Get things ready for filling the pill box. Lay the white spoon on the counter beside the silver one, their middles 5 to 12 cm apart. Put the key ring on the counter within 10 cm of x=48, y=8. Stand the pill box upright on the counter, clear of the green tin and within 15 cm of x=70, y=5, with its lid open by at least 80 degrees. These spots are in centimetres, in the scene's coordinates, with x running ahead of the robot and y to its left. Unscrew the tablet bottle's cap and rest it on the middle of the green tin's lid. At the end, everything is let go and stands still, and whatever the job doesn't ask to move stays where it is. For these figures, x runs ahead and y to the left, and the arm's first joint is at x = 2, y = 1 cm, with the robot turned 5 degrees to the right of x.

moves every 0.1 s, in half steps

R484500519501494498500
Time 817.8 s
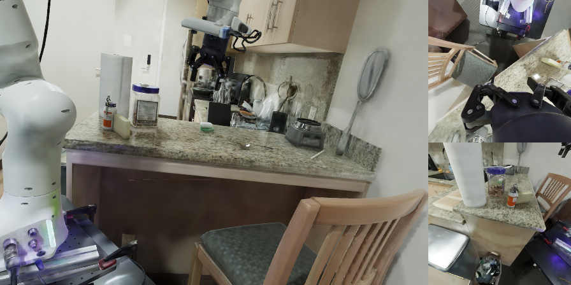C516 R496524464489599505414488550087e408456387

R470500538503488499500
R451500558503482497493
R441500574505476498493
R438500577506476496495
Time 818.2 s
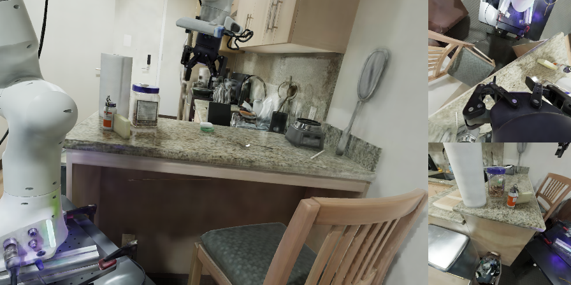C516 R491523470489599504411489544080e408456388

R437502579508476497496
R439502579508476497500
R437502579510474497500
R456502558507480498500
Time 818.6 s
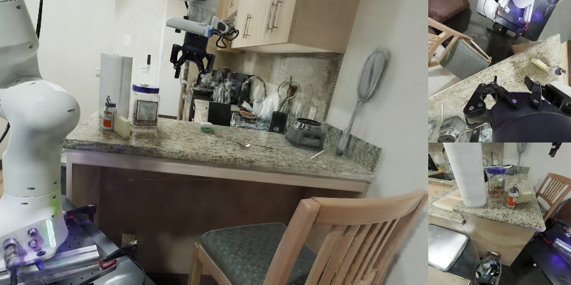C516 R480523483491599504406490532076e408456389

R458502559507480498495
R456502562507478498495
R447502576509474499500
R459500561507480498500
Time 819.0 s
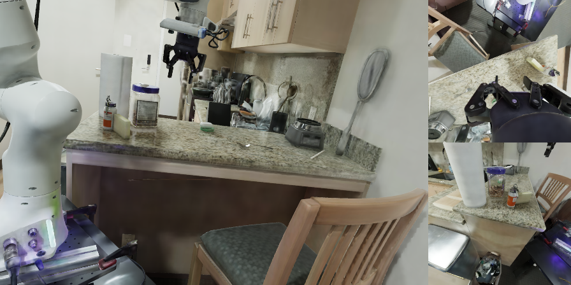C516 R474523490492600505403491524070e408456390

R457498565507480498500
R456496569507478498500
R449494581507474498500
R462494565507480498500
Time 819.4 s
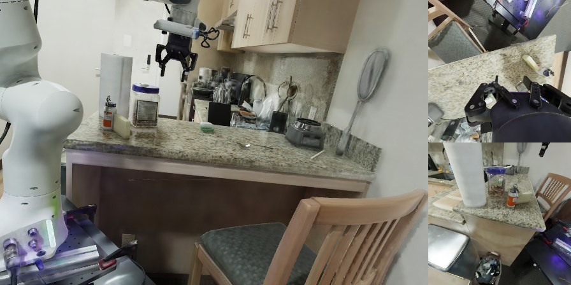C516 R466524499493600506401492513070e408456392

R460494568507480498491
R458494574507478498491
R450492584509474499493
R460494568506480500500
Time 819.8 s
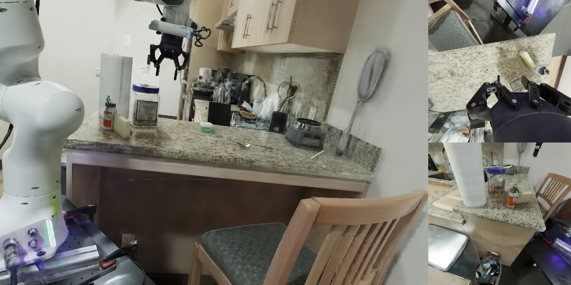C516 R459524508494600507400494503061e409456395

R460494570506478500500
R456494573506478500500
R448492583506474500500
R460492568506480500500
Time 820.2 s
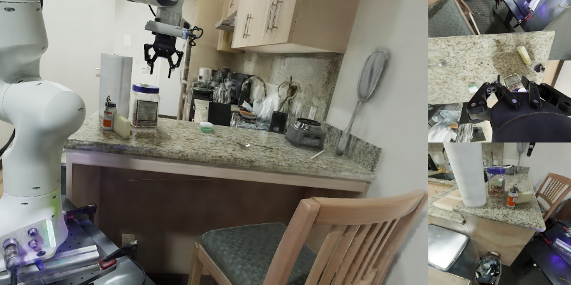C516 R451524516494600508400494493061e410456400

R459494572506478500491
R457494578506476500491
R448492585507474498493
R458494569506480500500
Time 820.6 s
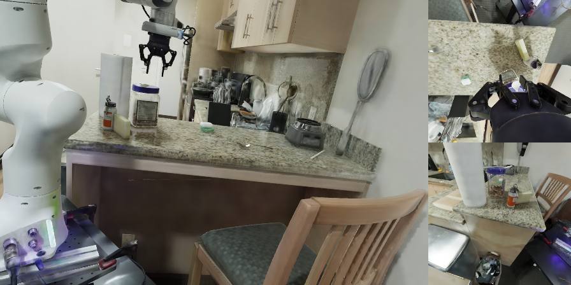C516 R444524525494599509401496483052e411456405

R456494573506478500500
R456494575507478498500
R449492585507474498500
R460492568505480498500
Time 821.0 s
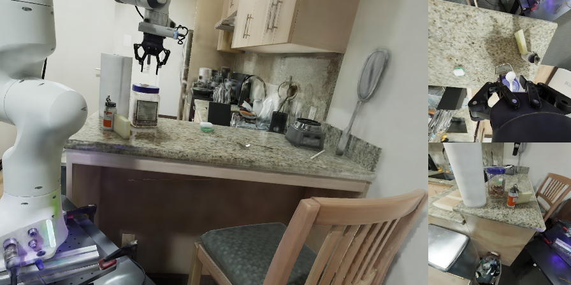C516 R437524534494599510403497474052e412457410

R463494567505480498492
R471494564505480498492
R473494563505480498494
R476494557503482497500
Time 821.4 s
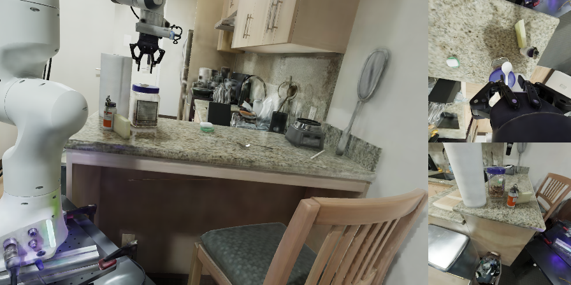C516 R431524541493599511406497467044e413458415

R480494550503484497500
R485494544504486495500
R490494537502488494500
R494494532502490494500
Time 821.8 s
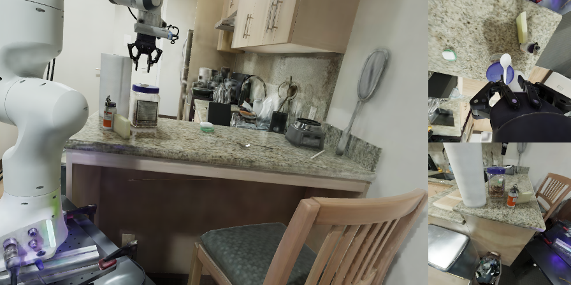C516 R427524546492599512407497462044e413459419

R495494530502490494500
R495494528501490496500
R494494526501490496500
R498494523501492496500
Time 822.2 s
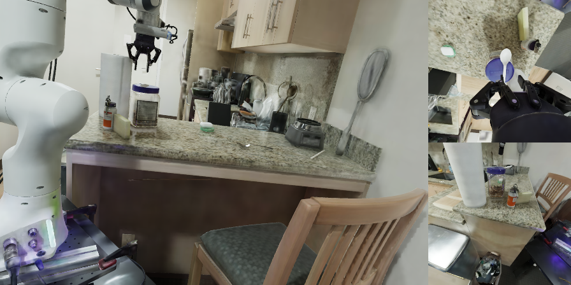C516 R426524549492599512408498460044e414460422

R501494515501492496500
R504494512501494496500
R505494508501494496500
R505494508501496496500
R505494508501496496500
R505494508501496496500
R506494507501496496500
R506494507500496496500
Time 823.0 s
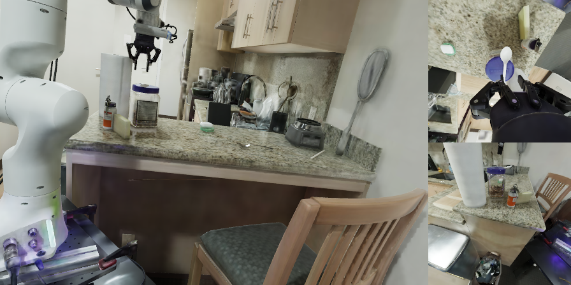C516 R425523550493599512409498459044e414460422

R504496506
R502498505
R502498505
R503498503
R503496503
R503496503
R503496503
R504498501
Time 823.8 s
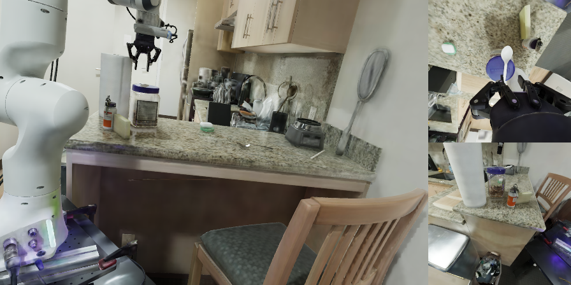C516 R426523551493599513409499458044e414461423

R502498501
hold
hold
hold
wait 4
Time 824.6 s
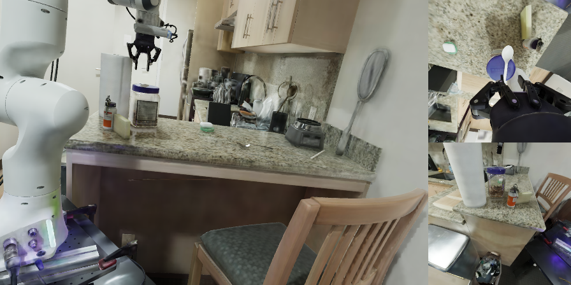C516 R426523551494599513409500458044e414461423

hold
hold
hold
hold
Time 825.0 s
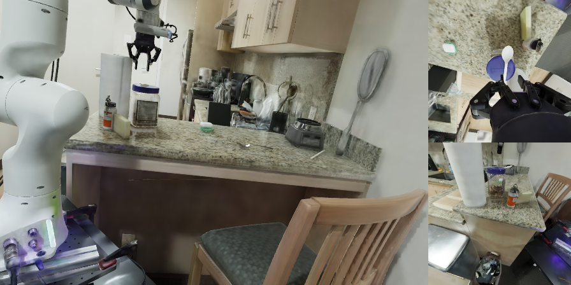C516 R426523551494599512410500457044e414461424

R504522501500502500500
R507542505500504500500
R507542505
R509550505502506501500
R508548507504506500500
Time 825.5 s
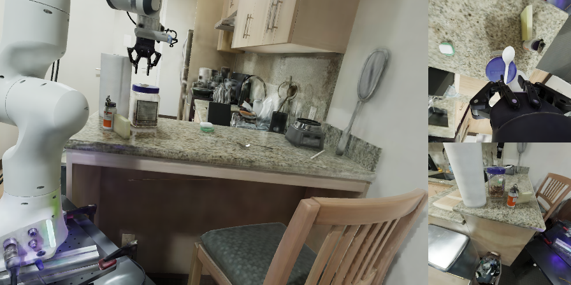C516 R426528551494599510410498457044e414461425

R509546505507508498500
R509540504507508498500
R509534499507508498500
R507528498504506500500
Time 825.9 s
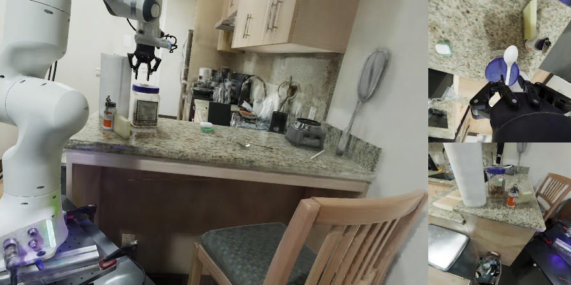C516 R426534552494599510409499458044e415462426

R507526498504506500500
R507526498504506500500
R506528500507506498500
R506526500507506498500
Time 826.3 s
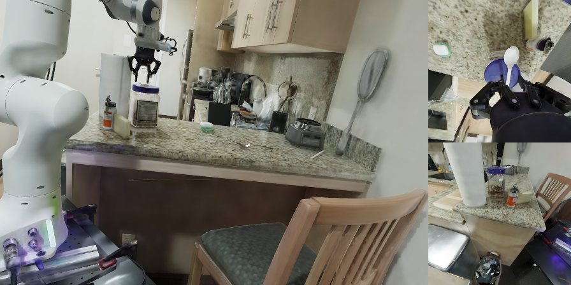C516 R426536552494599510409498458044e415462426

R507520498507506498500
R507514498504506500500
R507508498504506500500
R507506498506506500500
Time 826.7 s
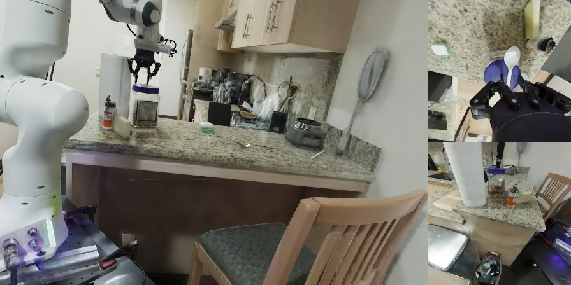C516 R426538552494599510409499458044e415462426

R507506498506506500500
R507506498506506500500
R505506498504506500500
R505506498504506500500
R503504497504506500500
R503502497504506500500
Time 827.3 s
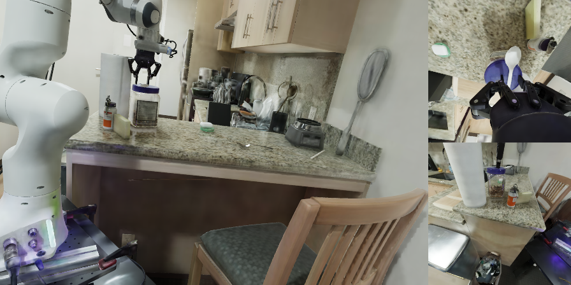C516 R427538552494599510409499458044e415462426

R503502497504506500500
R503502497504506500500
R503502497504506500500
R502502494504506500500
R502502494504506500500
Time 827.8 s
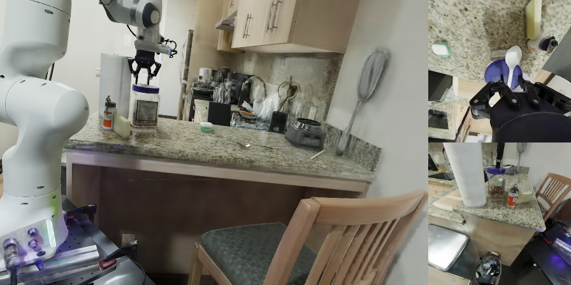C516 R427538553494599511409499458044e415462426

R502502494504506500500
R502500494504506500500
R502500494
R502500494
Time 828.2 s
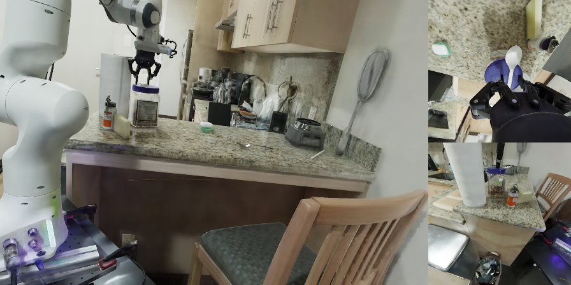C516 R427538553494599511409499458044e415462426

R503500493
R501500492
R501498492
R500496494
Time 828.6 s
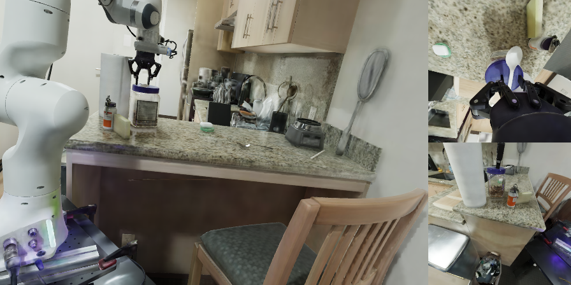C516 R427539553494599512409500459044e415462425

R500496494
R500496494
R500498494
R500498496500502500460
R500498496500502500460
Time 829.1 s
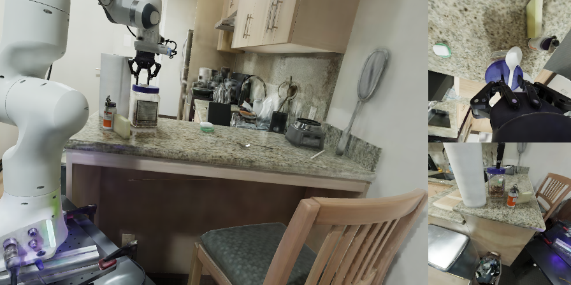C516 R427539553495599512409500460036e415461425

R500498496500502500460
R500498496500502500468
R500500496500502500477
R500500496500502500486
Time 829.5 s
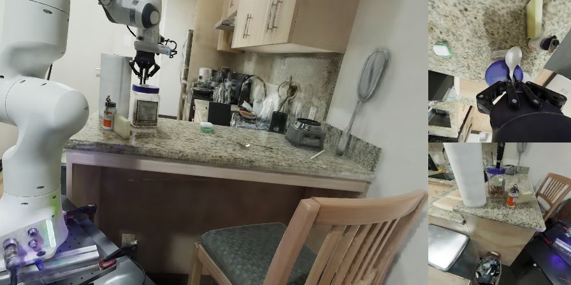C516 R427538553495599513408500460009e414461425

R500500496500502500491
R500500496500502500491
R500500496500502500491
R500500496
R500500496
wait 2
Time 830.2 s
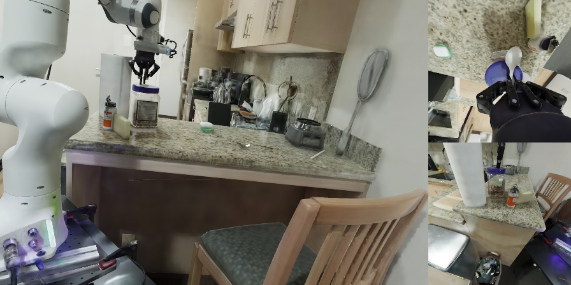C516 R427538552495599512408500461009e414461425

R501472498
R502446501
R529436492500510500491
R553434484497520501491
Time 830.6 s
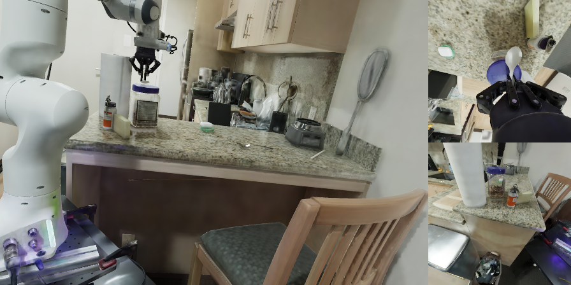C516 R428535552495599514408501462009e414461423

R554450482497520501491
R567470481495524502491
R573486479495530502491
R575494478495532502491
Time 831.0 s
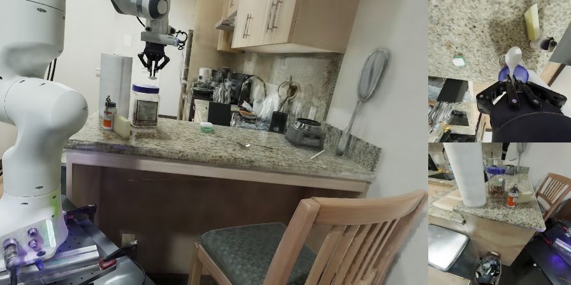C516 R440529548497599515403501476009e415460420

R583496474495534502491
R584496471495534502491
R581498469496534500491
R581502467496534500491
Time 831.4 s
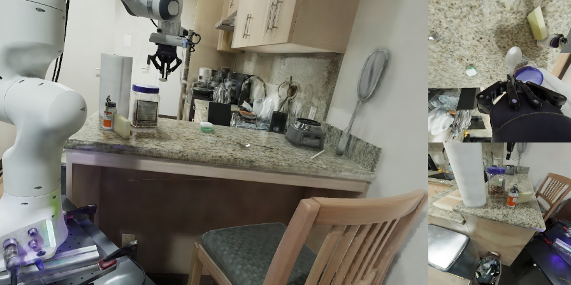C516 R453529545499599515400500495009e417460420

R581506467496536500491
R576506470496534500491
R580512471498532499491
R581516474498532499491
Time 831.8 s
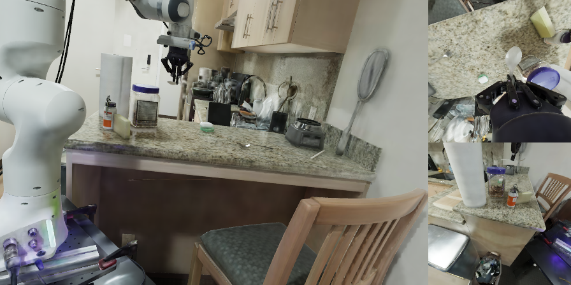C516 R466530540501599514401499512009e419460419

R587520476498532499491
R562516485498522499491
R565522489500522500491
R568528492501524498491
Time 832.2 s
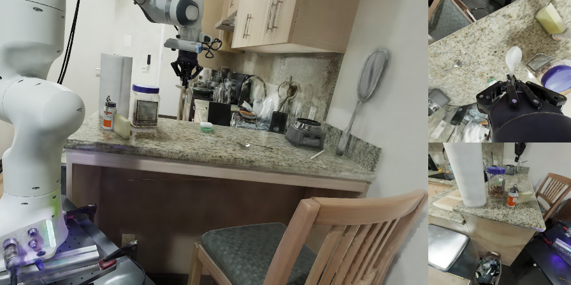C516 R476533535503599514403499526009e420460419

R581536491501528498491
R567530494499522497491
R569534495498522499491
R573536494498524499491
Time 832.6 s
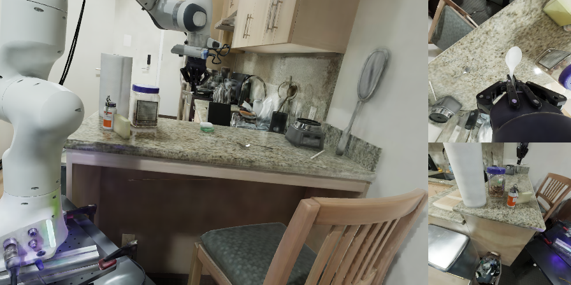C516 R486537532504599513408499538009e422460419

R583540491498526499491
R568534496499520497491
R571536495499520497491
R574536497499524497491
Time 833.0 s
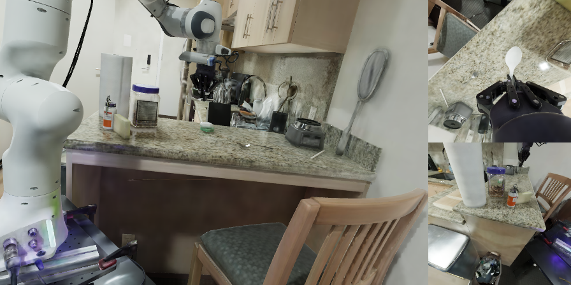C516 R496541528506599513413499549009e425461421

R583540491498528499491
R570532497498520499491
R574534497498522499491
R577534500499524497491
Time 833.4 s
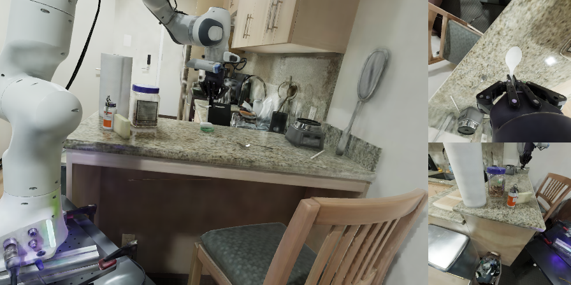C516 R506547524508599511420499560009e428463423

R588536500499528497491
R573528505498520499491
R578530505498520499491
R582532504498524499491
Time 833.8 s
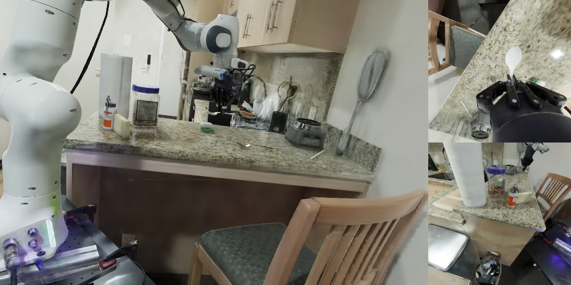C516 R516551521509599510428500569009e432465425

R592536501500528500491
R577530506500522500491
R579534507500522500491
R581534508500524500491
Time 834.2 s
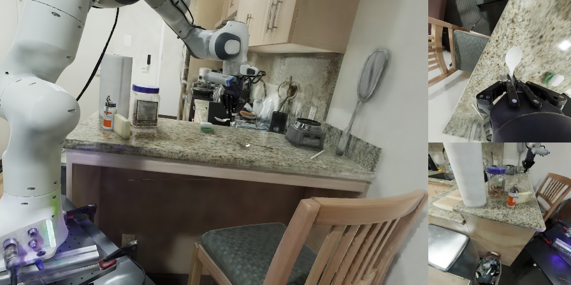C516 R527556517511599508438501578009e436467428

R590538507502526501491
R573532511502520501491
R577536511502522501491
R580536510501524503491
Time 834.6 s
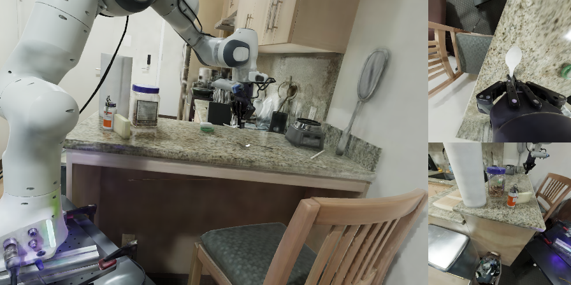C516 R536560514513599507446501584009e440470431

R589540509501528503491
R573534511501520503491
R575540510501522503491
R575544510501526503491
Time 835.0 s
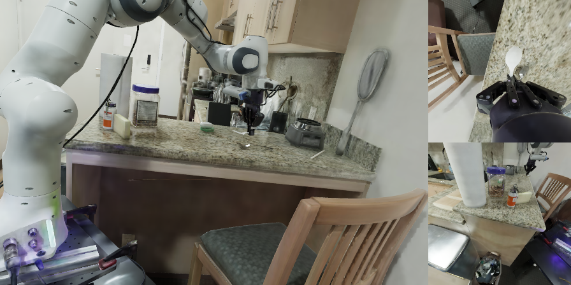C516 R547565511514599505459501591009e446476435

R578544509501528503491
R568552512501522503491
R554556515501514503491
R540556520501508503491
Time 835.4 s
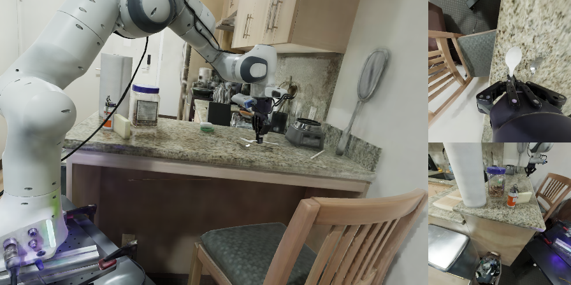C516 R556571508514599503469501595009e451481437

R530546522
R520538525
R514532525
R511530526
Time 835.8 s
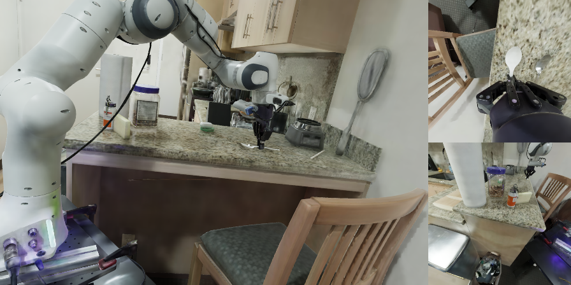C516 R558576508514599503471501596009e453484439

R510528523
R508530523
R508530523
R507530522
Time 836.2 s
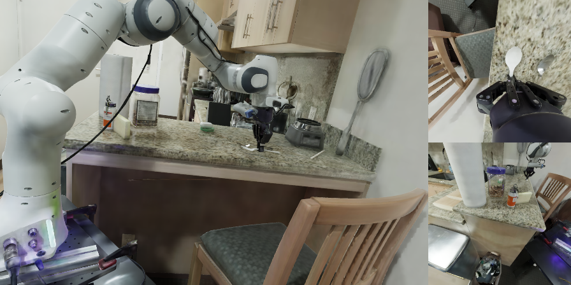C516 R558579509514599503471501596009e453485440

R507524522
R505518521
R505514521
R505512521
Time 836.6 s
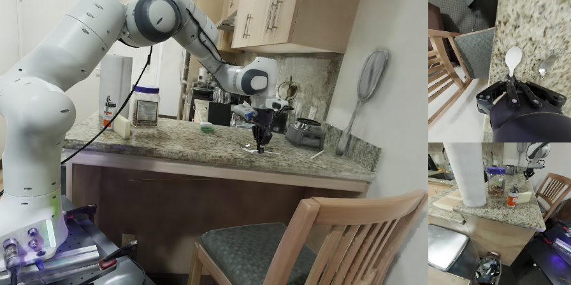C516 R558580509514599503471502596009e453485440

R505512521
R505512521
R505512521
R505510519
R505508515
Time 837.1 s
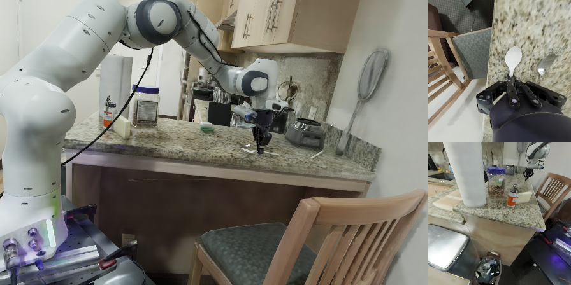C516 R559581510514599504471500596009e454487441

R503504510
R500500504
R497496501
R496496499
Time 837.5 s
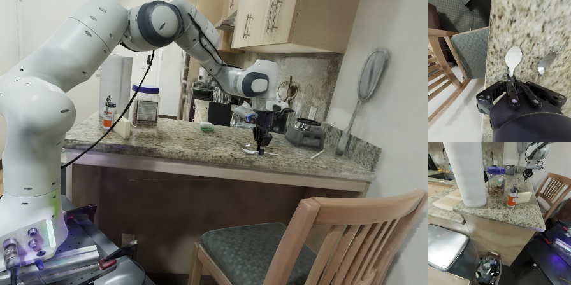C516 R559582512514599504471500596009e455488442

R496496499
R494498498
R495498496
R495498496
R495498496
R495498496
R495498496
R495498496
R495498496
R495498496
R495498496
R495498496
R495498496499498502525
R495498496499500502525
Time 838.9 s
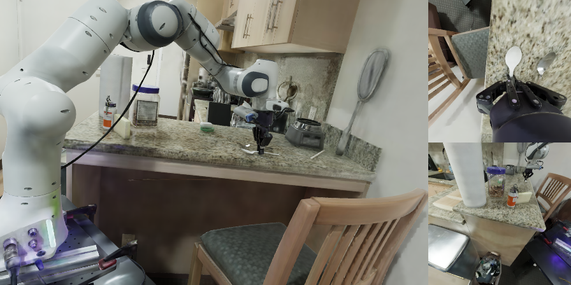C516 R559582512514599504470500596009e455488442

R497496497499500502524
R497496497499500502515
R499468497500500500507
R499442497
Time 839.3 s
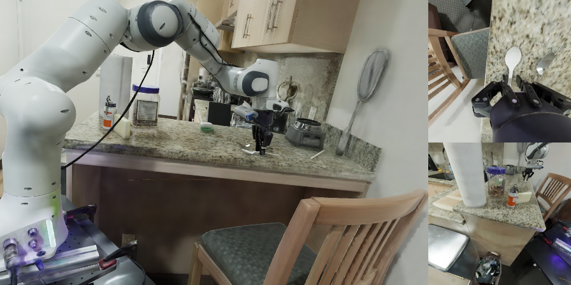C516 R559581512513599504470500595034e454488441

R479416520
R457400539501498498500
R438422555501498498509
R427452566499498497510
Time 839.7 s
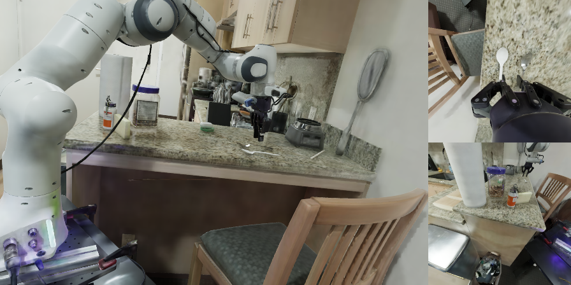C516 R555570517513599506468498595036e452485441

R425480565497500497507
R447498544497504497500
R450502541495504496506
R450500541496504494506
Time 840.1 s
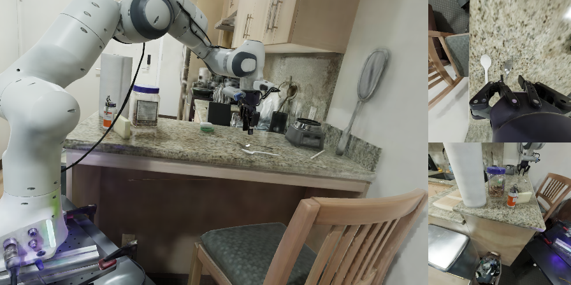C516 R544567529513599508465497594047e448484444

R442500548496504494500
R452498539496504494500
R451498543497504492506
R452496546497504492506
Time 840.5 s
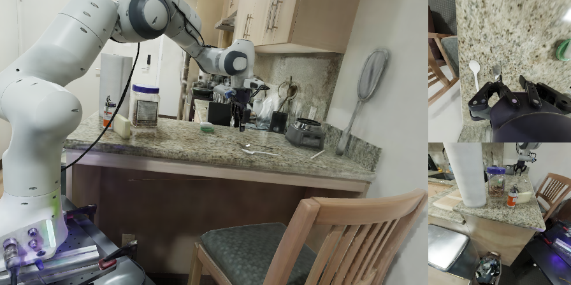C516 R536567537513599507463498593053e445484446

R447494554497504492500
R457494543498504493500
R455494549498504493505
R456496552499504491505
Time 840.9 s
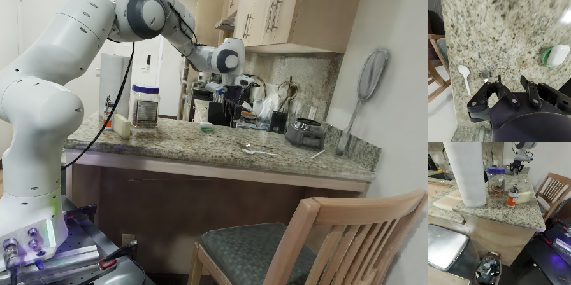C516 R527566545513599508462498592059e441484448

R451496560497504490500
R461498549497504490500
R462500554497504490506
R460502558497504492506
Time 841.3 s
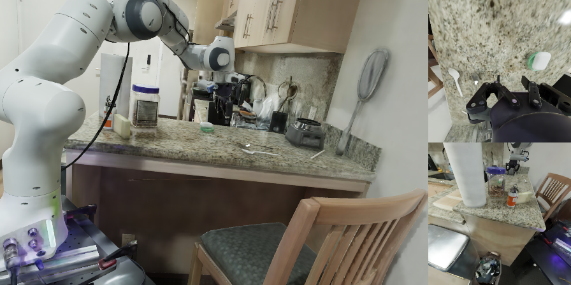C516 R520565552515599509460498592062e439485450

R454502564497504492505
R464502553497504492500
R464504555497504492505
R470504550498504493505
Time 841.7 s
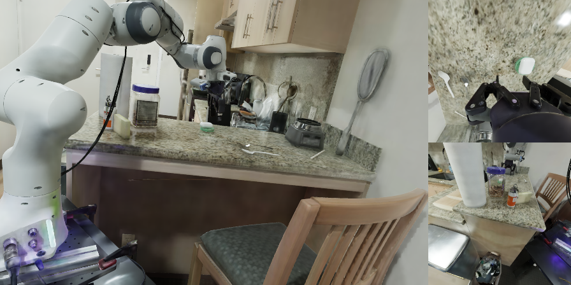C516 R511565561515598509459498591070e437488454

R472504549498504493500
R476504544499506491500
R482504536497506490500
R486506531497506492500
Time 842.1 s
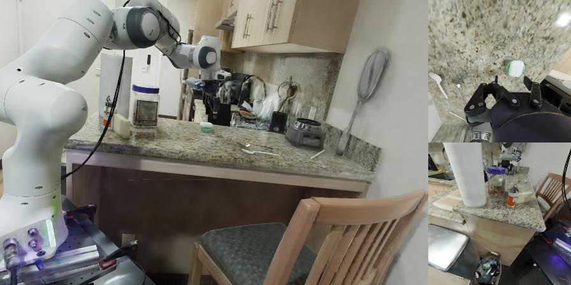C516 R505566567516598510458498591072e435490457

R490506526497506492500
R496506522498508493500
R497508518498508493500
R498508516498508495500
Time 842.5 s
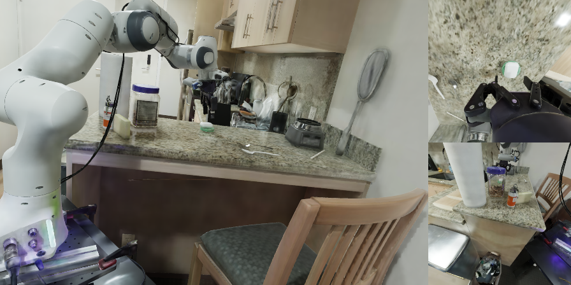C516 R503566570516598510458498591072e435492458

R496506516498506495500
R495506517498506495500
R499504513498508493500
R503504510498508493500
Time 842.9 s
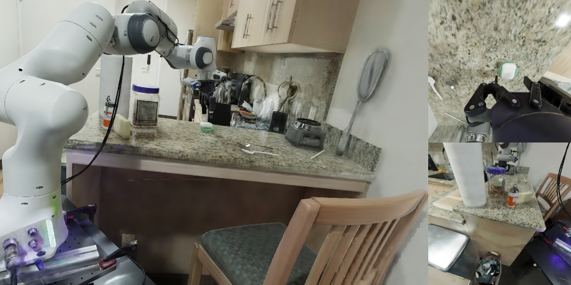C516 R501567572516598510457498590072e435494459

R507504505498508493500
R507502503498508493500
R508502501498508493500
R508502501498506493500
R508502501497506492500
R508502501498506493500
R508502501498506493500
R508502501498506495500
R508502501498506495500
R508502501498506495500
R508502501498506493500
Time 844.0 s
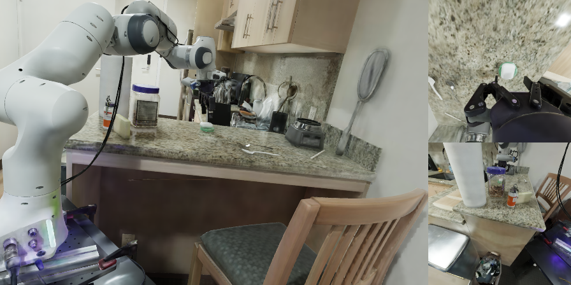C516 R501567572516598510458498591072e435494460

R508504501498506493500
R507504503498506495500
R505502504500506496500
R505502504500506496500
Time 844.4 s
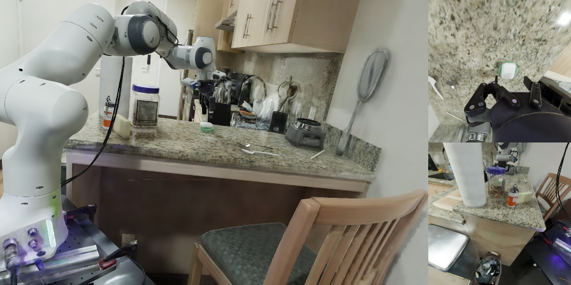C516 R501567572517598509458499591072e435494460

R504502501500506496500
R504502501500504496500
R504502501500504496500
R504502501500504496500
R504502501500504496500
R504502501500504496500
R504502501500504496500
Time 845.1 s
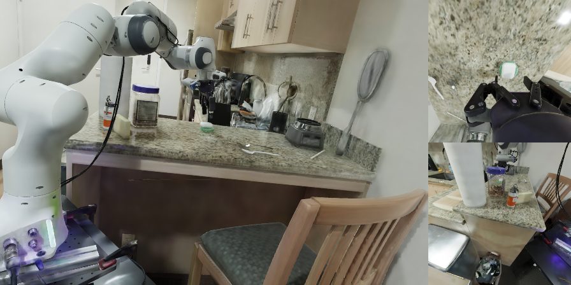C516 R502567572518598509459499591072e435495460

R504502501
hold
hold
hold
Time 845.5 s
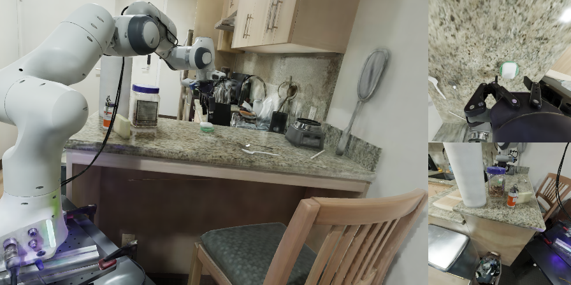C516 R502567572519598508460500592072e435495460

hold
hold
R501516503
R499530502500502500500
R497540501
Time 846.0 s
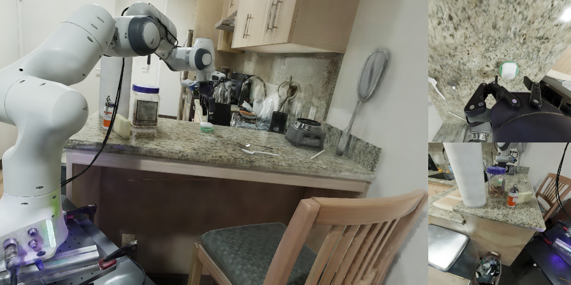C516 R502568573519598508461500592072e435495460

R498538499
R498532499
R497526497
R498522495
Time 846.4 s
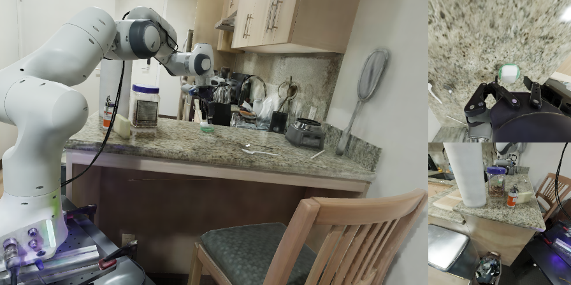C516 R502574573519598508461500592072e435497462

R497522492
R497522492
R497522492
R497518492
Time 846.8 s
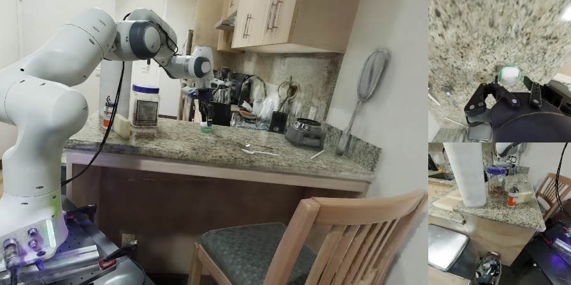C516 R502577573519598508461501592072e435498462

R497512492
R497508492
R496504494
R496502494
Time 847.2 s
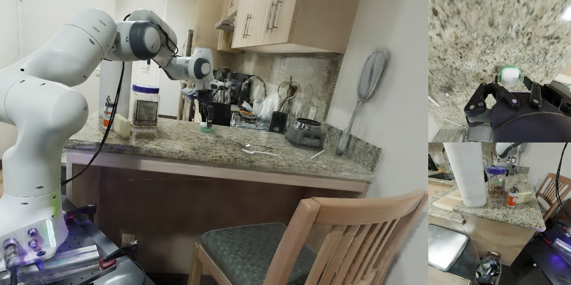C516 R502578573519598508461500592072e435498462

R496502494
R496500494
R497500492
R497500492
R497500492
R497500492
R497500492
R497498492
R494496493
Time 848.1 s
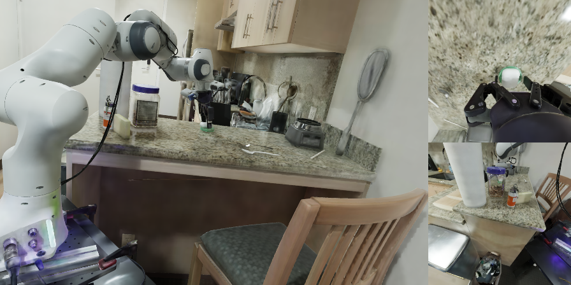C516 R502579573519598508461500592072e435498462

R496494494
R496492494
R496494494
R496494494
R496494494
R495494496
R495494496
R495494496
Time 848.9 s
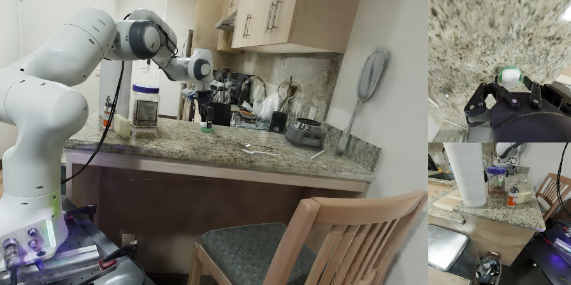C516 R502578573519598508461500592072e435498462

R497494497
R497496497
R497496497
R497496497
R497496497500502500460
R497496497500502500460
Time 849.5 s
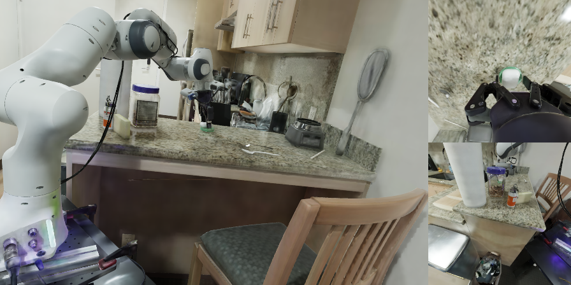C516 R502578573519598508461500592064e435497462

R499496497500502500460
R499498497500500500460
R501498498500500500460
R501498496500500500460
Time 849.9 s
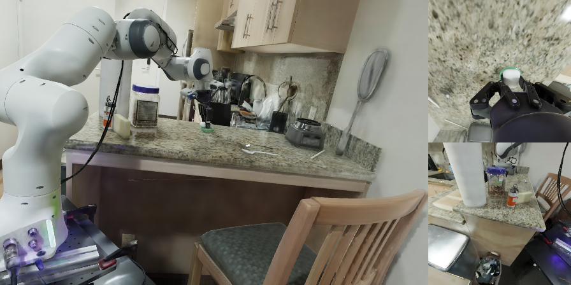C516 R502578573519598508462500592044e435497461

R501498496500500500460
R501498498500500500460
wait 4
R500472494
R499446491
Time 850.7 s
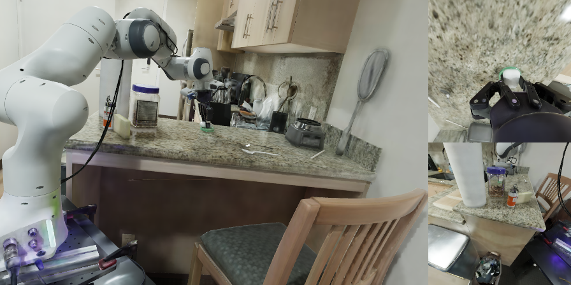C516 R502577573519598508462500592044e434496461

R498444478500486500490
R497452463497470501490
R496474445496456500490
R495490436496446500490
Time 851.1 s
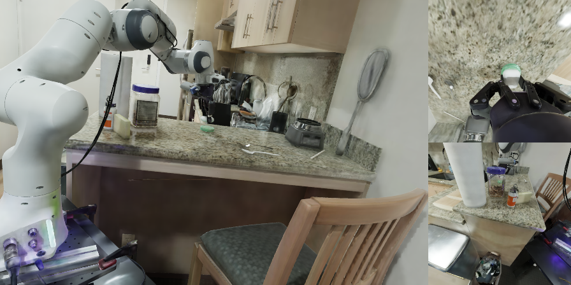C516 R502570570519598511451500587044e434490457

R495502431497442501490
R491504430497440501490
R489502429499440502490
R488500431499440502490
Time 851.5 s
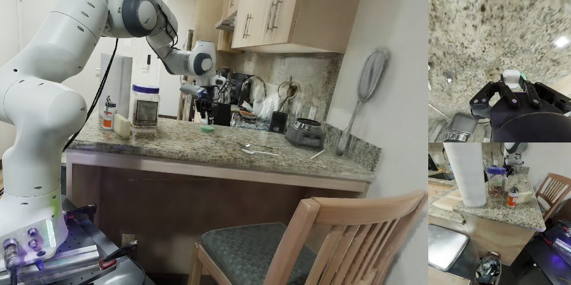C516 R502571561516598514430501571044e434482450

R488498431501440503490
R488496433501438503490
R489496435503440503490
R490496438503440503490
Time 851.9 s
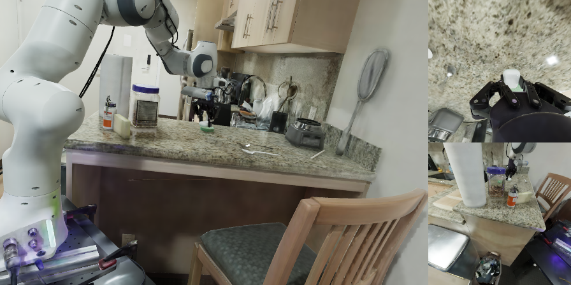C516 R501572551511598516413502549044e434475442

R491496441505440504490
R493496441505440504490
R495494442505440504490
R494494444506442502490
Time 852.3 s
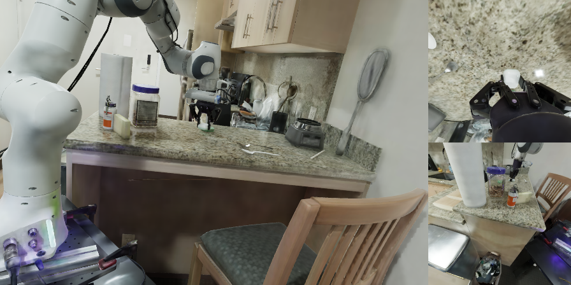C516 R500573542505598518403501522044e434471435

R495492447506442502490
R495492447506442502490
R497492447506442502490
R499492448506442502490
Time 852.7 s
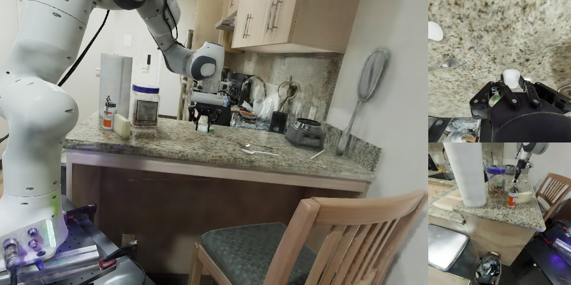C516 R499574533500598518400501495044e434468430

R497492452506442502490
R496494455505442504490
R496502460505450504490
R496508466504460506490
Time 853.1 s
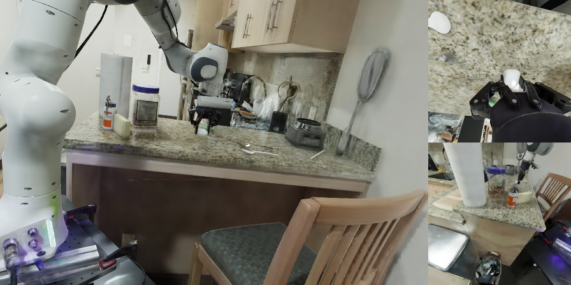C516 R498575526496598518404501472044e434466426

R496506477504472506490
R498508489504482506490
R500508500505488504490
R502506507505492504490
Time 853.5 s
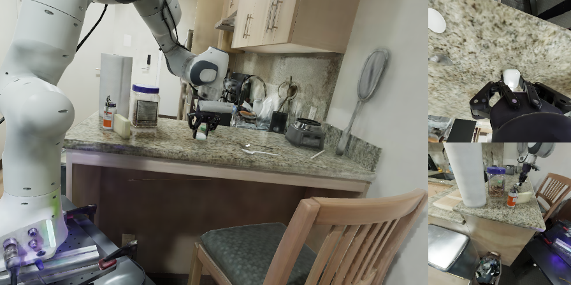C516 R497579522493598516407500462044e434466426

R506506511507494505490
R509508514507496503490
R513510516507496503490
R514512518508496501490
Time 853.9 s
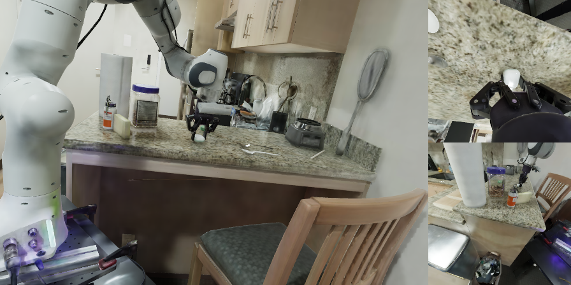C516 R496581521493598516408499462044e434466426

R516508519508496501490
R517504522508496501490
R517500522507498503490
R517498522507498503490
R517498522507498503490
R517498522507498503490
R517498522507498503490
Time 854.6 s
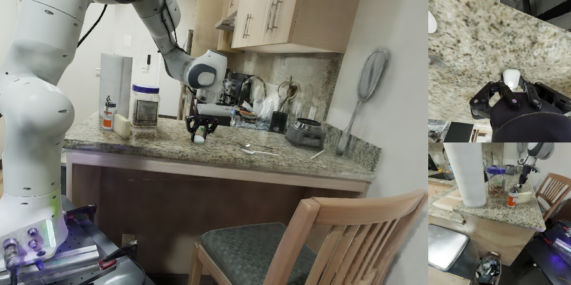C516 R496582521493598516408499461044e434466426

R517498522507498503490
R518498520506496502490
R516498519
R511500515
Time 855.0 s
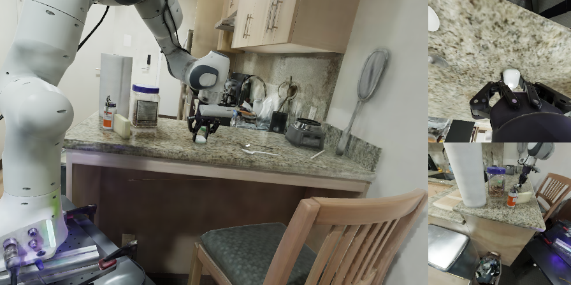C516 R498582522492598518408500461044e435466426

R506500513
R502498511
R503498510
R503498508
R503498508
R503498508
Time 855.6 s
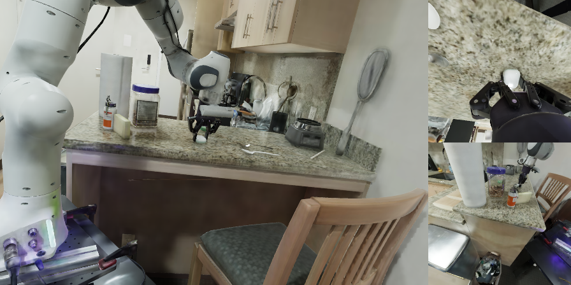C516 R498582523492598519408500460044e435467427

R503498508
R502498505
hold
hold
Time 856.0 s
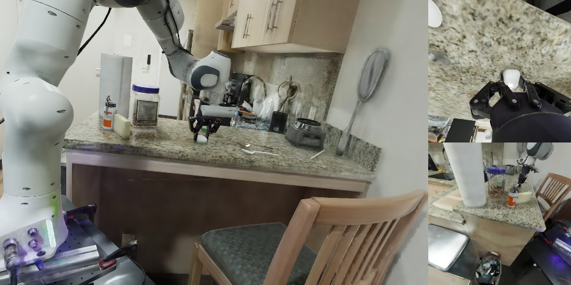C516 R498582523492598519408500460044e436467427

hold
R496498499
R497498497
R497500497
R497500497500500500536
R497498497500500500536
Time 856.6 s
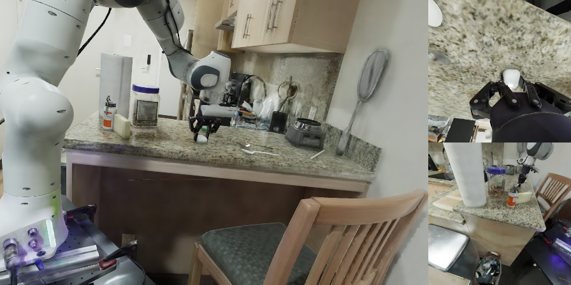C516 R498582524492598519408500460048e436467427

R497498497500500500536
R497498497500500500528
R497498497500500500519
R497498497500500500511
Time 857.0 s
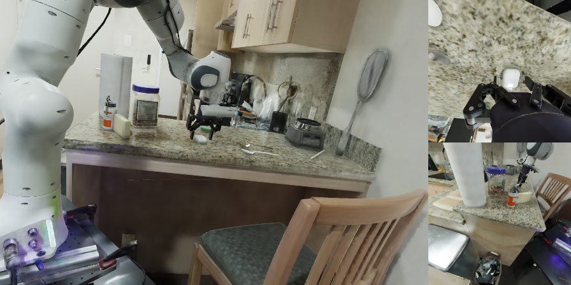C516 R498582524492598519408500460078e436467427

R498494495491500496500
R498490495483500493500
R500482494468500488500
R502476494458504481500
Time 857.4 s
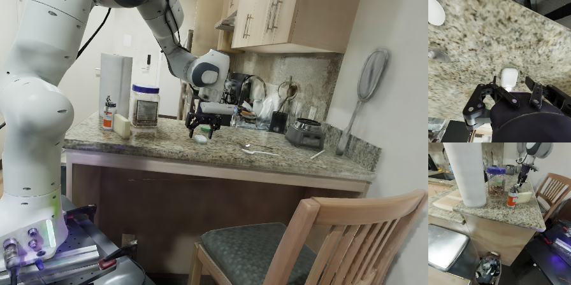C516 R497580523493599512409499458079e435467428

R506482496451506477500
R511490500448506473500
R517500500446506473500
R523506502447506471500
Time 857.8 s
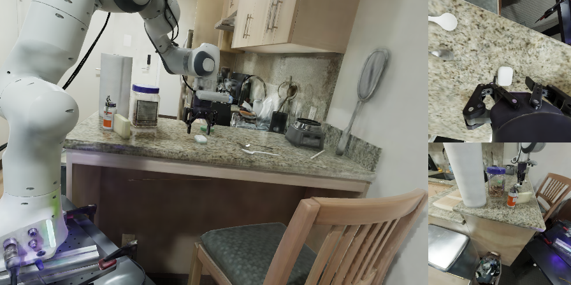C516 R495577522503599488410497457079e434470434

R526508504447506471500
R528508505448506469500
R528506506448506469500
R527504508450506468500
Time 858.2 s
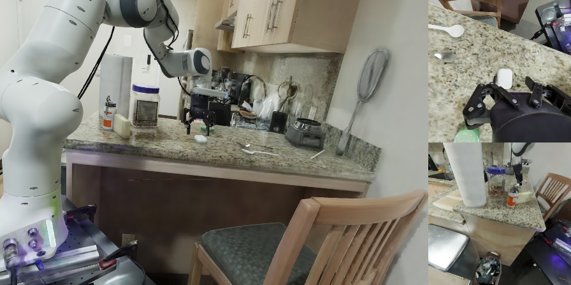C516 R496578521512592464410495457079e435477444

R528502511459506469500
R528502511464506471500
R526498510477506476500
R525496508486506482500
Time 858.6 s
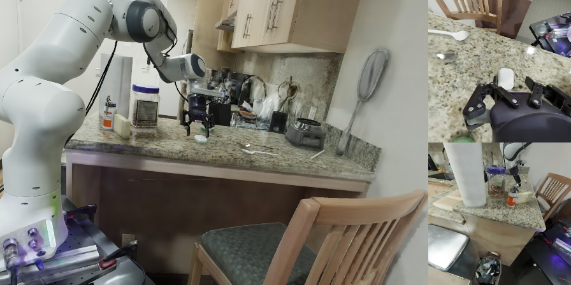C516 R496580522518585450409494458079e435485452

R524492505491506484500
R523488502495506485500
R521488502495504485500
R516490502495504485500
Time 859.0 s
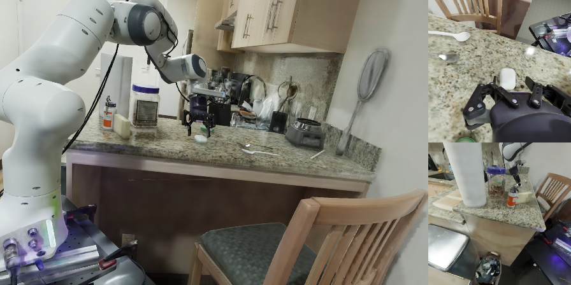C516 R497579522518584449409495459079e436486453

R514492501495504485500
R514494501495504485500
R514494501495504485500
R515494499495504485500
R515494499495504485500
R515494499495504485500
R515494499495504485500
R515494499497504486500
R514494501497502486500
R514494501497502486500
R514494501497502486500
R514494501497502486500
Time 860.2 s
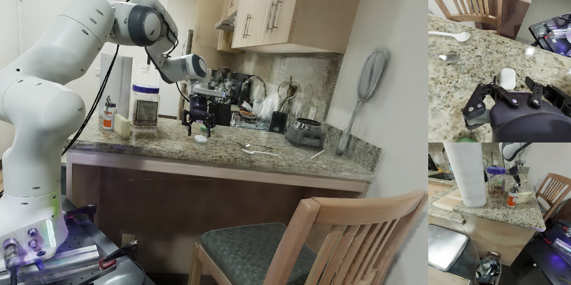C516 R497579522518584449409495459079e436487454

R514494501497502486500
R511494500497504486500
R506498500497502490500
R504500501498502495500
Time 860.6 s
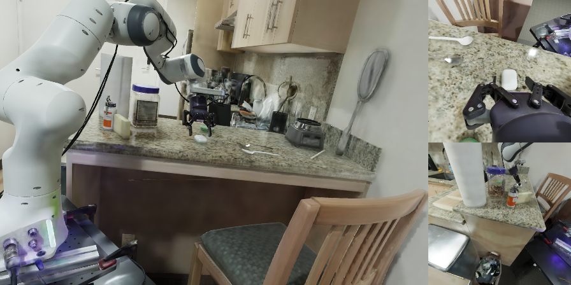C516 R499578522522582448409499460079e435487454

hold
R504500500
R505498498
R503498497
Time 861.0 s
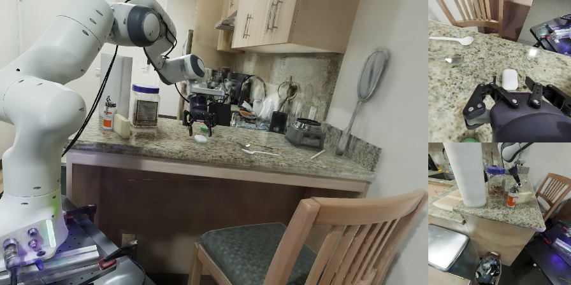C516 R499579522523582447408499460079e435487455

hold
hold
hold
R501500498500502500460
R500500500500500500460
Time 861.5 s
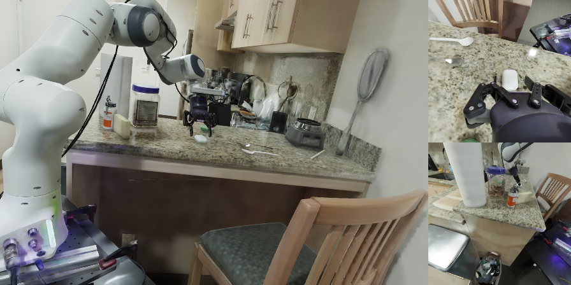C516 R499579522523582447408500460072e435487455

R500500500500500500460
R500500500500500500460
R500500500500500500460
R500500500500500500460
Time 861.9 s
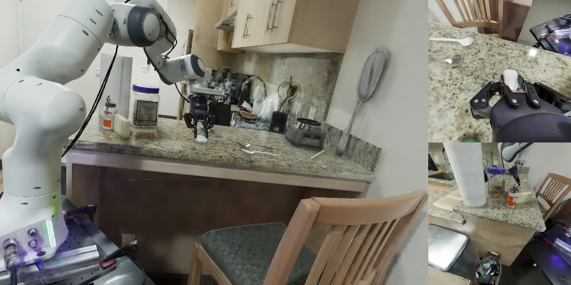C516 R499578522523582447408500460043e435487455

R500500500500500500460
R500500500500500500460
R500500500500500500460
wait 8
R501496498515500506490
R501490498532500512490
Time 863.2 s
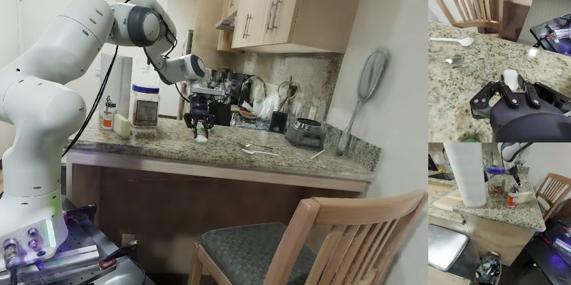C516 R500578523523583448408500460043e435486454

R500486496546500520490
R492484486554500526490
R487482478557498529490
R480482473559496530490
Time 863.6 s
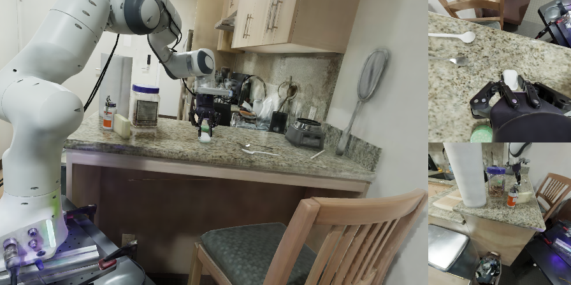C516 R503577524514594469407501462043e437479445

R474482473559496530490
R472482472560494528490
R473484470558494527490
R477484472559494525490
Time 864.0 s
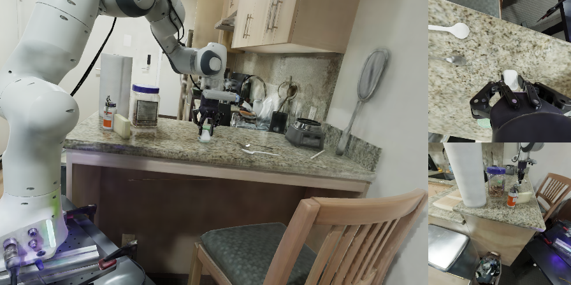C516 R503576523502600492407499462043e436471434

R479484470560496523490
R483484472560496521490
R486486471559498519490
R487486472557498518490
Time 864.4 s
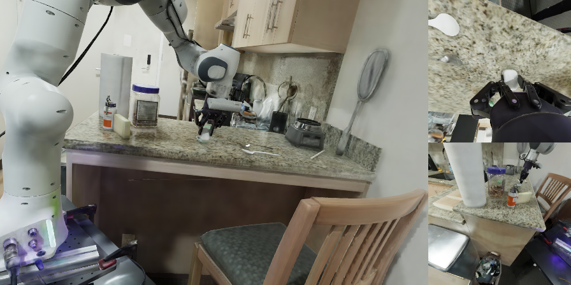C516 R502574521486597522408496461043e436466425

R490488470558500516490
R494488472558500516490
R496490471557500514490
R501492470555502513490
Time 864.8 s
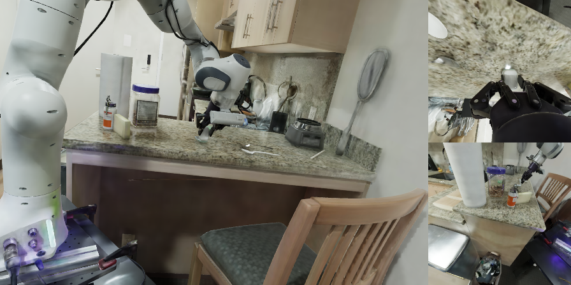C516 R502574520475584548408496460043e437464420

R498492471555502513490
R496492471554502515490
R496494473555500517490
R499496474555500517490
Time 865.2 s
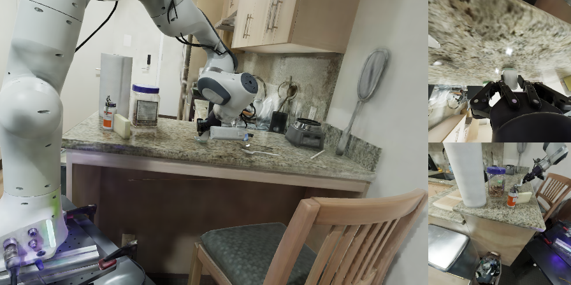C516 R502573517468566568409497460043e439465417

R502500479541502510490
R503502486526502504490
R501500492513502499490
R497494497508502497490
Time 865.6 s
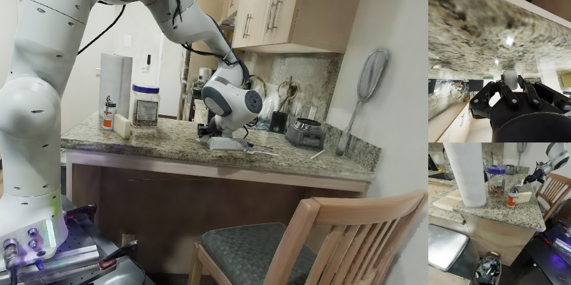C516 R502574516465556575409497459043e443466417

R497494497506502496490
R500494496506502496490
R500494494506502496490
R500494494506504496490
R500494494506504496490
R500494494506504496490
R500494494506504496490
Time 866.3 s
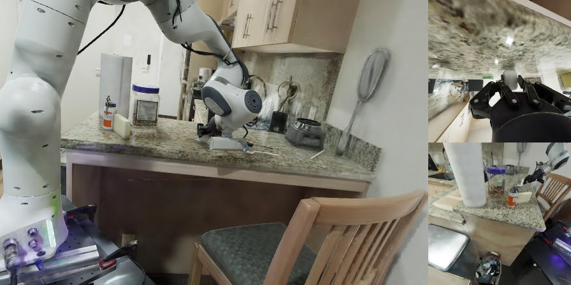C516 R502574516464556575409497459043e443466417

R500494494506504496490
R499496491506502496490
R500498489
R500498489
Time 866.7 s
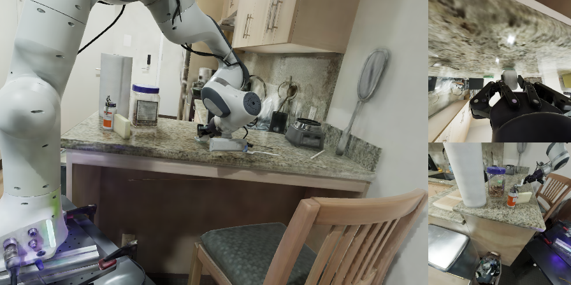C516 R502574516466554577409499460043e443466417

R498496493
R496496494
R496496494
R496496494
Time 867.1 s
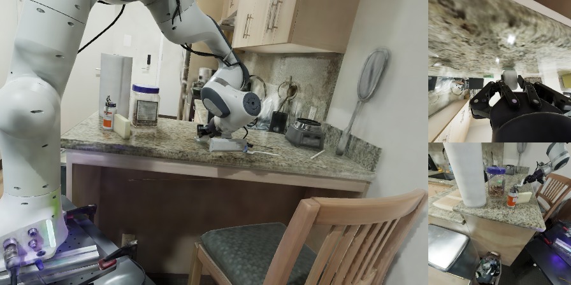C516 R502574516466554577409499460043e443466416

R498496495
R498496495
R500496496
R500498496
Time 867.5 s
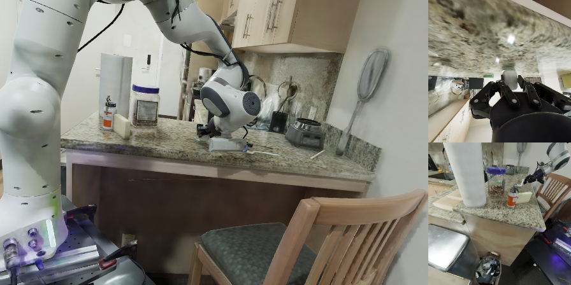C516 R502573515466554577409500460043e442466416

hold
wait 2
R501498498498502499537
R501498498498502499537
R501498498498502499537
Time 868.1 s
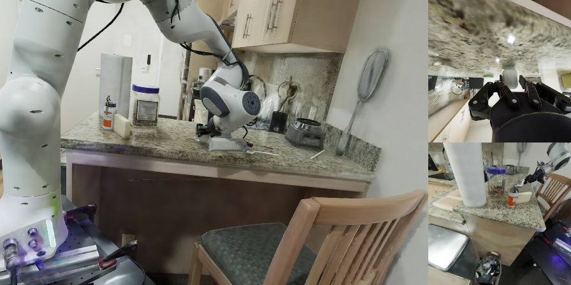C516 R502573515466554577409500460054e442465416

R501500498498502499530
R503500499498502499521
R503502499498502499512
R505476493494502498500
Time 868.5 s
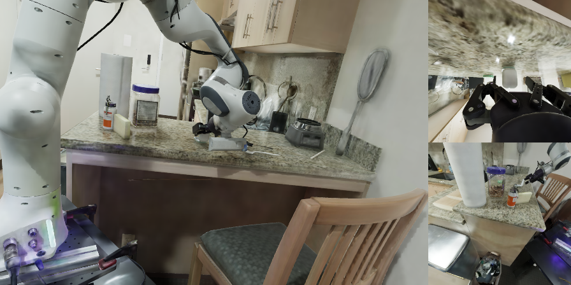C516 R502573515466554577408500460080e441465415

R508450486491502496500
R501410475481502493500
R492382465473502492500
R462394472468502490500
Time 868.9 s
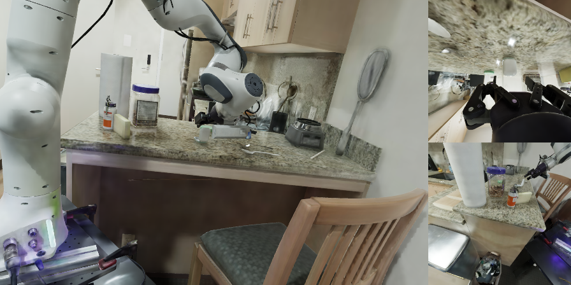C516 R503561513468559574409502459079e435462412

R433420480465502491500
R407450490465502491500
R423480494471504493500
R427490495471504491500
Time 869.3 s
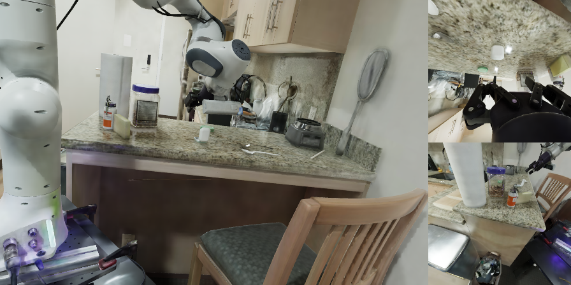C516 R491551513470569566409501458079e421457406

R428492493471506491500
R422488495470506488500
R439486498474506490500
R434482498475506488500
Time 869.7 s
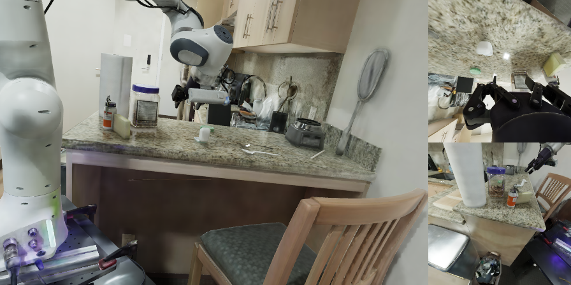C516 R479549513473577557410499457079e412456403

R432480497473506487500
R423478498471508487500
R440480500477508489500
R437478501477508487500
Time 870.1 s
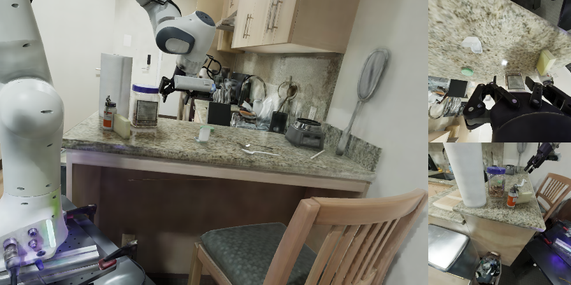C516 R467546514476584548410499457079e404456399

R435478501475508486500
R426478503474506485500
R440480505479506488500
R435480502477506489500
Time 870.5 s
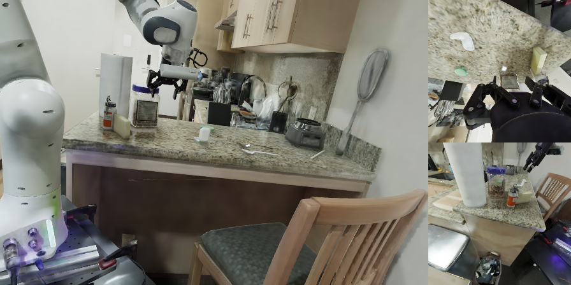C516 R456544515482590539409500458079e398456396

R432482499475506488500
R420480501470506488500
R435480502476506491500
R432476508480506492491
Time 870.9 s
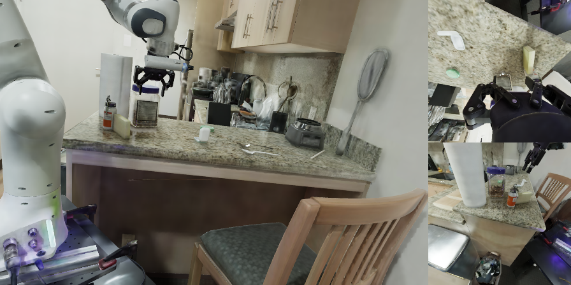C516 R445543514487595529409500458078e393457395

R432476510480506492491
R423476511480506492493
R437476512484504492500
R433478512484504492491
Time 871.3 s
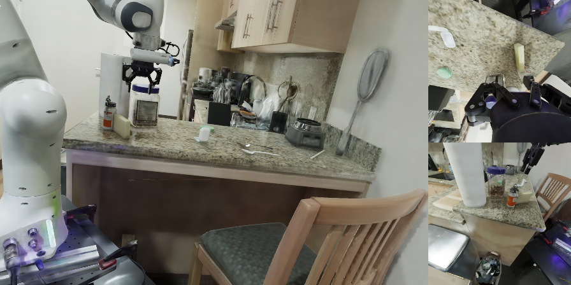C516 R433543515490597521409500458069e390458394

R429480511482504491491
R420482514478506489494
R435480513482506491500
R435480518484506492492
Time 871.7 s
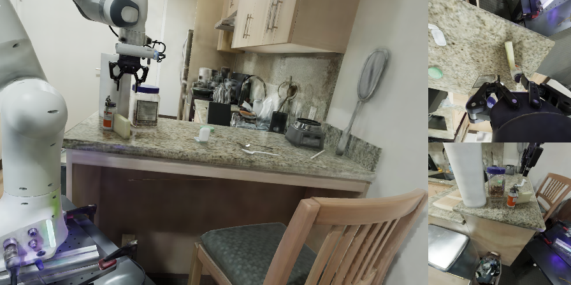C516 R422543515493599514409500458061e388458394

R441482518484506492492
R443484519485506494494
R447484520485504494500
R457484522489504496500
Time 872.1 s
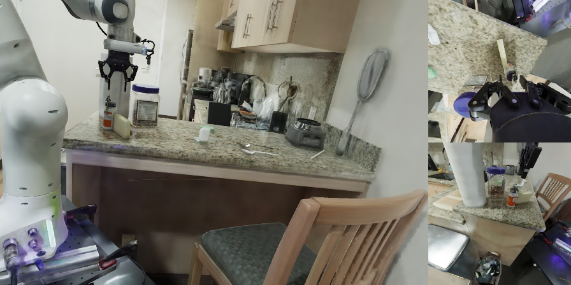C516 R412543515497600507409500458052e387459394

R466484521491504496495
R474484522491506496495
R478484519493506497495
R479482520493504497500
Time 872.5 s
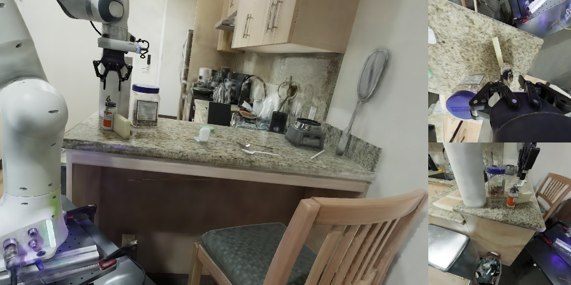C516 R408543516499600503409500458047e387459396

R481482521494504498500
R481482521494504498500
R481482521494504498500
R486482518494506498500
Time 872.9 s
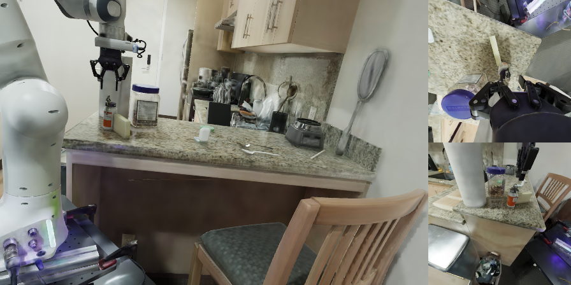C516 R405544516499600502409500458047e388458397

R493480519496506499500
R497480518496504499500
R500480517
R500480517
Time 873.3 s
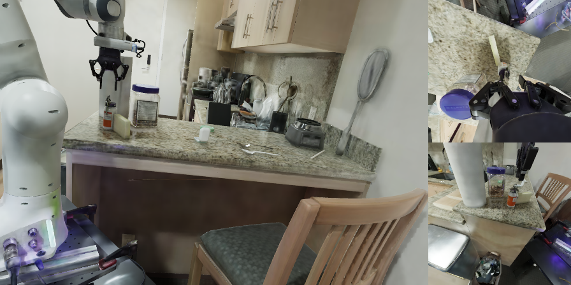C516 R404543516499600501409500458047e389458398

R500482517
R500482517
R500482517
R500480517
R500480517
R499482514
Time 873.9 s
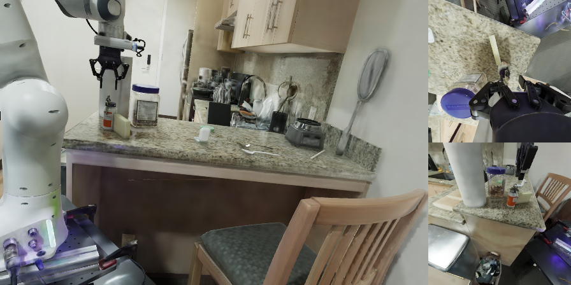C516 R404543517500600500409500458047e389458398

R499486513
R500488511
R500488511
R500488511
R500488511
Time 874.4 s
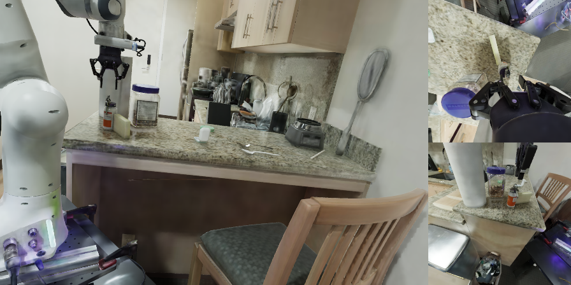C516 R405542517500600500409500459047e390458399

R499488508
R500492506
R501496503
hold
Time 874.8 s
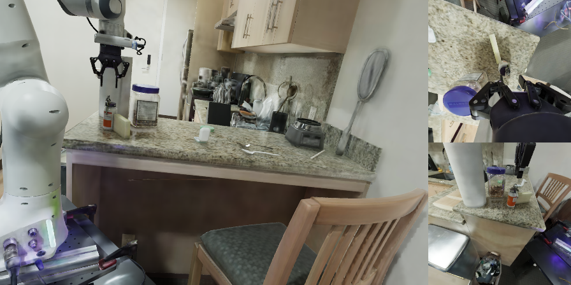C516 R404541518500600500409500460047e391458400

hold
hold
hold
hold
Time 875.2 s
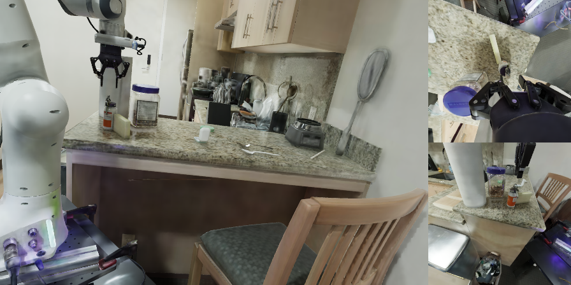C516 R404541518500600500408500460047e391458400

hold
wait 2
R500518500
R498536499
R498538499
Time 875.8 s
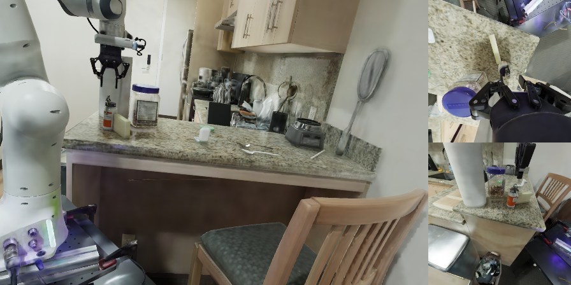C516 R404542518500600499408499460047e392458400

R500546500
R502548505
R502548507
R502542507505502498500
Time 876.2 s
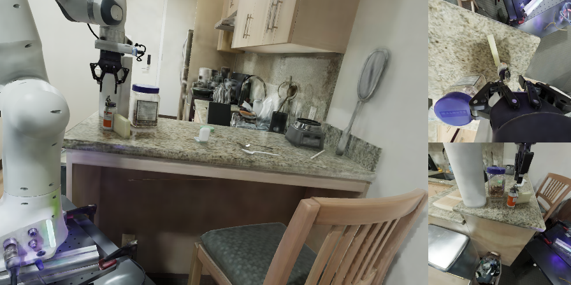C516 R404547517499600497408498460047e393457401

R502538507505502498500
R502534507505500498500
R502532507506500496500
R502534507508500497500
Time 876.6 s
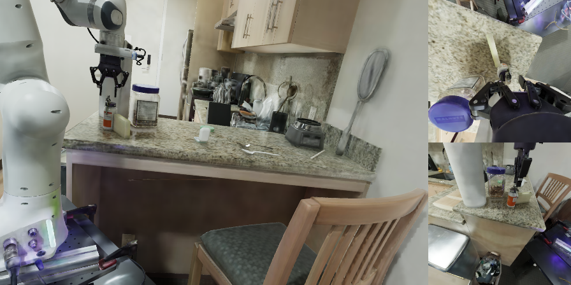C516 R404550517499600497408498460047e394457402

R502534507508500497500
R502528507505500498500
R502522507
R502516507505500498500
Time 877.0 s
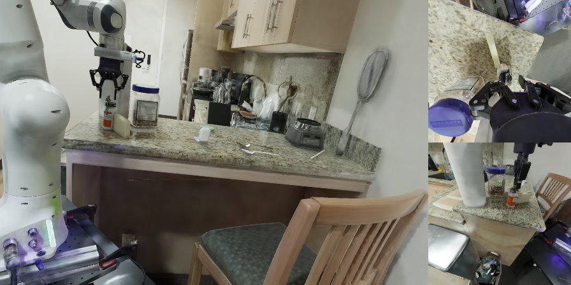C516 R404553517499600497408498460047e394457402

R503514508505500498500
R503512508506500496500
R503512508508500497500
R501512509508500497500
R502512507505500498500
R502512505505500498500
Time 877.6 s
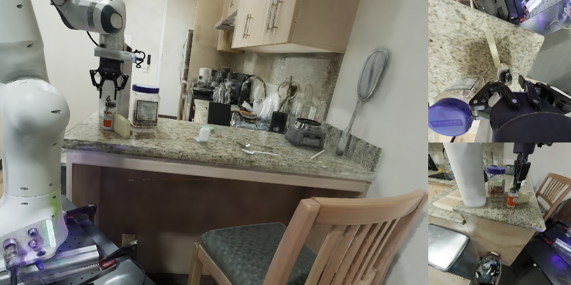C516 R404553517499600497408498460047e394457402

R502512505505500498500
R502512505505500498500
R502512505505500498500
R502512505505500498500
R502512505
R501508503
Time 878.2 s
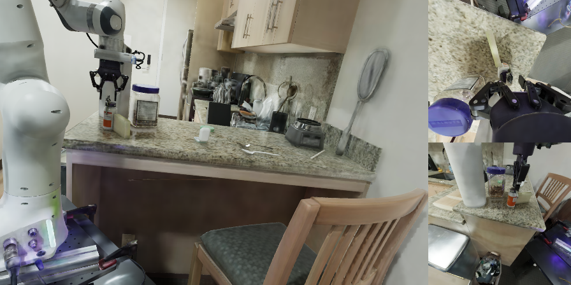C516 R404554518499600499409499460047e394457402

R502504501
hold
R504498501
R504498501
R504498500
R504498500
R504498500
R504498500
R504498500
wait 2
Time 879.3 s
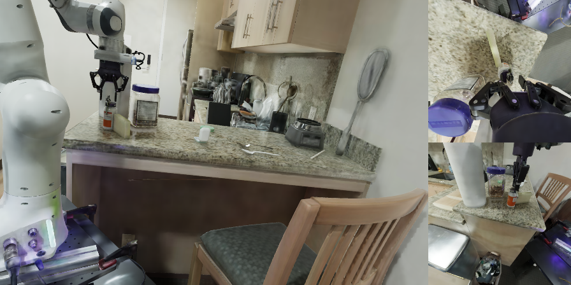C516 R404554518500600499408499460047e394457402

hold
hold
hold
hold
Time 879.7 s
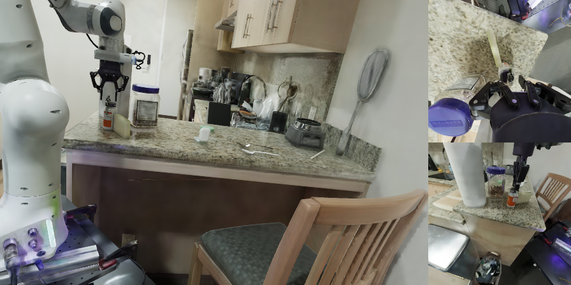C516 R404554518500600500408500460047e394457402

hold
hold
hold
hold
hold
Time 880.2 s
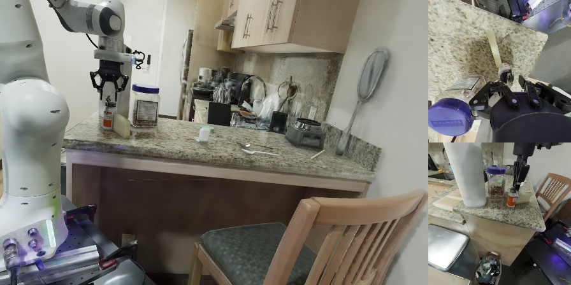C516 R405554518500600500408500460047e394457402

R497500501500500500460
R497500501500500500460
R497500501500500500460
R498500499500500500465
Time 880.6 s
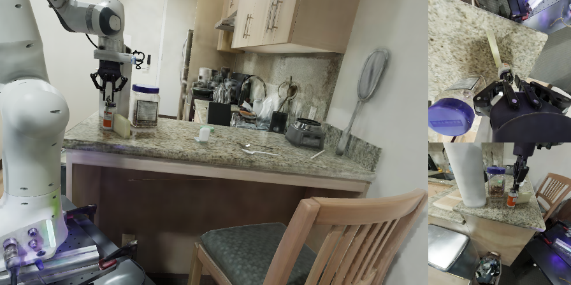C516 R404554518500600500408500460026e393457402

R500500500500500500474
R500500500500502500482
R500500500500502500482
R500500500500502500482
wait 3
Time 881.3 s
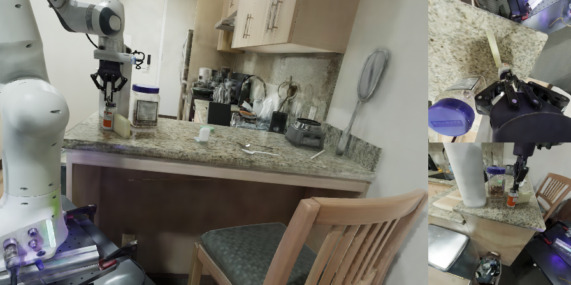C516 R404554518500600500408500460018e393457402

hold
R500474500
R500446500
R505410498499502502490
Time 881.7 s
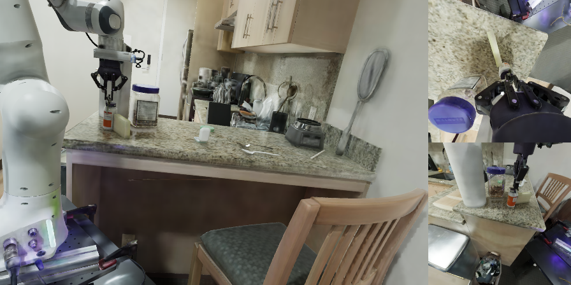C516 R405552518501600501408501461018e393457401

R511380494495504502490
R536402486485516505490
R559436480476526508490
R580476476469536509490
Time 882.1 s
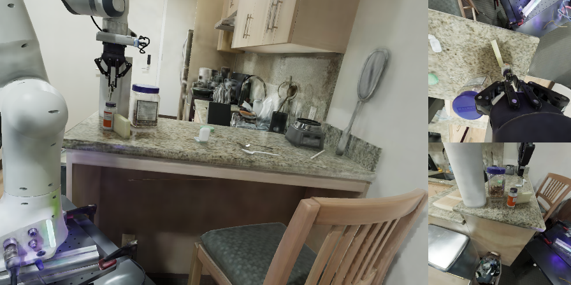C516 R408540517501600498406501467018e391458400

R595500477464538510490
R573506490471528508490
R572508492470528510490
R575506490469532509490
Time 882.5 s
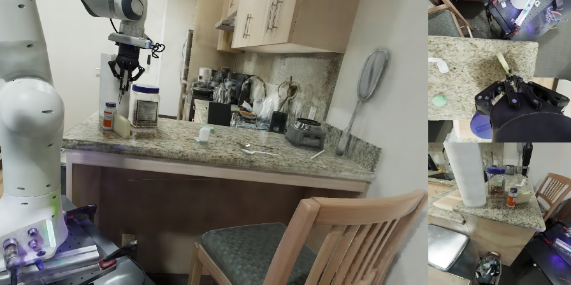C516 R422541512497599484401495487018e400457407

R559500491474524507490
R570500491471528508490
R577504489469532507490
R564502491474526507490
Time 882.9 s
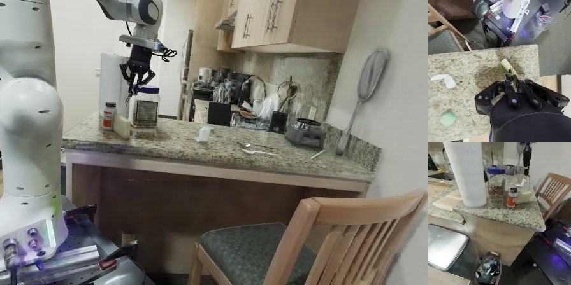C516 R431542510492596474400492503017e409457412

R570508491471528508490
R577512489469532507490
R585520486463538507490
R589528487462540509490
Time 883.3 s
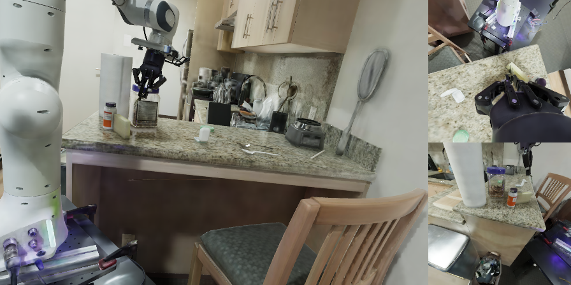C516 R439544507486593466402492518017e418459417

R588542489464538510490
R585554490467536508490
R579558490467532507490
R571566489469528507490
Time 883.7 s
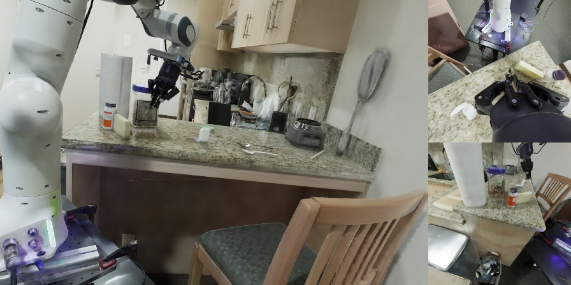C516 R452552505474587457409493540017e432465425

R565572489470528505490
R560578489470528505490
R543558493475518503490
R539556494475516503490
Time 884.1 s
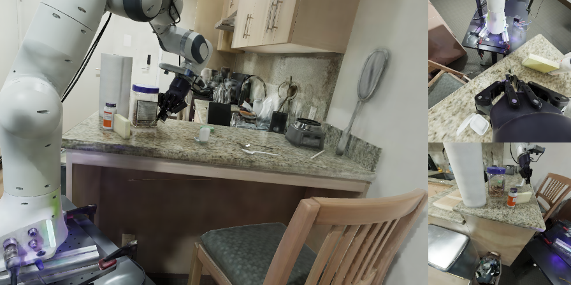C516 R459561503466582454415494552017e440470429

R532550495478514502490
R533548493478512502490
R531546493478510502490
R524536494482506502490
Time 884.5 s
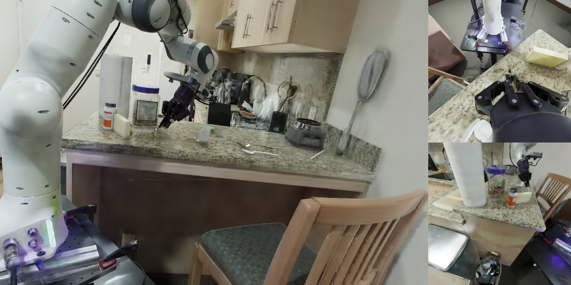C516 R463568503461579452419497559017e446475433

R517532496485504501490
R513530494487500501490
R511528494487498499490
R511528494489498500490
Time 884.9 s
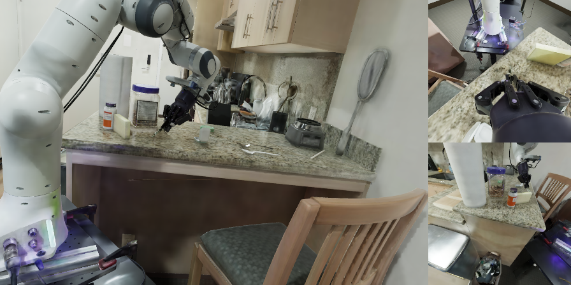C516 R464571503460577451420497561017e448477434

R512530496490498498490
R512532496490498498490
R514534497493498497490
R513530499493496497490
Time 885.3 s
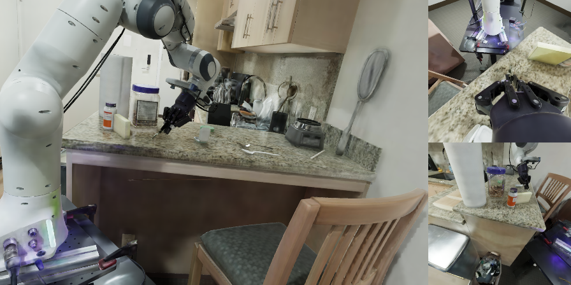C516 R464573502459576450421497561017e448477435

R513526499493498497490
R511522498493498497490
R511520500493498497490
R511520500493498497490
R511520500493498497490
R511520500494498498490
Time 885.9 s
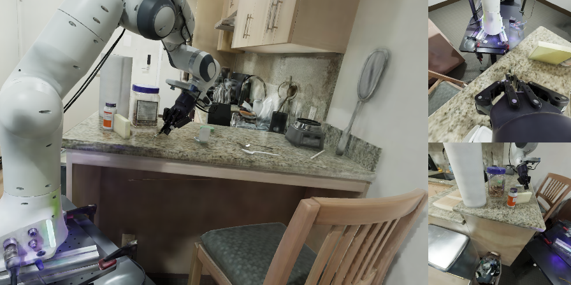C516 R464573502459576450421498561017e448478435

R513520499494498498490
R511516500494498498490
R510514502
R508510501
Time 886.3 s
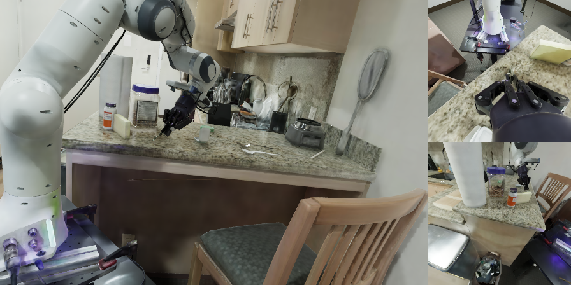C516 R464574502460576449420498561017e449478436

R508510501
R508510501
R508510501
R509510499
R509510499
R509510499
R507510498
R507510498
R504510500
R504508500
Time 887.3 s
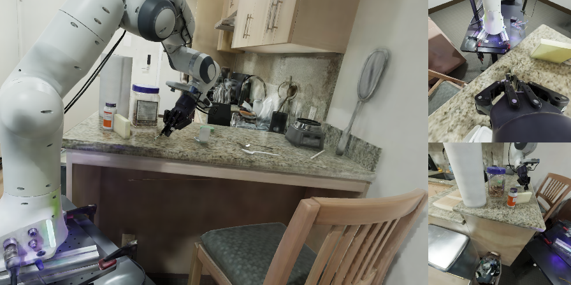C516 R464575502460576449420499560017e449479436

R504506500
R504506500
R504506500
R504504500
hold
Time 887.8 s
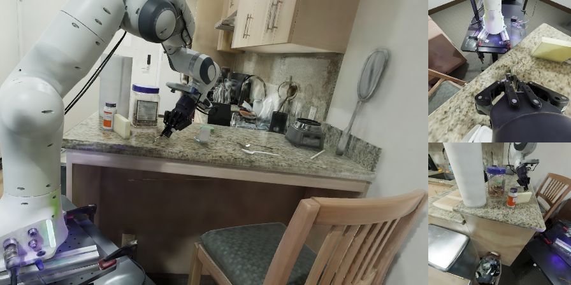C516 R465576502461576448420500560017e449479437

hold
hold
R500498496
R500498496
R500498496
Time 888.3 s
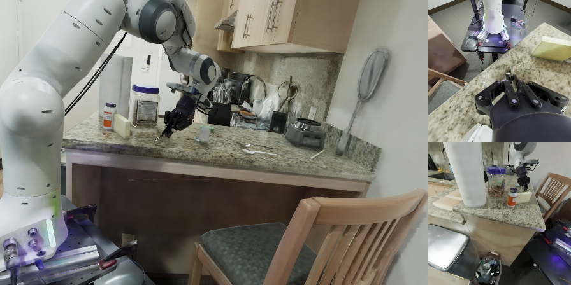C516 R465576503461576448420500560017e449480437

R500498496497498501540
R500498496497498501540
R498496495497498501540
R497496497499500502533
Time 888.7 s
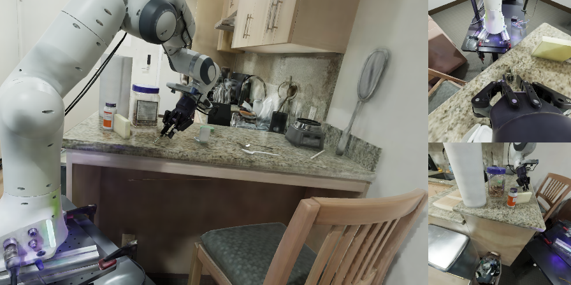C516 R465576503461576448420500560039e449480437

R497468497499500502525
R498440495499500502516
R480414501504506495508
R463398507509514488500
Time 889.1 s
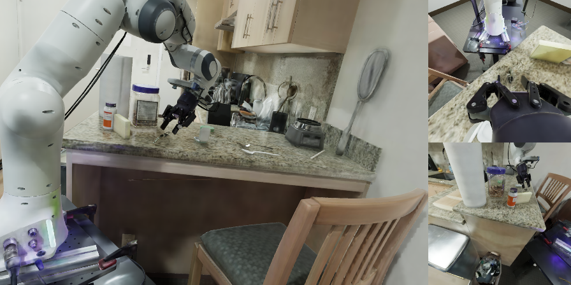C516 R466570503462576448420501561060e447478436

R434398511514524480500
R412404511518530475500
R399418506522536470500
R395434504524538466500
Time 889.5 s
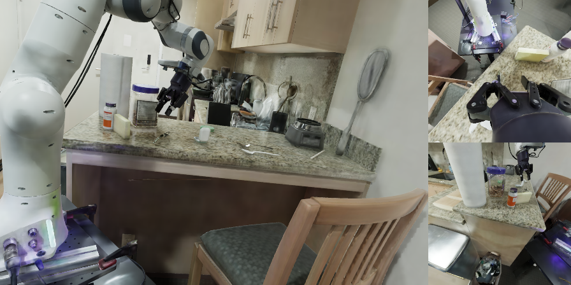C516 R456556509465584460430505571060e437469430

R397448499525540465500
R401458496525540465500
R425478488519530473500
R425486488518528475500
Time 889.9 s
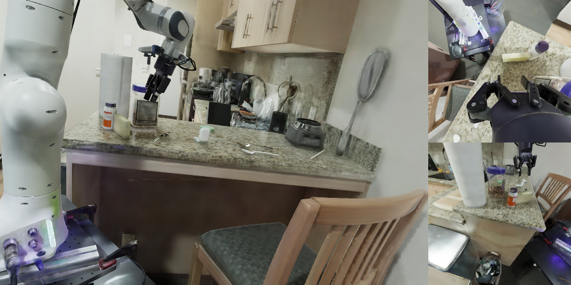C516 R443547512474593473443507582060e422461420

R422492495518530477500
R423496500517528479500
R416500501517528479500
R411502504517526479500
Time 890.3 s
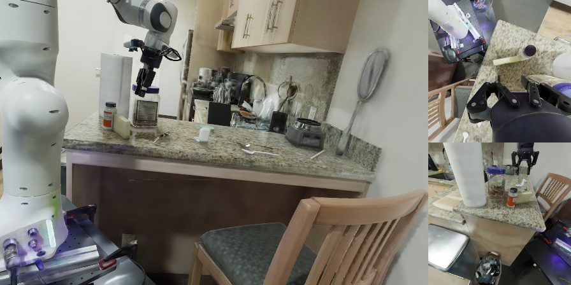C516 R432545515481597482454507588060e412458413

R405506506518528477500
R427508500515522482500
R430512498515522484500
R438514499514522486500
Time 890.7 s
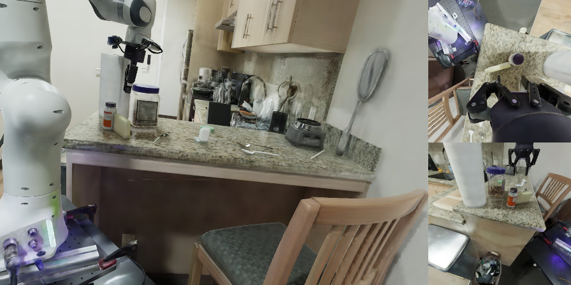C516 R420544518489599490463505593060e405457408

R439516502514520486500
R444518502511518487500
R454516497511516489500
R467516496510514491500
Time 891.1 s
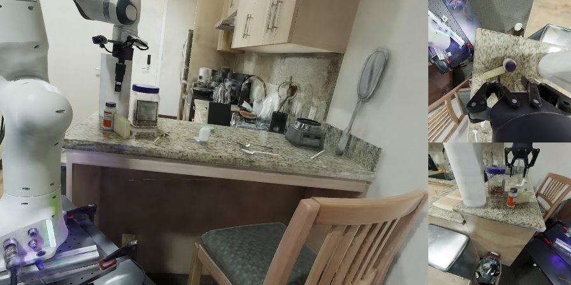C516 R411544520494600495470503595060e401457406

R476516495507512492500
R481516495507510492500
R483516495507508494500
R485516494507508494500
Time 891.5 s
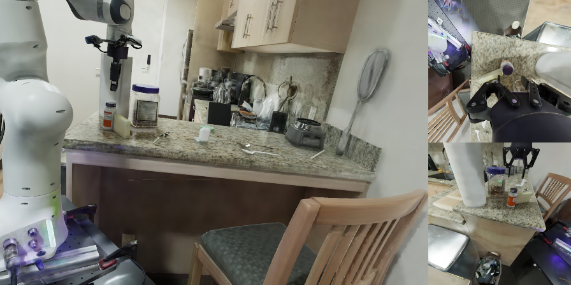C516 R408544521496600497473502596060e399457405

R487516495505508493500
R488516493505508491500
R492516493505506493500
R499516491505504493500
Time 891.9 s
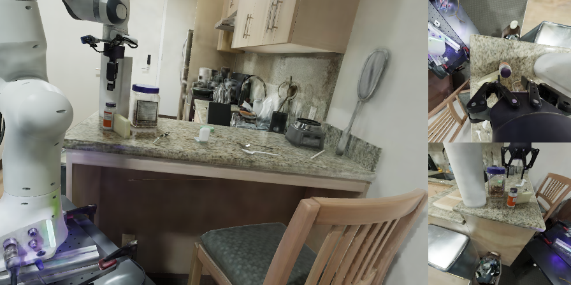C516 R405544521497600498476501597060e398457404

R506516490505504493500
R509516488502502494500
R509516488502502494500
R509516488502502494500
R509516488502502494500
R509516488502502494500
R509516488502502494500
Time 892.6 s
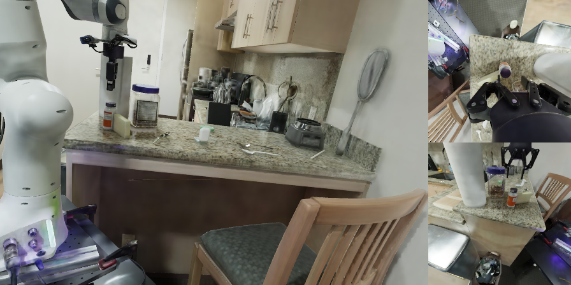C516 R404545521498600499476501597060e398457404

R509514488502502494500
R506512490502502494500
R505508491
R506504496
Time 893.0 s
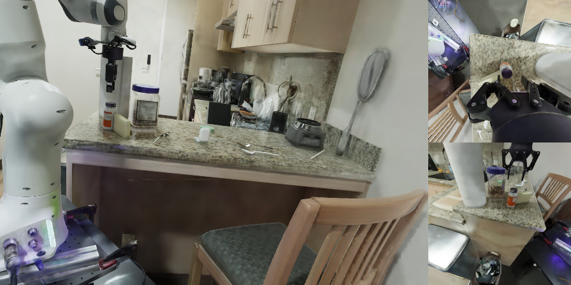C516 R405546520499600499476501597060e397457403

R505504498
R507504498
R507504498
R507504498
R507504498
R507504498
R505502498
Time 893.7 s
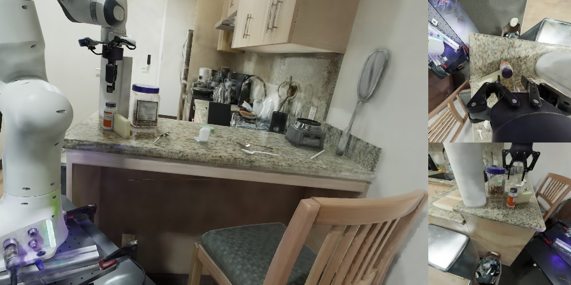C516 R405546520499600500477500597060e396457403

R503502499
hold
hold
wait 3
R503516499
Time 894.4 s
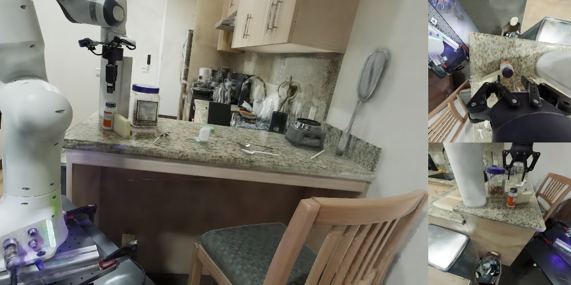C516 R405547520500600500477500597060e396457402

R503532497
R503532497
R501536496
R500534500
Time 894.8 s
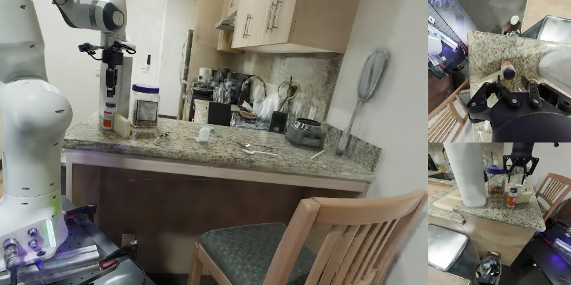C516 R406551519501600500477500597060e396457402

R499534502
R499530504
R499528504
R498526506
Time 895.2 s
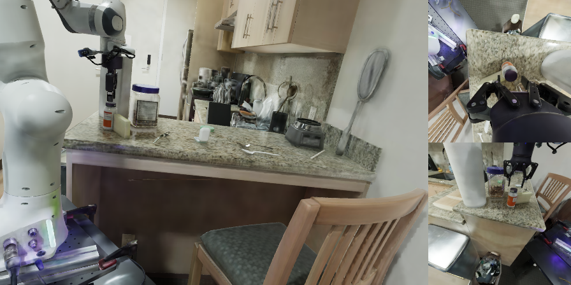C516 R406555519501600500477500597060e396457403

R495526507
R495526507
R495524507
R495518507
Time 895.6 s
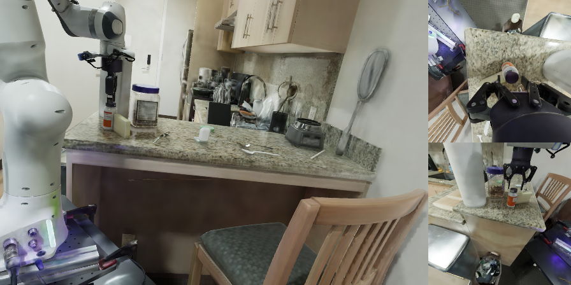C516 R406557518501600500477500597060e396457403

R495514509
R495508509
R495506509
R495506507
R495506507
R495506507
R495506507
R495506507
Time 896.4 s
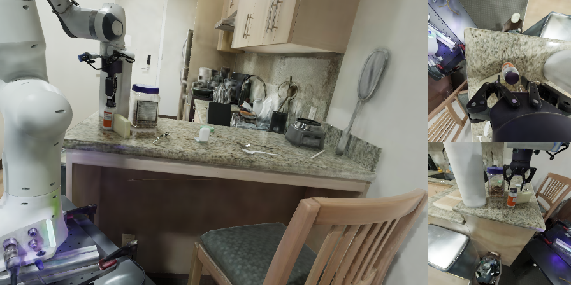C516 R406558519501600500477500597060e397457404

R495506507
R497504507
R497500507
R496496505
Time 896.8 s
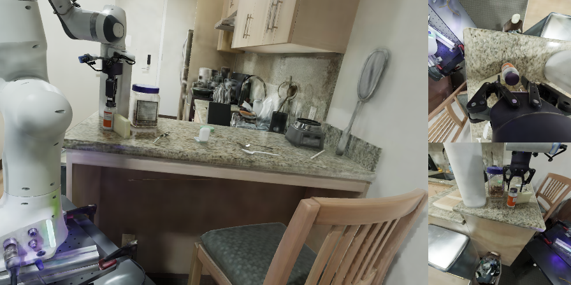C516 R406560519500600500477500597060e398457405

R496494505
R496492505
R496492505
R496492505
R496492505
R497494503
R497496501
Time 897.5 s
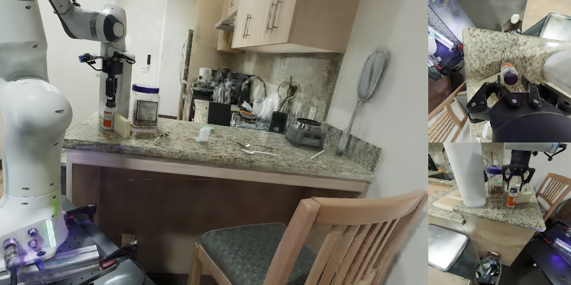C516 R406559520500600500477500597060e398457405

hold
hold
hold
R499500497499500502460
R499500497499500502460
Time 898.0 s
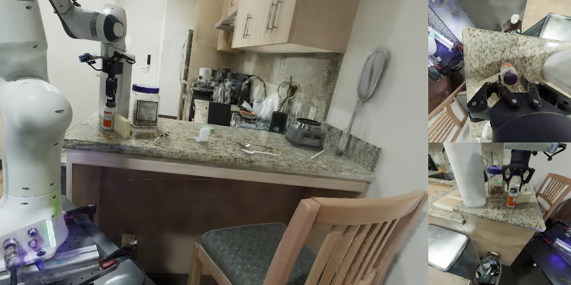C516 R406559520500600500477500597052e398457405

R499498497499500502460
R499498497499500502460
R499498497499500502461
R499498497499500502461
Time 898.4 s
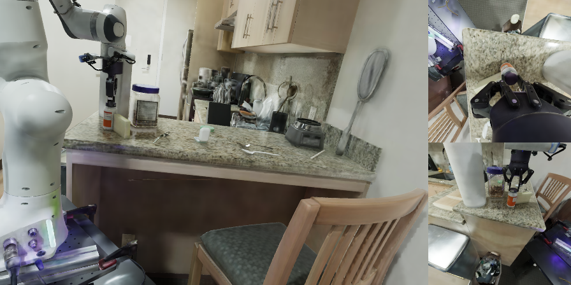C516 R406559520500600500477500597039e398457405

R499498497499500502461
hold
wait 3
R497502497
R497506497
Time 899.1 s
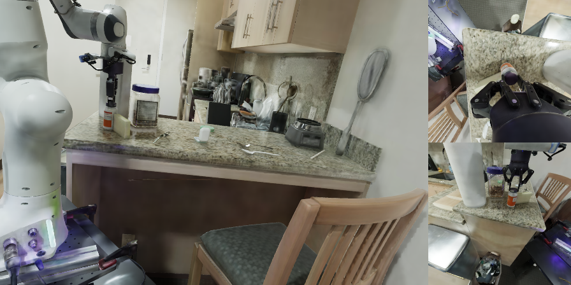C516 R406559520500600500477500597039e398457405

R496506499
R496506499
R496506499
R496506499
R496506499
R496506499
R496506499
R496506499
R497506497
R497506497
R497506497500458500490
R497506497500418500490
R499506497498386499490
R503506499500370500490
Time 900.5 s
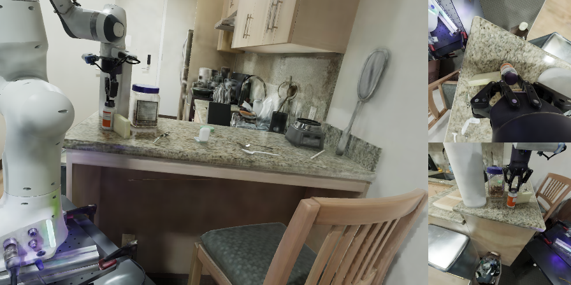C516 R405559520499600500443499582039e399457405

R505506498501362498490
R507506498501360498490
R507506498501358496490
R507506498501358496490
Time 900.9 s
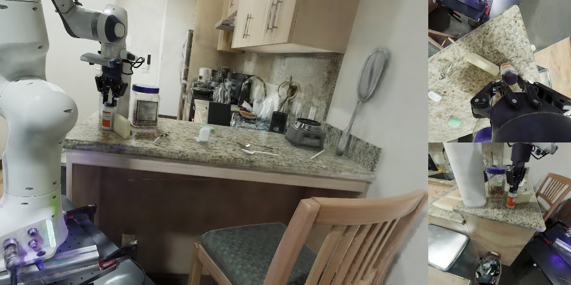C516 R405559520498600500406498535039e400457405

R509506499502358494490
R510506497502356494490
R511502498500398494490
R511498498500438494490
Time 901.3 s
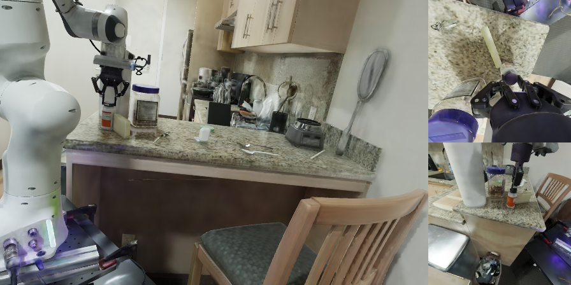C516 R405559520497600500406497467039e402456405

R513484499500470494490
R513470499500482494490
R515470499500488494490
R514472501500492494490
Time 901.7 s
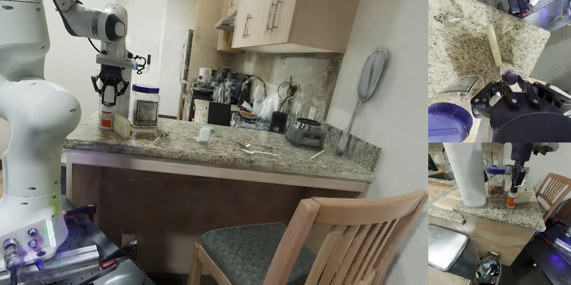C516 R404558520497600499409497459039e402456405

R516476502500494494490
R517480500502494494490
R516482502503494493490
R516482502503496493490
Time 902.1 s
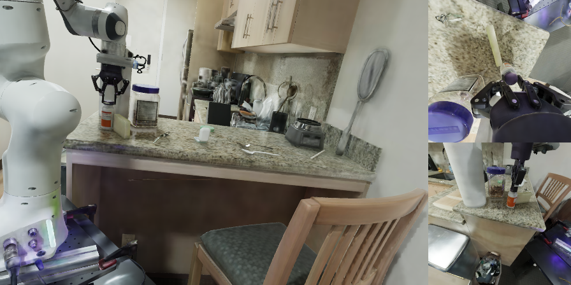C516 R404557520497600499409497459039e402456405

R514482501503496493490
R516482502503496493490
R516482502503496493490
R516482502503496493490
R516482502503496493490
R516482502503496493490
R515484499502496494490
R511488498
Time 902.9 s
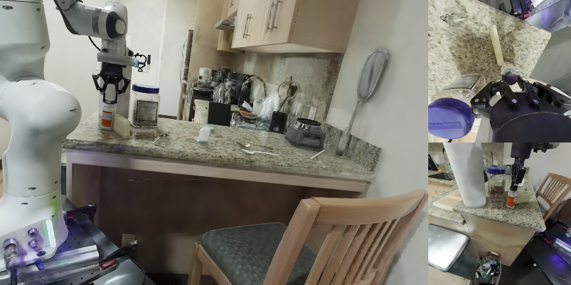C516 R405556520499600500409499458039e402456405

R508492495
R506494496
R506496496
R506496496
R506496496
R504496495
R504496495
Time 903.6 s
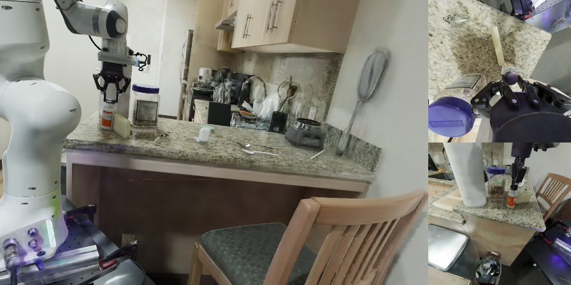C516 R406555520499600500410499457039e402456404

R503498497
R503498497
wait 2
R508476497
R514454497
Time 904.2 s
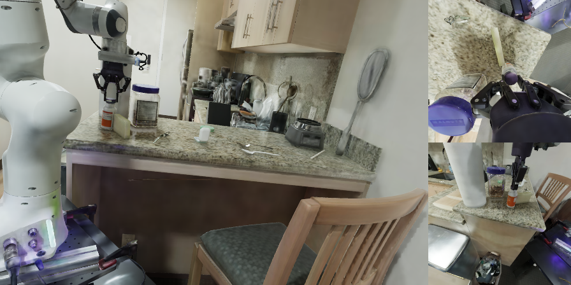C516 R407554520499600499410499457039e401456404

R543454500
R568466501503500497490
R585484501
R596498501
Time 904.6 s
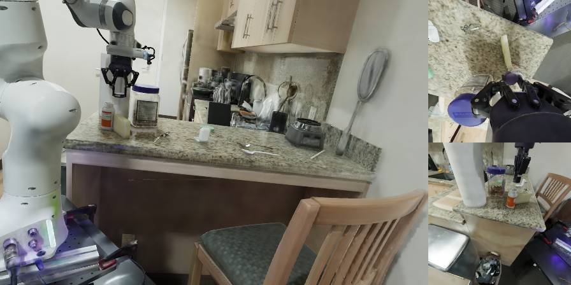C516 R414549520501600501410501457039e401456402

R598502502503500499490
R597504504
R569506505
R567510515504500500490
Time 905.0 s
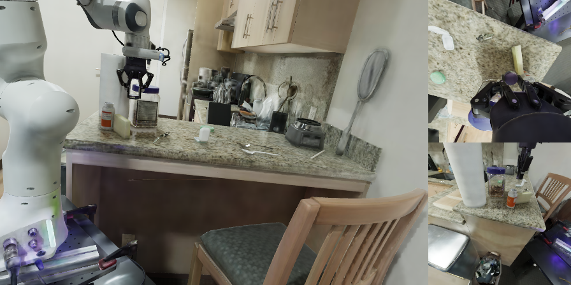C516 R430548518501600501409502458039e403456402

R570512523
R585514531505498498490
R569514533
R571520543506500500490
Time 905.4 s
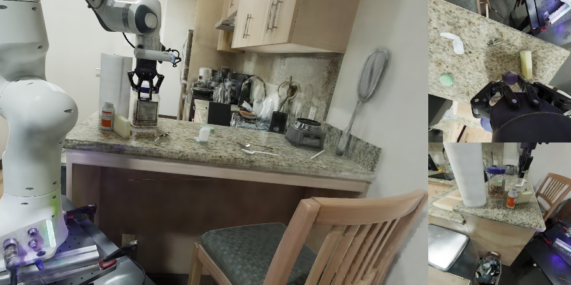C516 R440548519503600502410503457039e406456404

R574522552506500500490
R584522559506500500490
R566520551506500500490
R567524560506498500490
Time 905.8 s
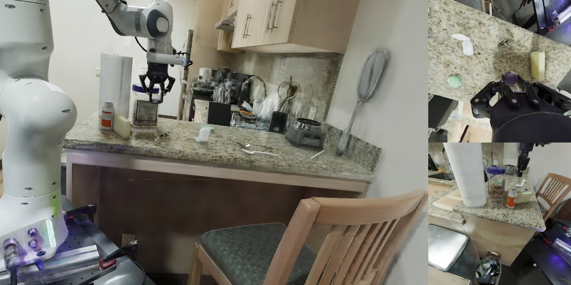C516 R451549523503600503409504458039e411457409

R568526567506498500490
R576526575509498499490
R561524564508500501490
R561528569506500500490
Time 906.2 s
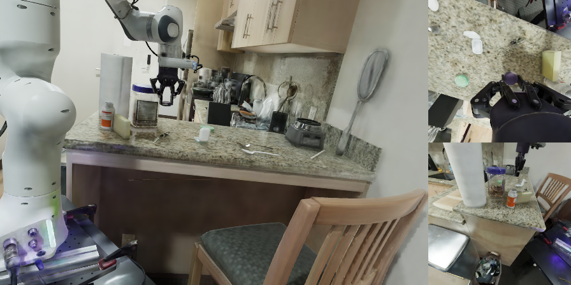C516 R460551529504600504410505457039e417459416

R563530574506500500490
R570530585507500498490
R555528573508500501490
R558530576508500501490
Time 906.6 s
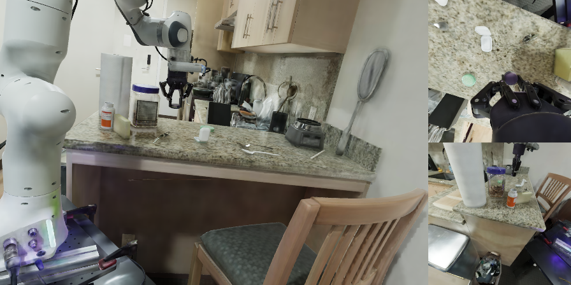C516 R468554536505600505410506457039e423462422

R561532582508500501490
R568532589506500500490
R554528577506500500490
R555532579506498500490
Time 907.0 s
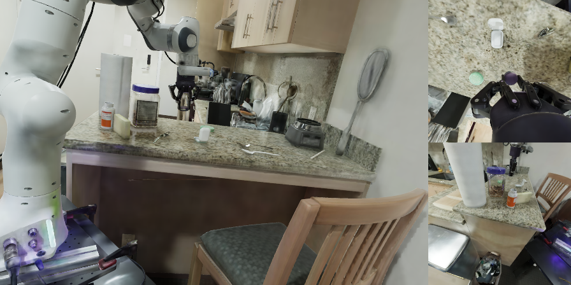C516 R477556543506600507410508458039e429466429

R558532583506498500490
R564532589506498500490
R551530573
R552532576
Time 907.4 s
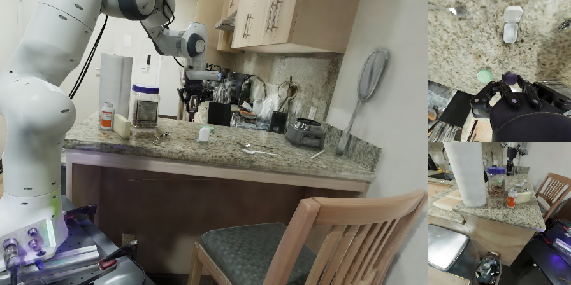C516 R484558551506599509410510457039e435471435

R554534577
R561534586504500501490
R547530572
R549536573
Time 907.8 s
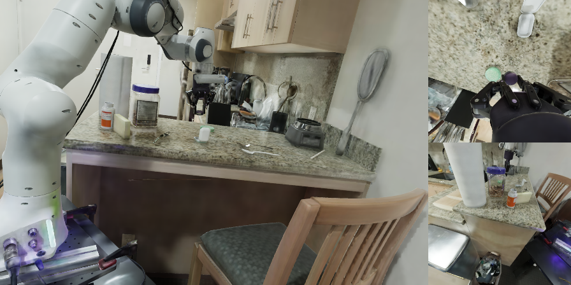C516 R493561560507599510410510458039e441480444

R553540574
R556540578504500501490
R549550573
R538558562
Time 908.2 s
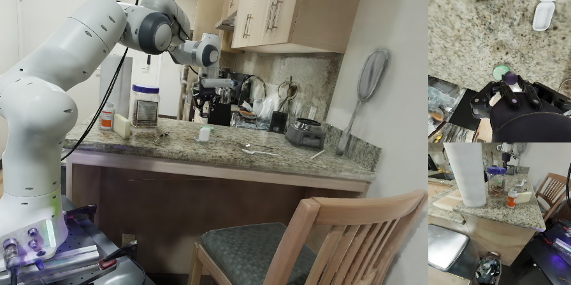C516 R499564567507599511410511458039e444488450

R529558552
R520550542
R515544534
R509538527
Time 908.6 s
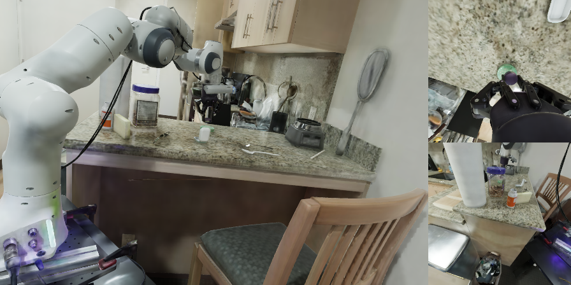C516 R502571572506599512410511458039e447497455

R507536522
R505534519
R504534517
R505534515
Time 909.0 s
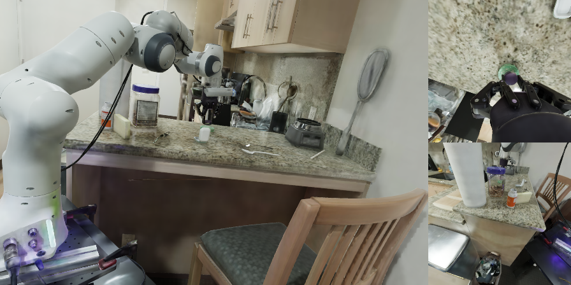C516 R503574573506599511410511458039e447499457

R505532515
R505528515
R503522514
R503518514
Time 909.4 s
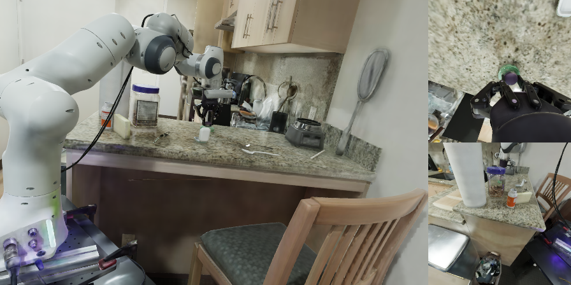C516 R503576573506599511410510458039e448501457

R502516511
R502516511
R502518511
R502518511
R502518511
R502518511
R503518510
R503516510
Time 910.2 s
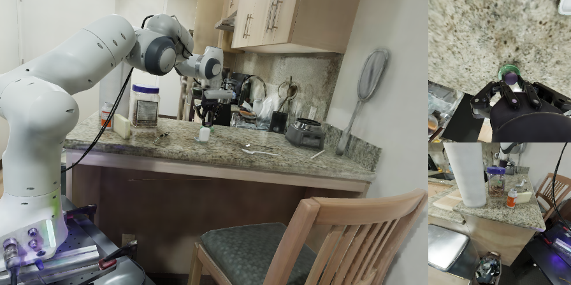C516 R503577574506599511410510458039e448501458

R503510510
R503506508
R503504508
R502504505
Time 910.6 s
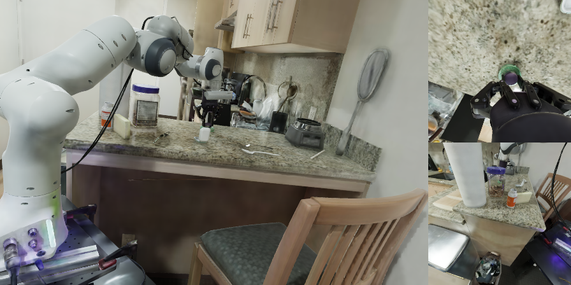C516 R503577574506599511410510458039e448502458

R502504505
R502504505
R502504507
R502504507
R500504504
R500504504
R500504504
R500504504
R500504504
R500504504
R500504504501500498527
R500504504501500498527
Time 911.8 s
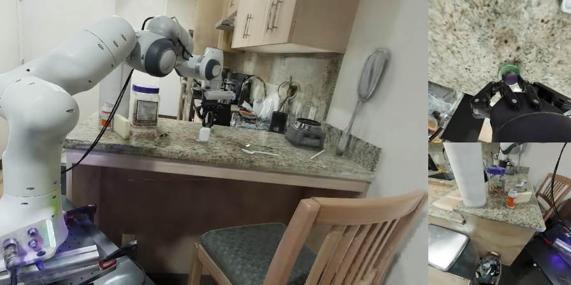C516 R503577574506599511410510458042e448502458

R502502505503500499527
R503502503502500501520
R502478501502500501511
R500452496
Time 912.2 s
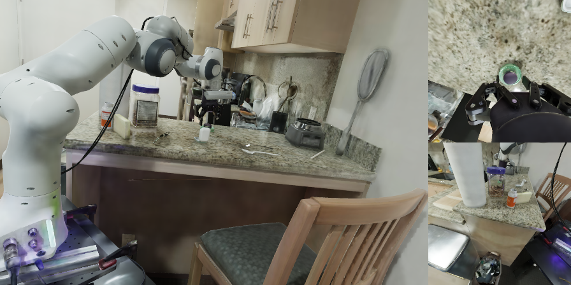C516 R503577574506599511410511457066e448502458

R489418479
R475392458
R463378434
R452376415
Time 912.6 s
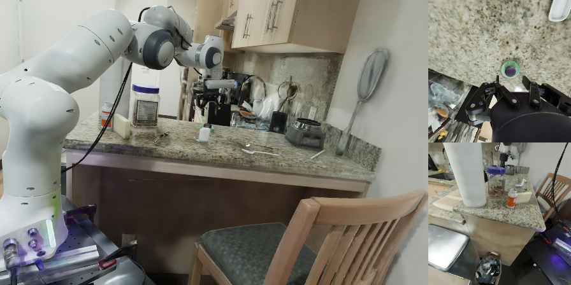C516 R504562573509599514411514458066e446496455

R447398411496500505500
R446422412497500507500
R454458431496500509500
R461486446496500509500
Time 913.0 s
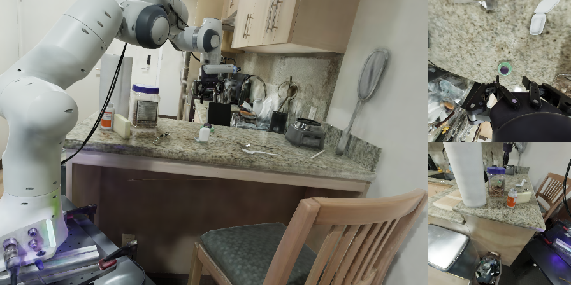C516 R500549566510599513411515458066e442485448

R468504460496500509500
R473510470497500507500
R475508477499500508500
R476502480499500508500
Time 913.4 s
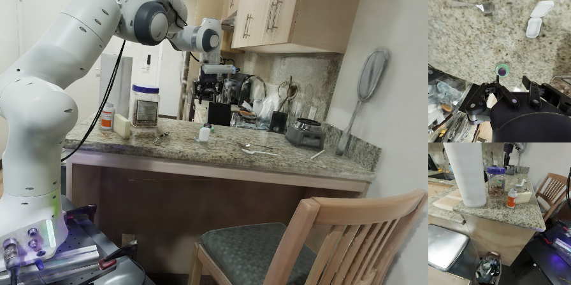C516 R499550564509599511411513457066e442483447

R478498481502500507500
R477498482502500507500
R477498482502500507500
R479498483502500507500
R479498483502500507500
R479498483502500507500
R479498483502500507500
R479498483502500507500
R481498484502500507500
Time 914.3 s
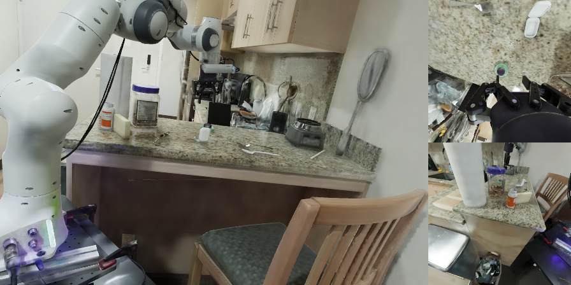C516 R498549563508599512410512458066e442482446

R486504486
R491510490
R493514495
R496514500
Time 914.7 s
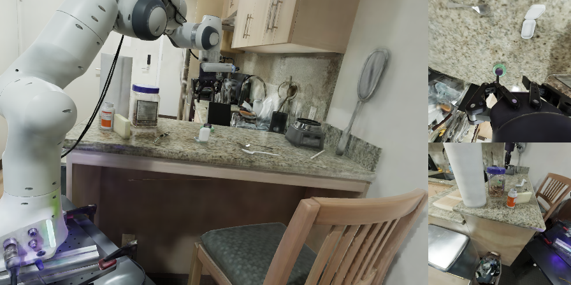C516 R497548561506599512410511458066e441480444

R497514501
R497512503
R497512503
R497512503
R497512501
R497512501
R499510502
R499508502
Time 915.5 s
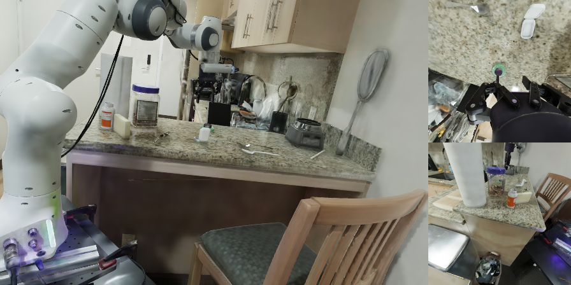C516 R497549561506599512410511458066e441480444

R499506502
R499506502
R499506502
R499506502
R499506502
R499504502
hold
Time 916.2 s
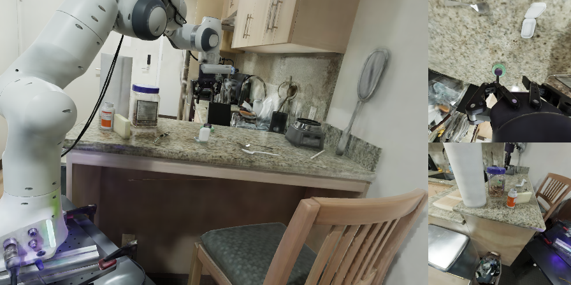C516 R497550561506599512410511458066e441480444

hold
hold
hold
hold
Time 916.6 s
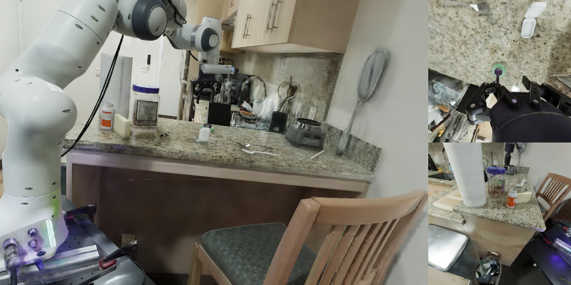C516 R496550561506599512410511458066e441480444

hold
hold
hold
hold
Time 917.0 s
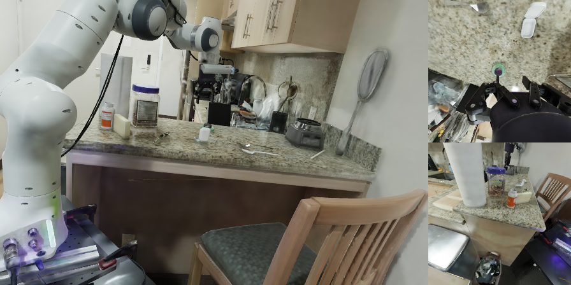C516 R496550561506599512410511458066e441480444

done
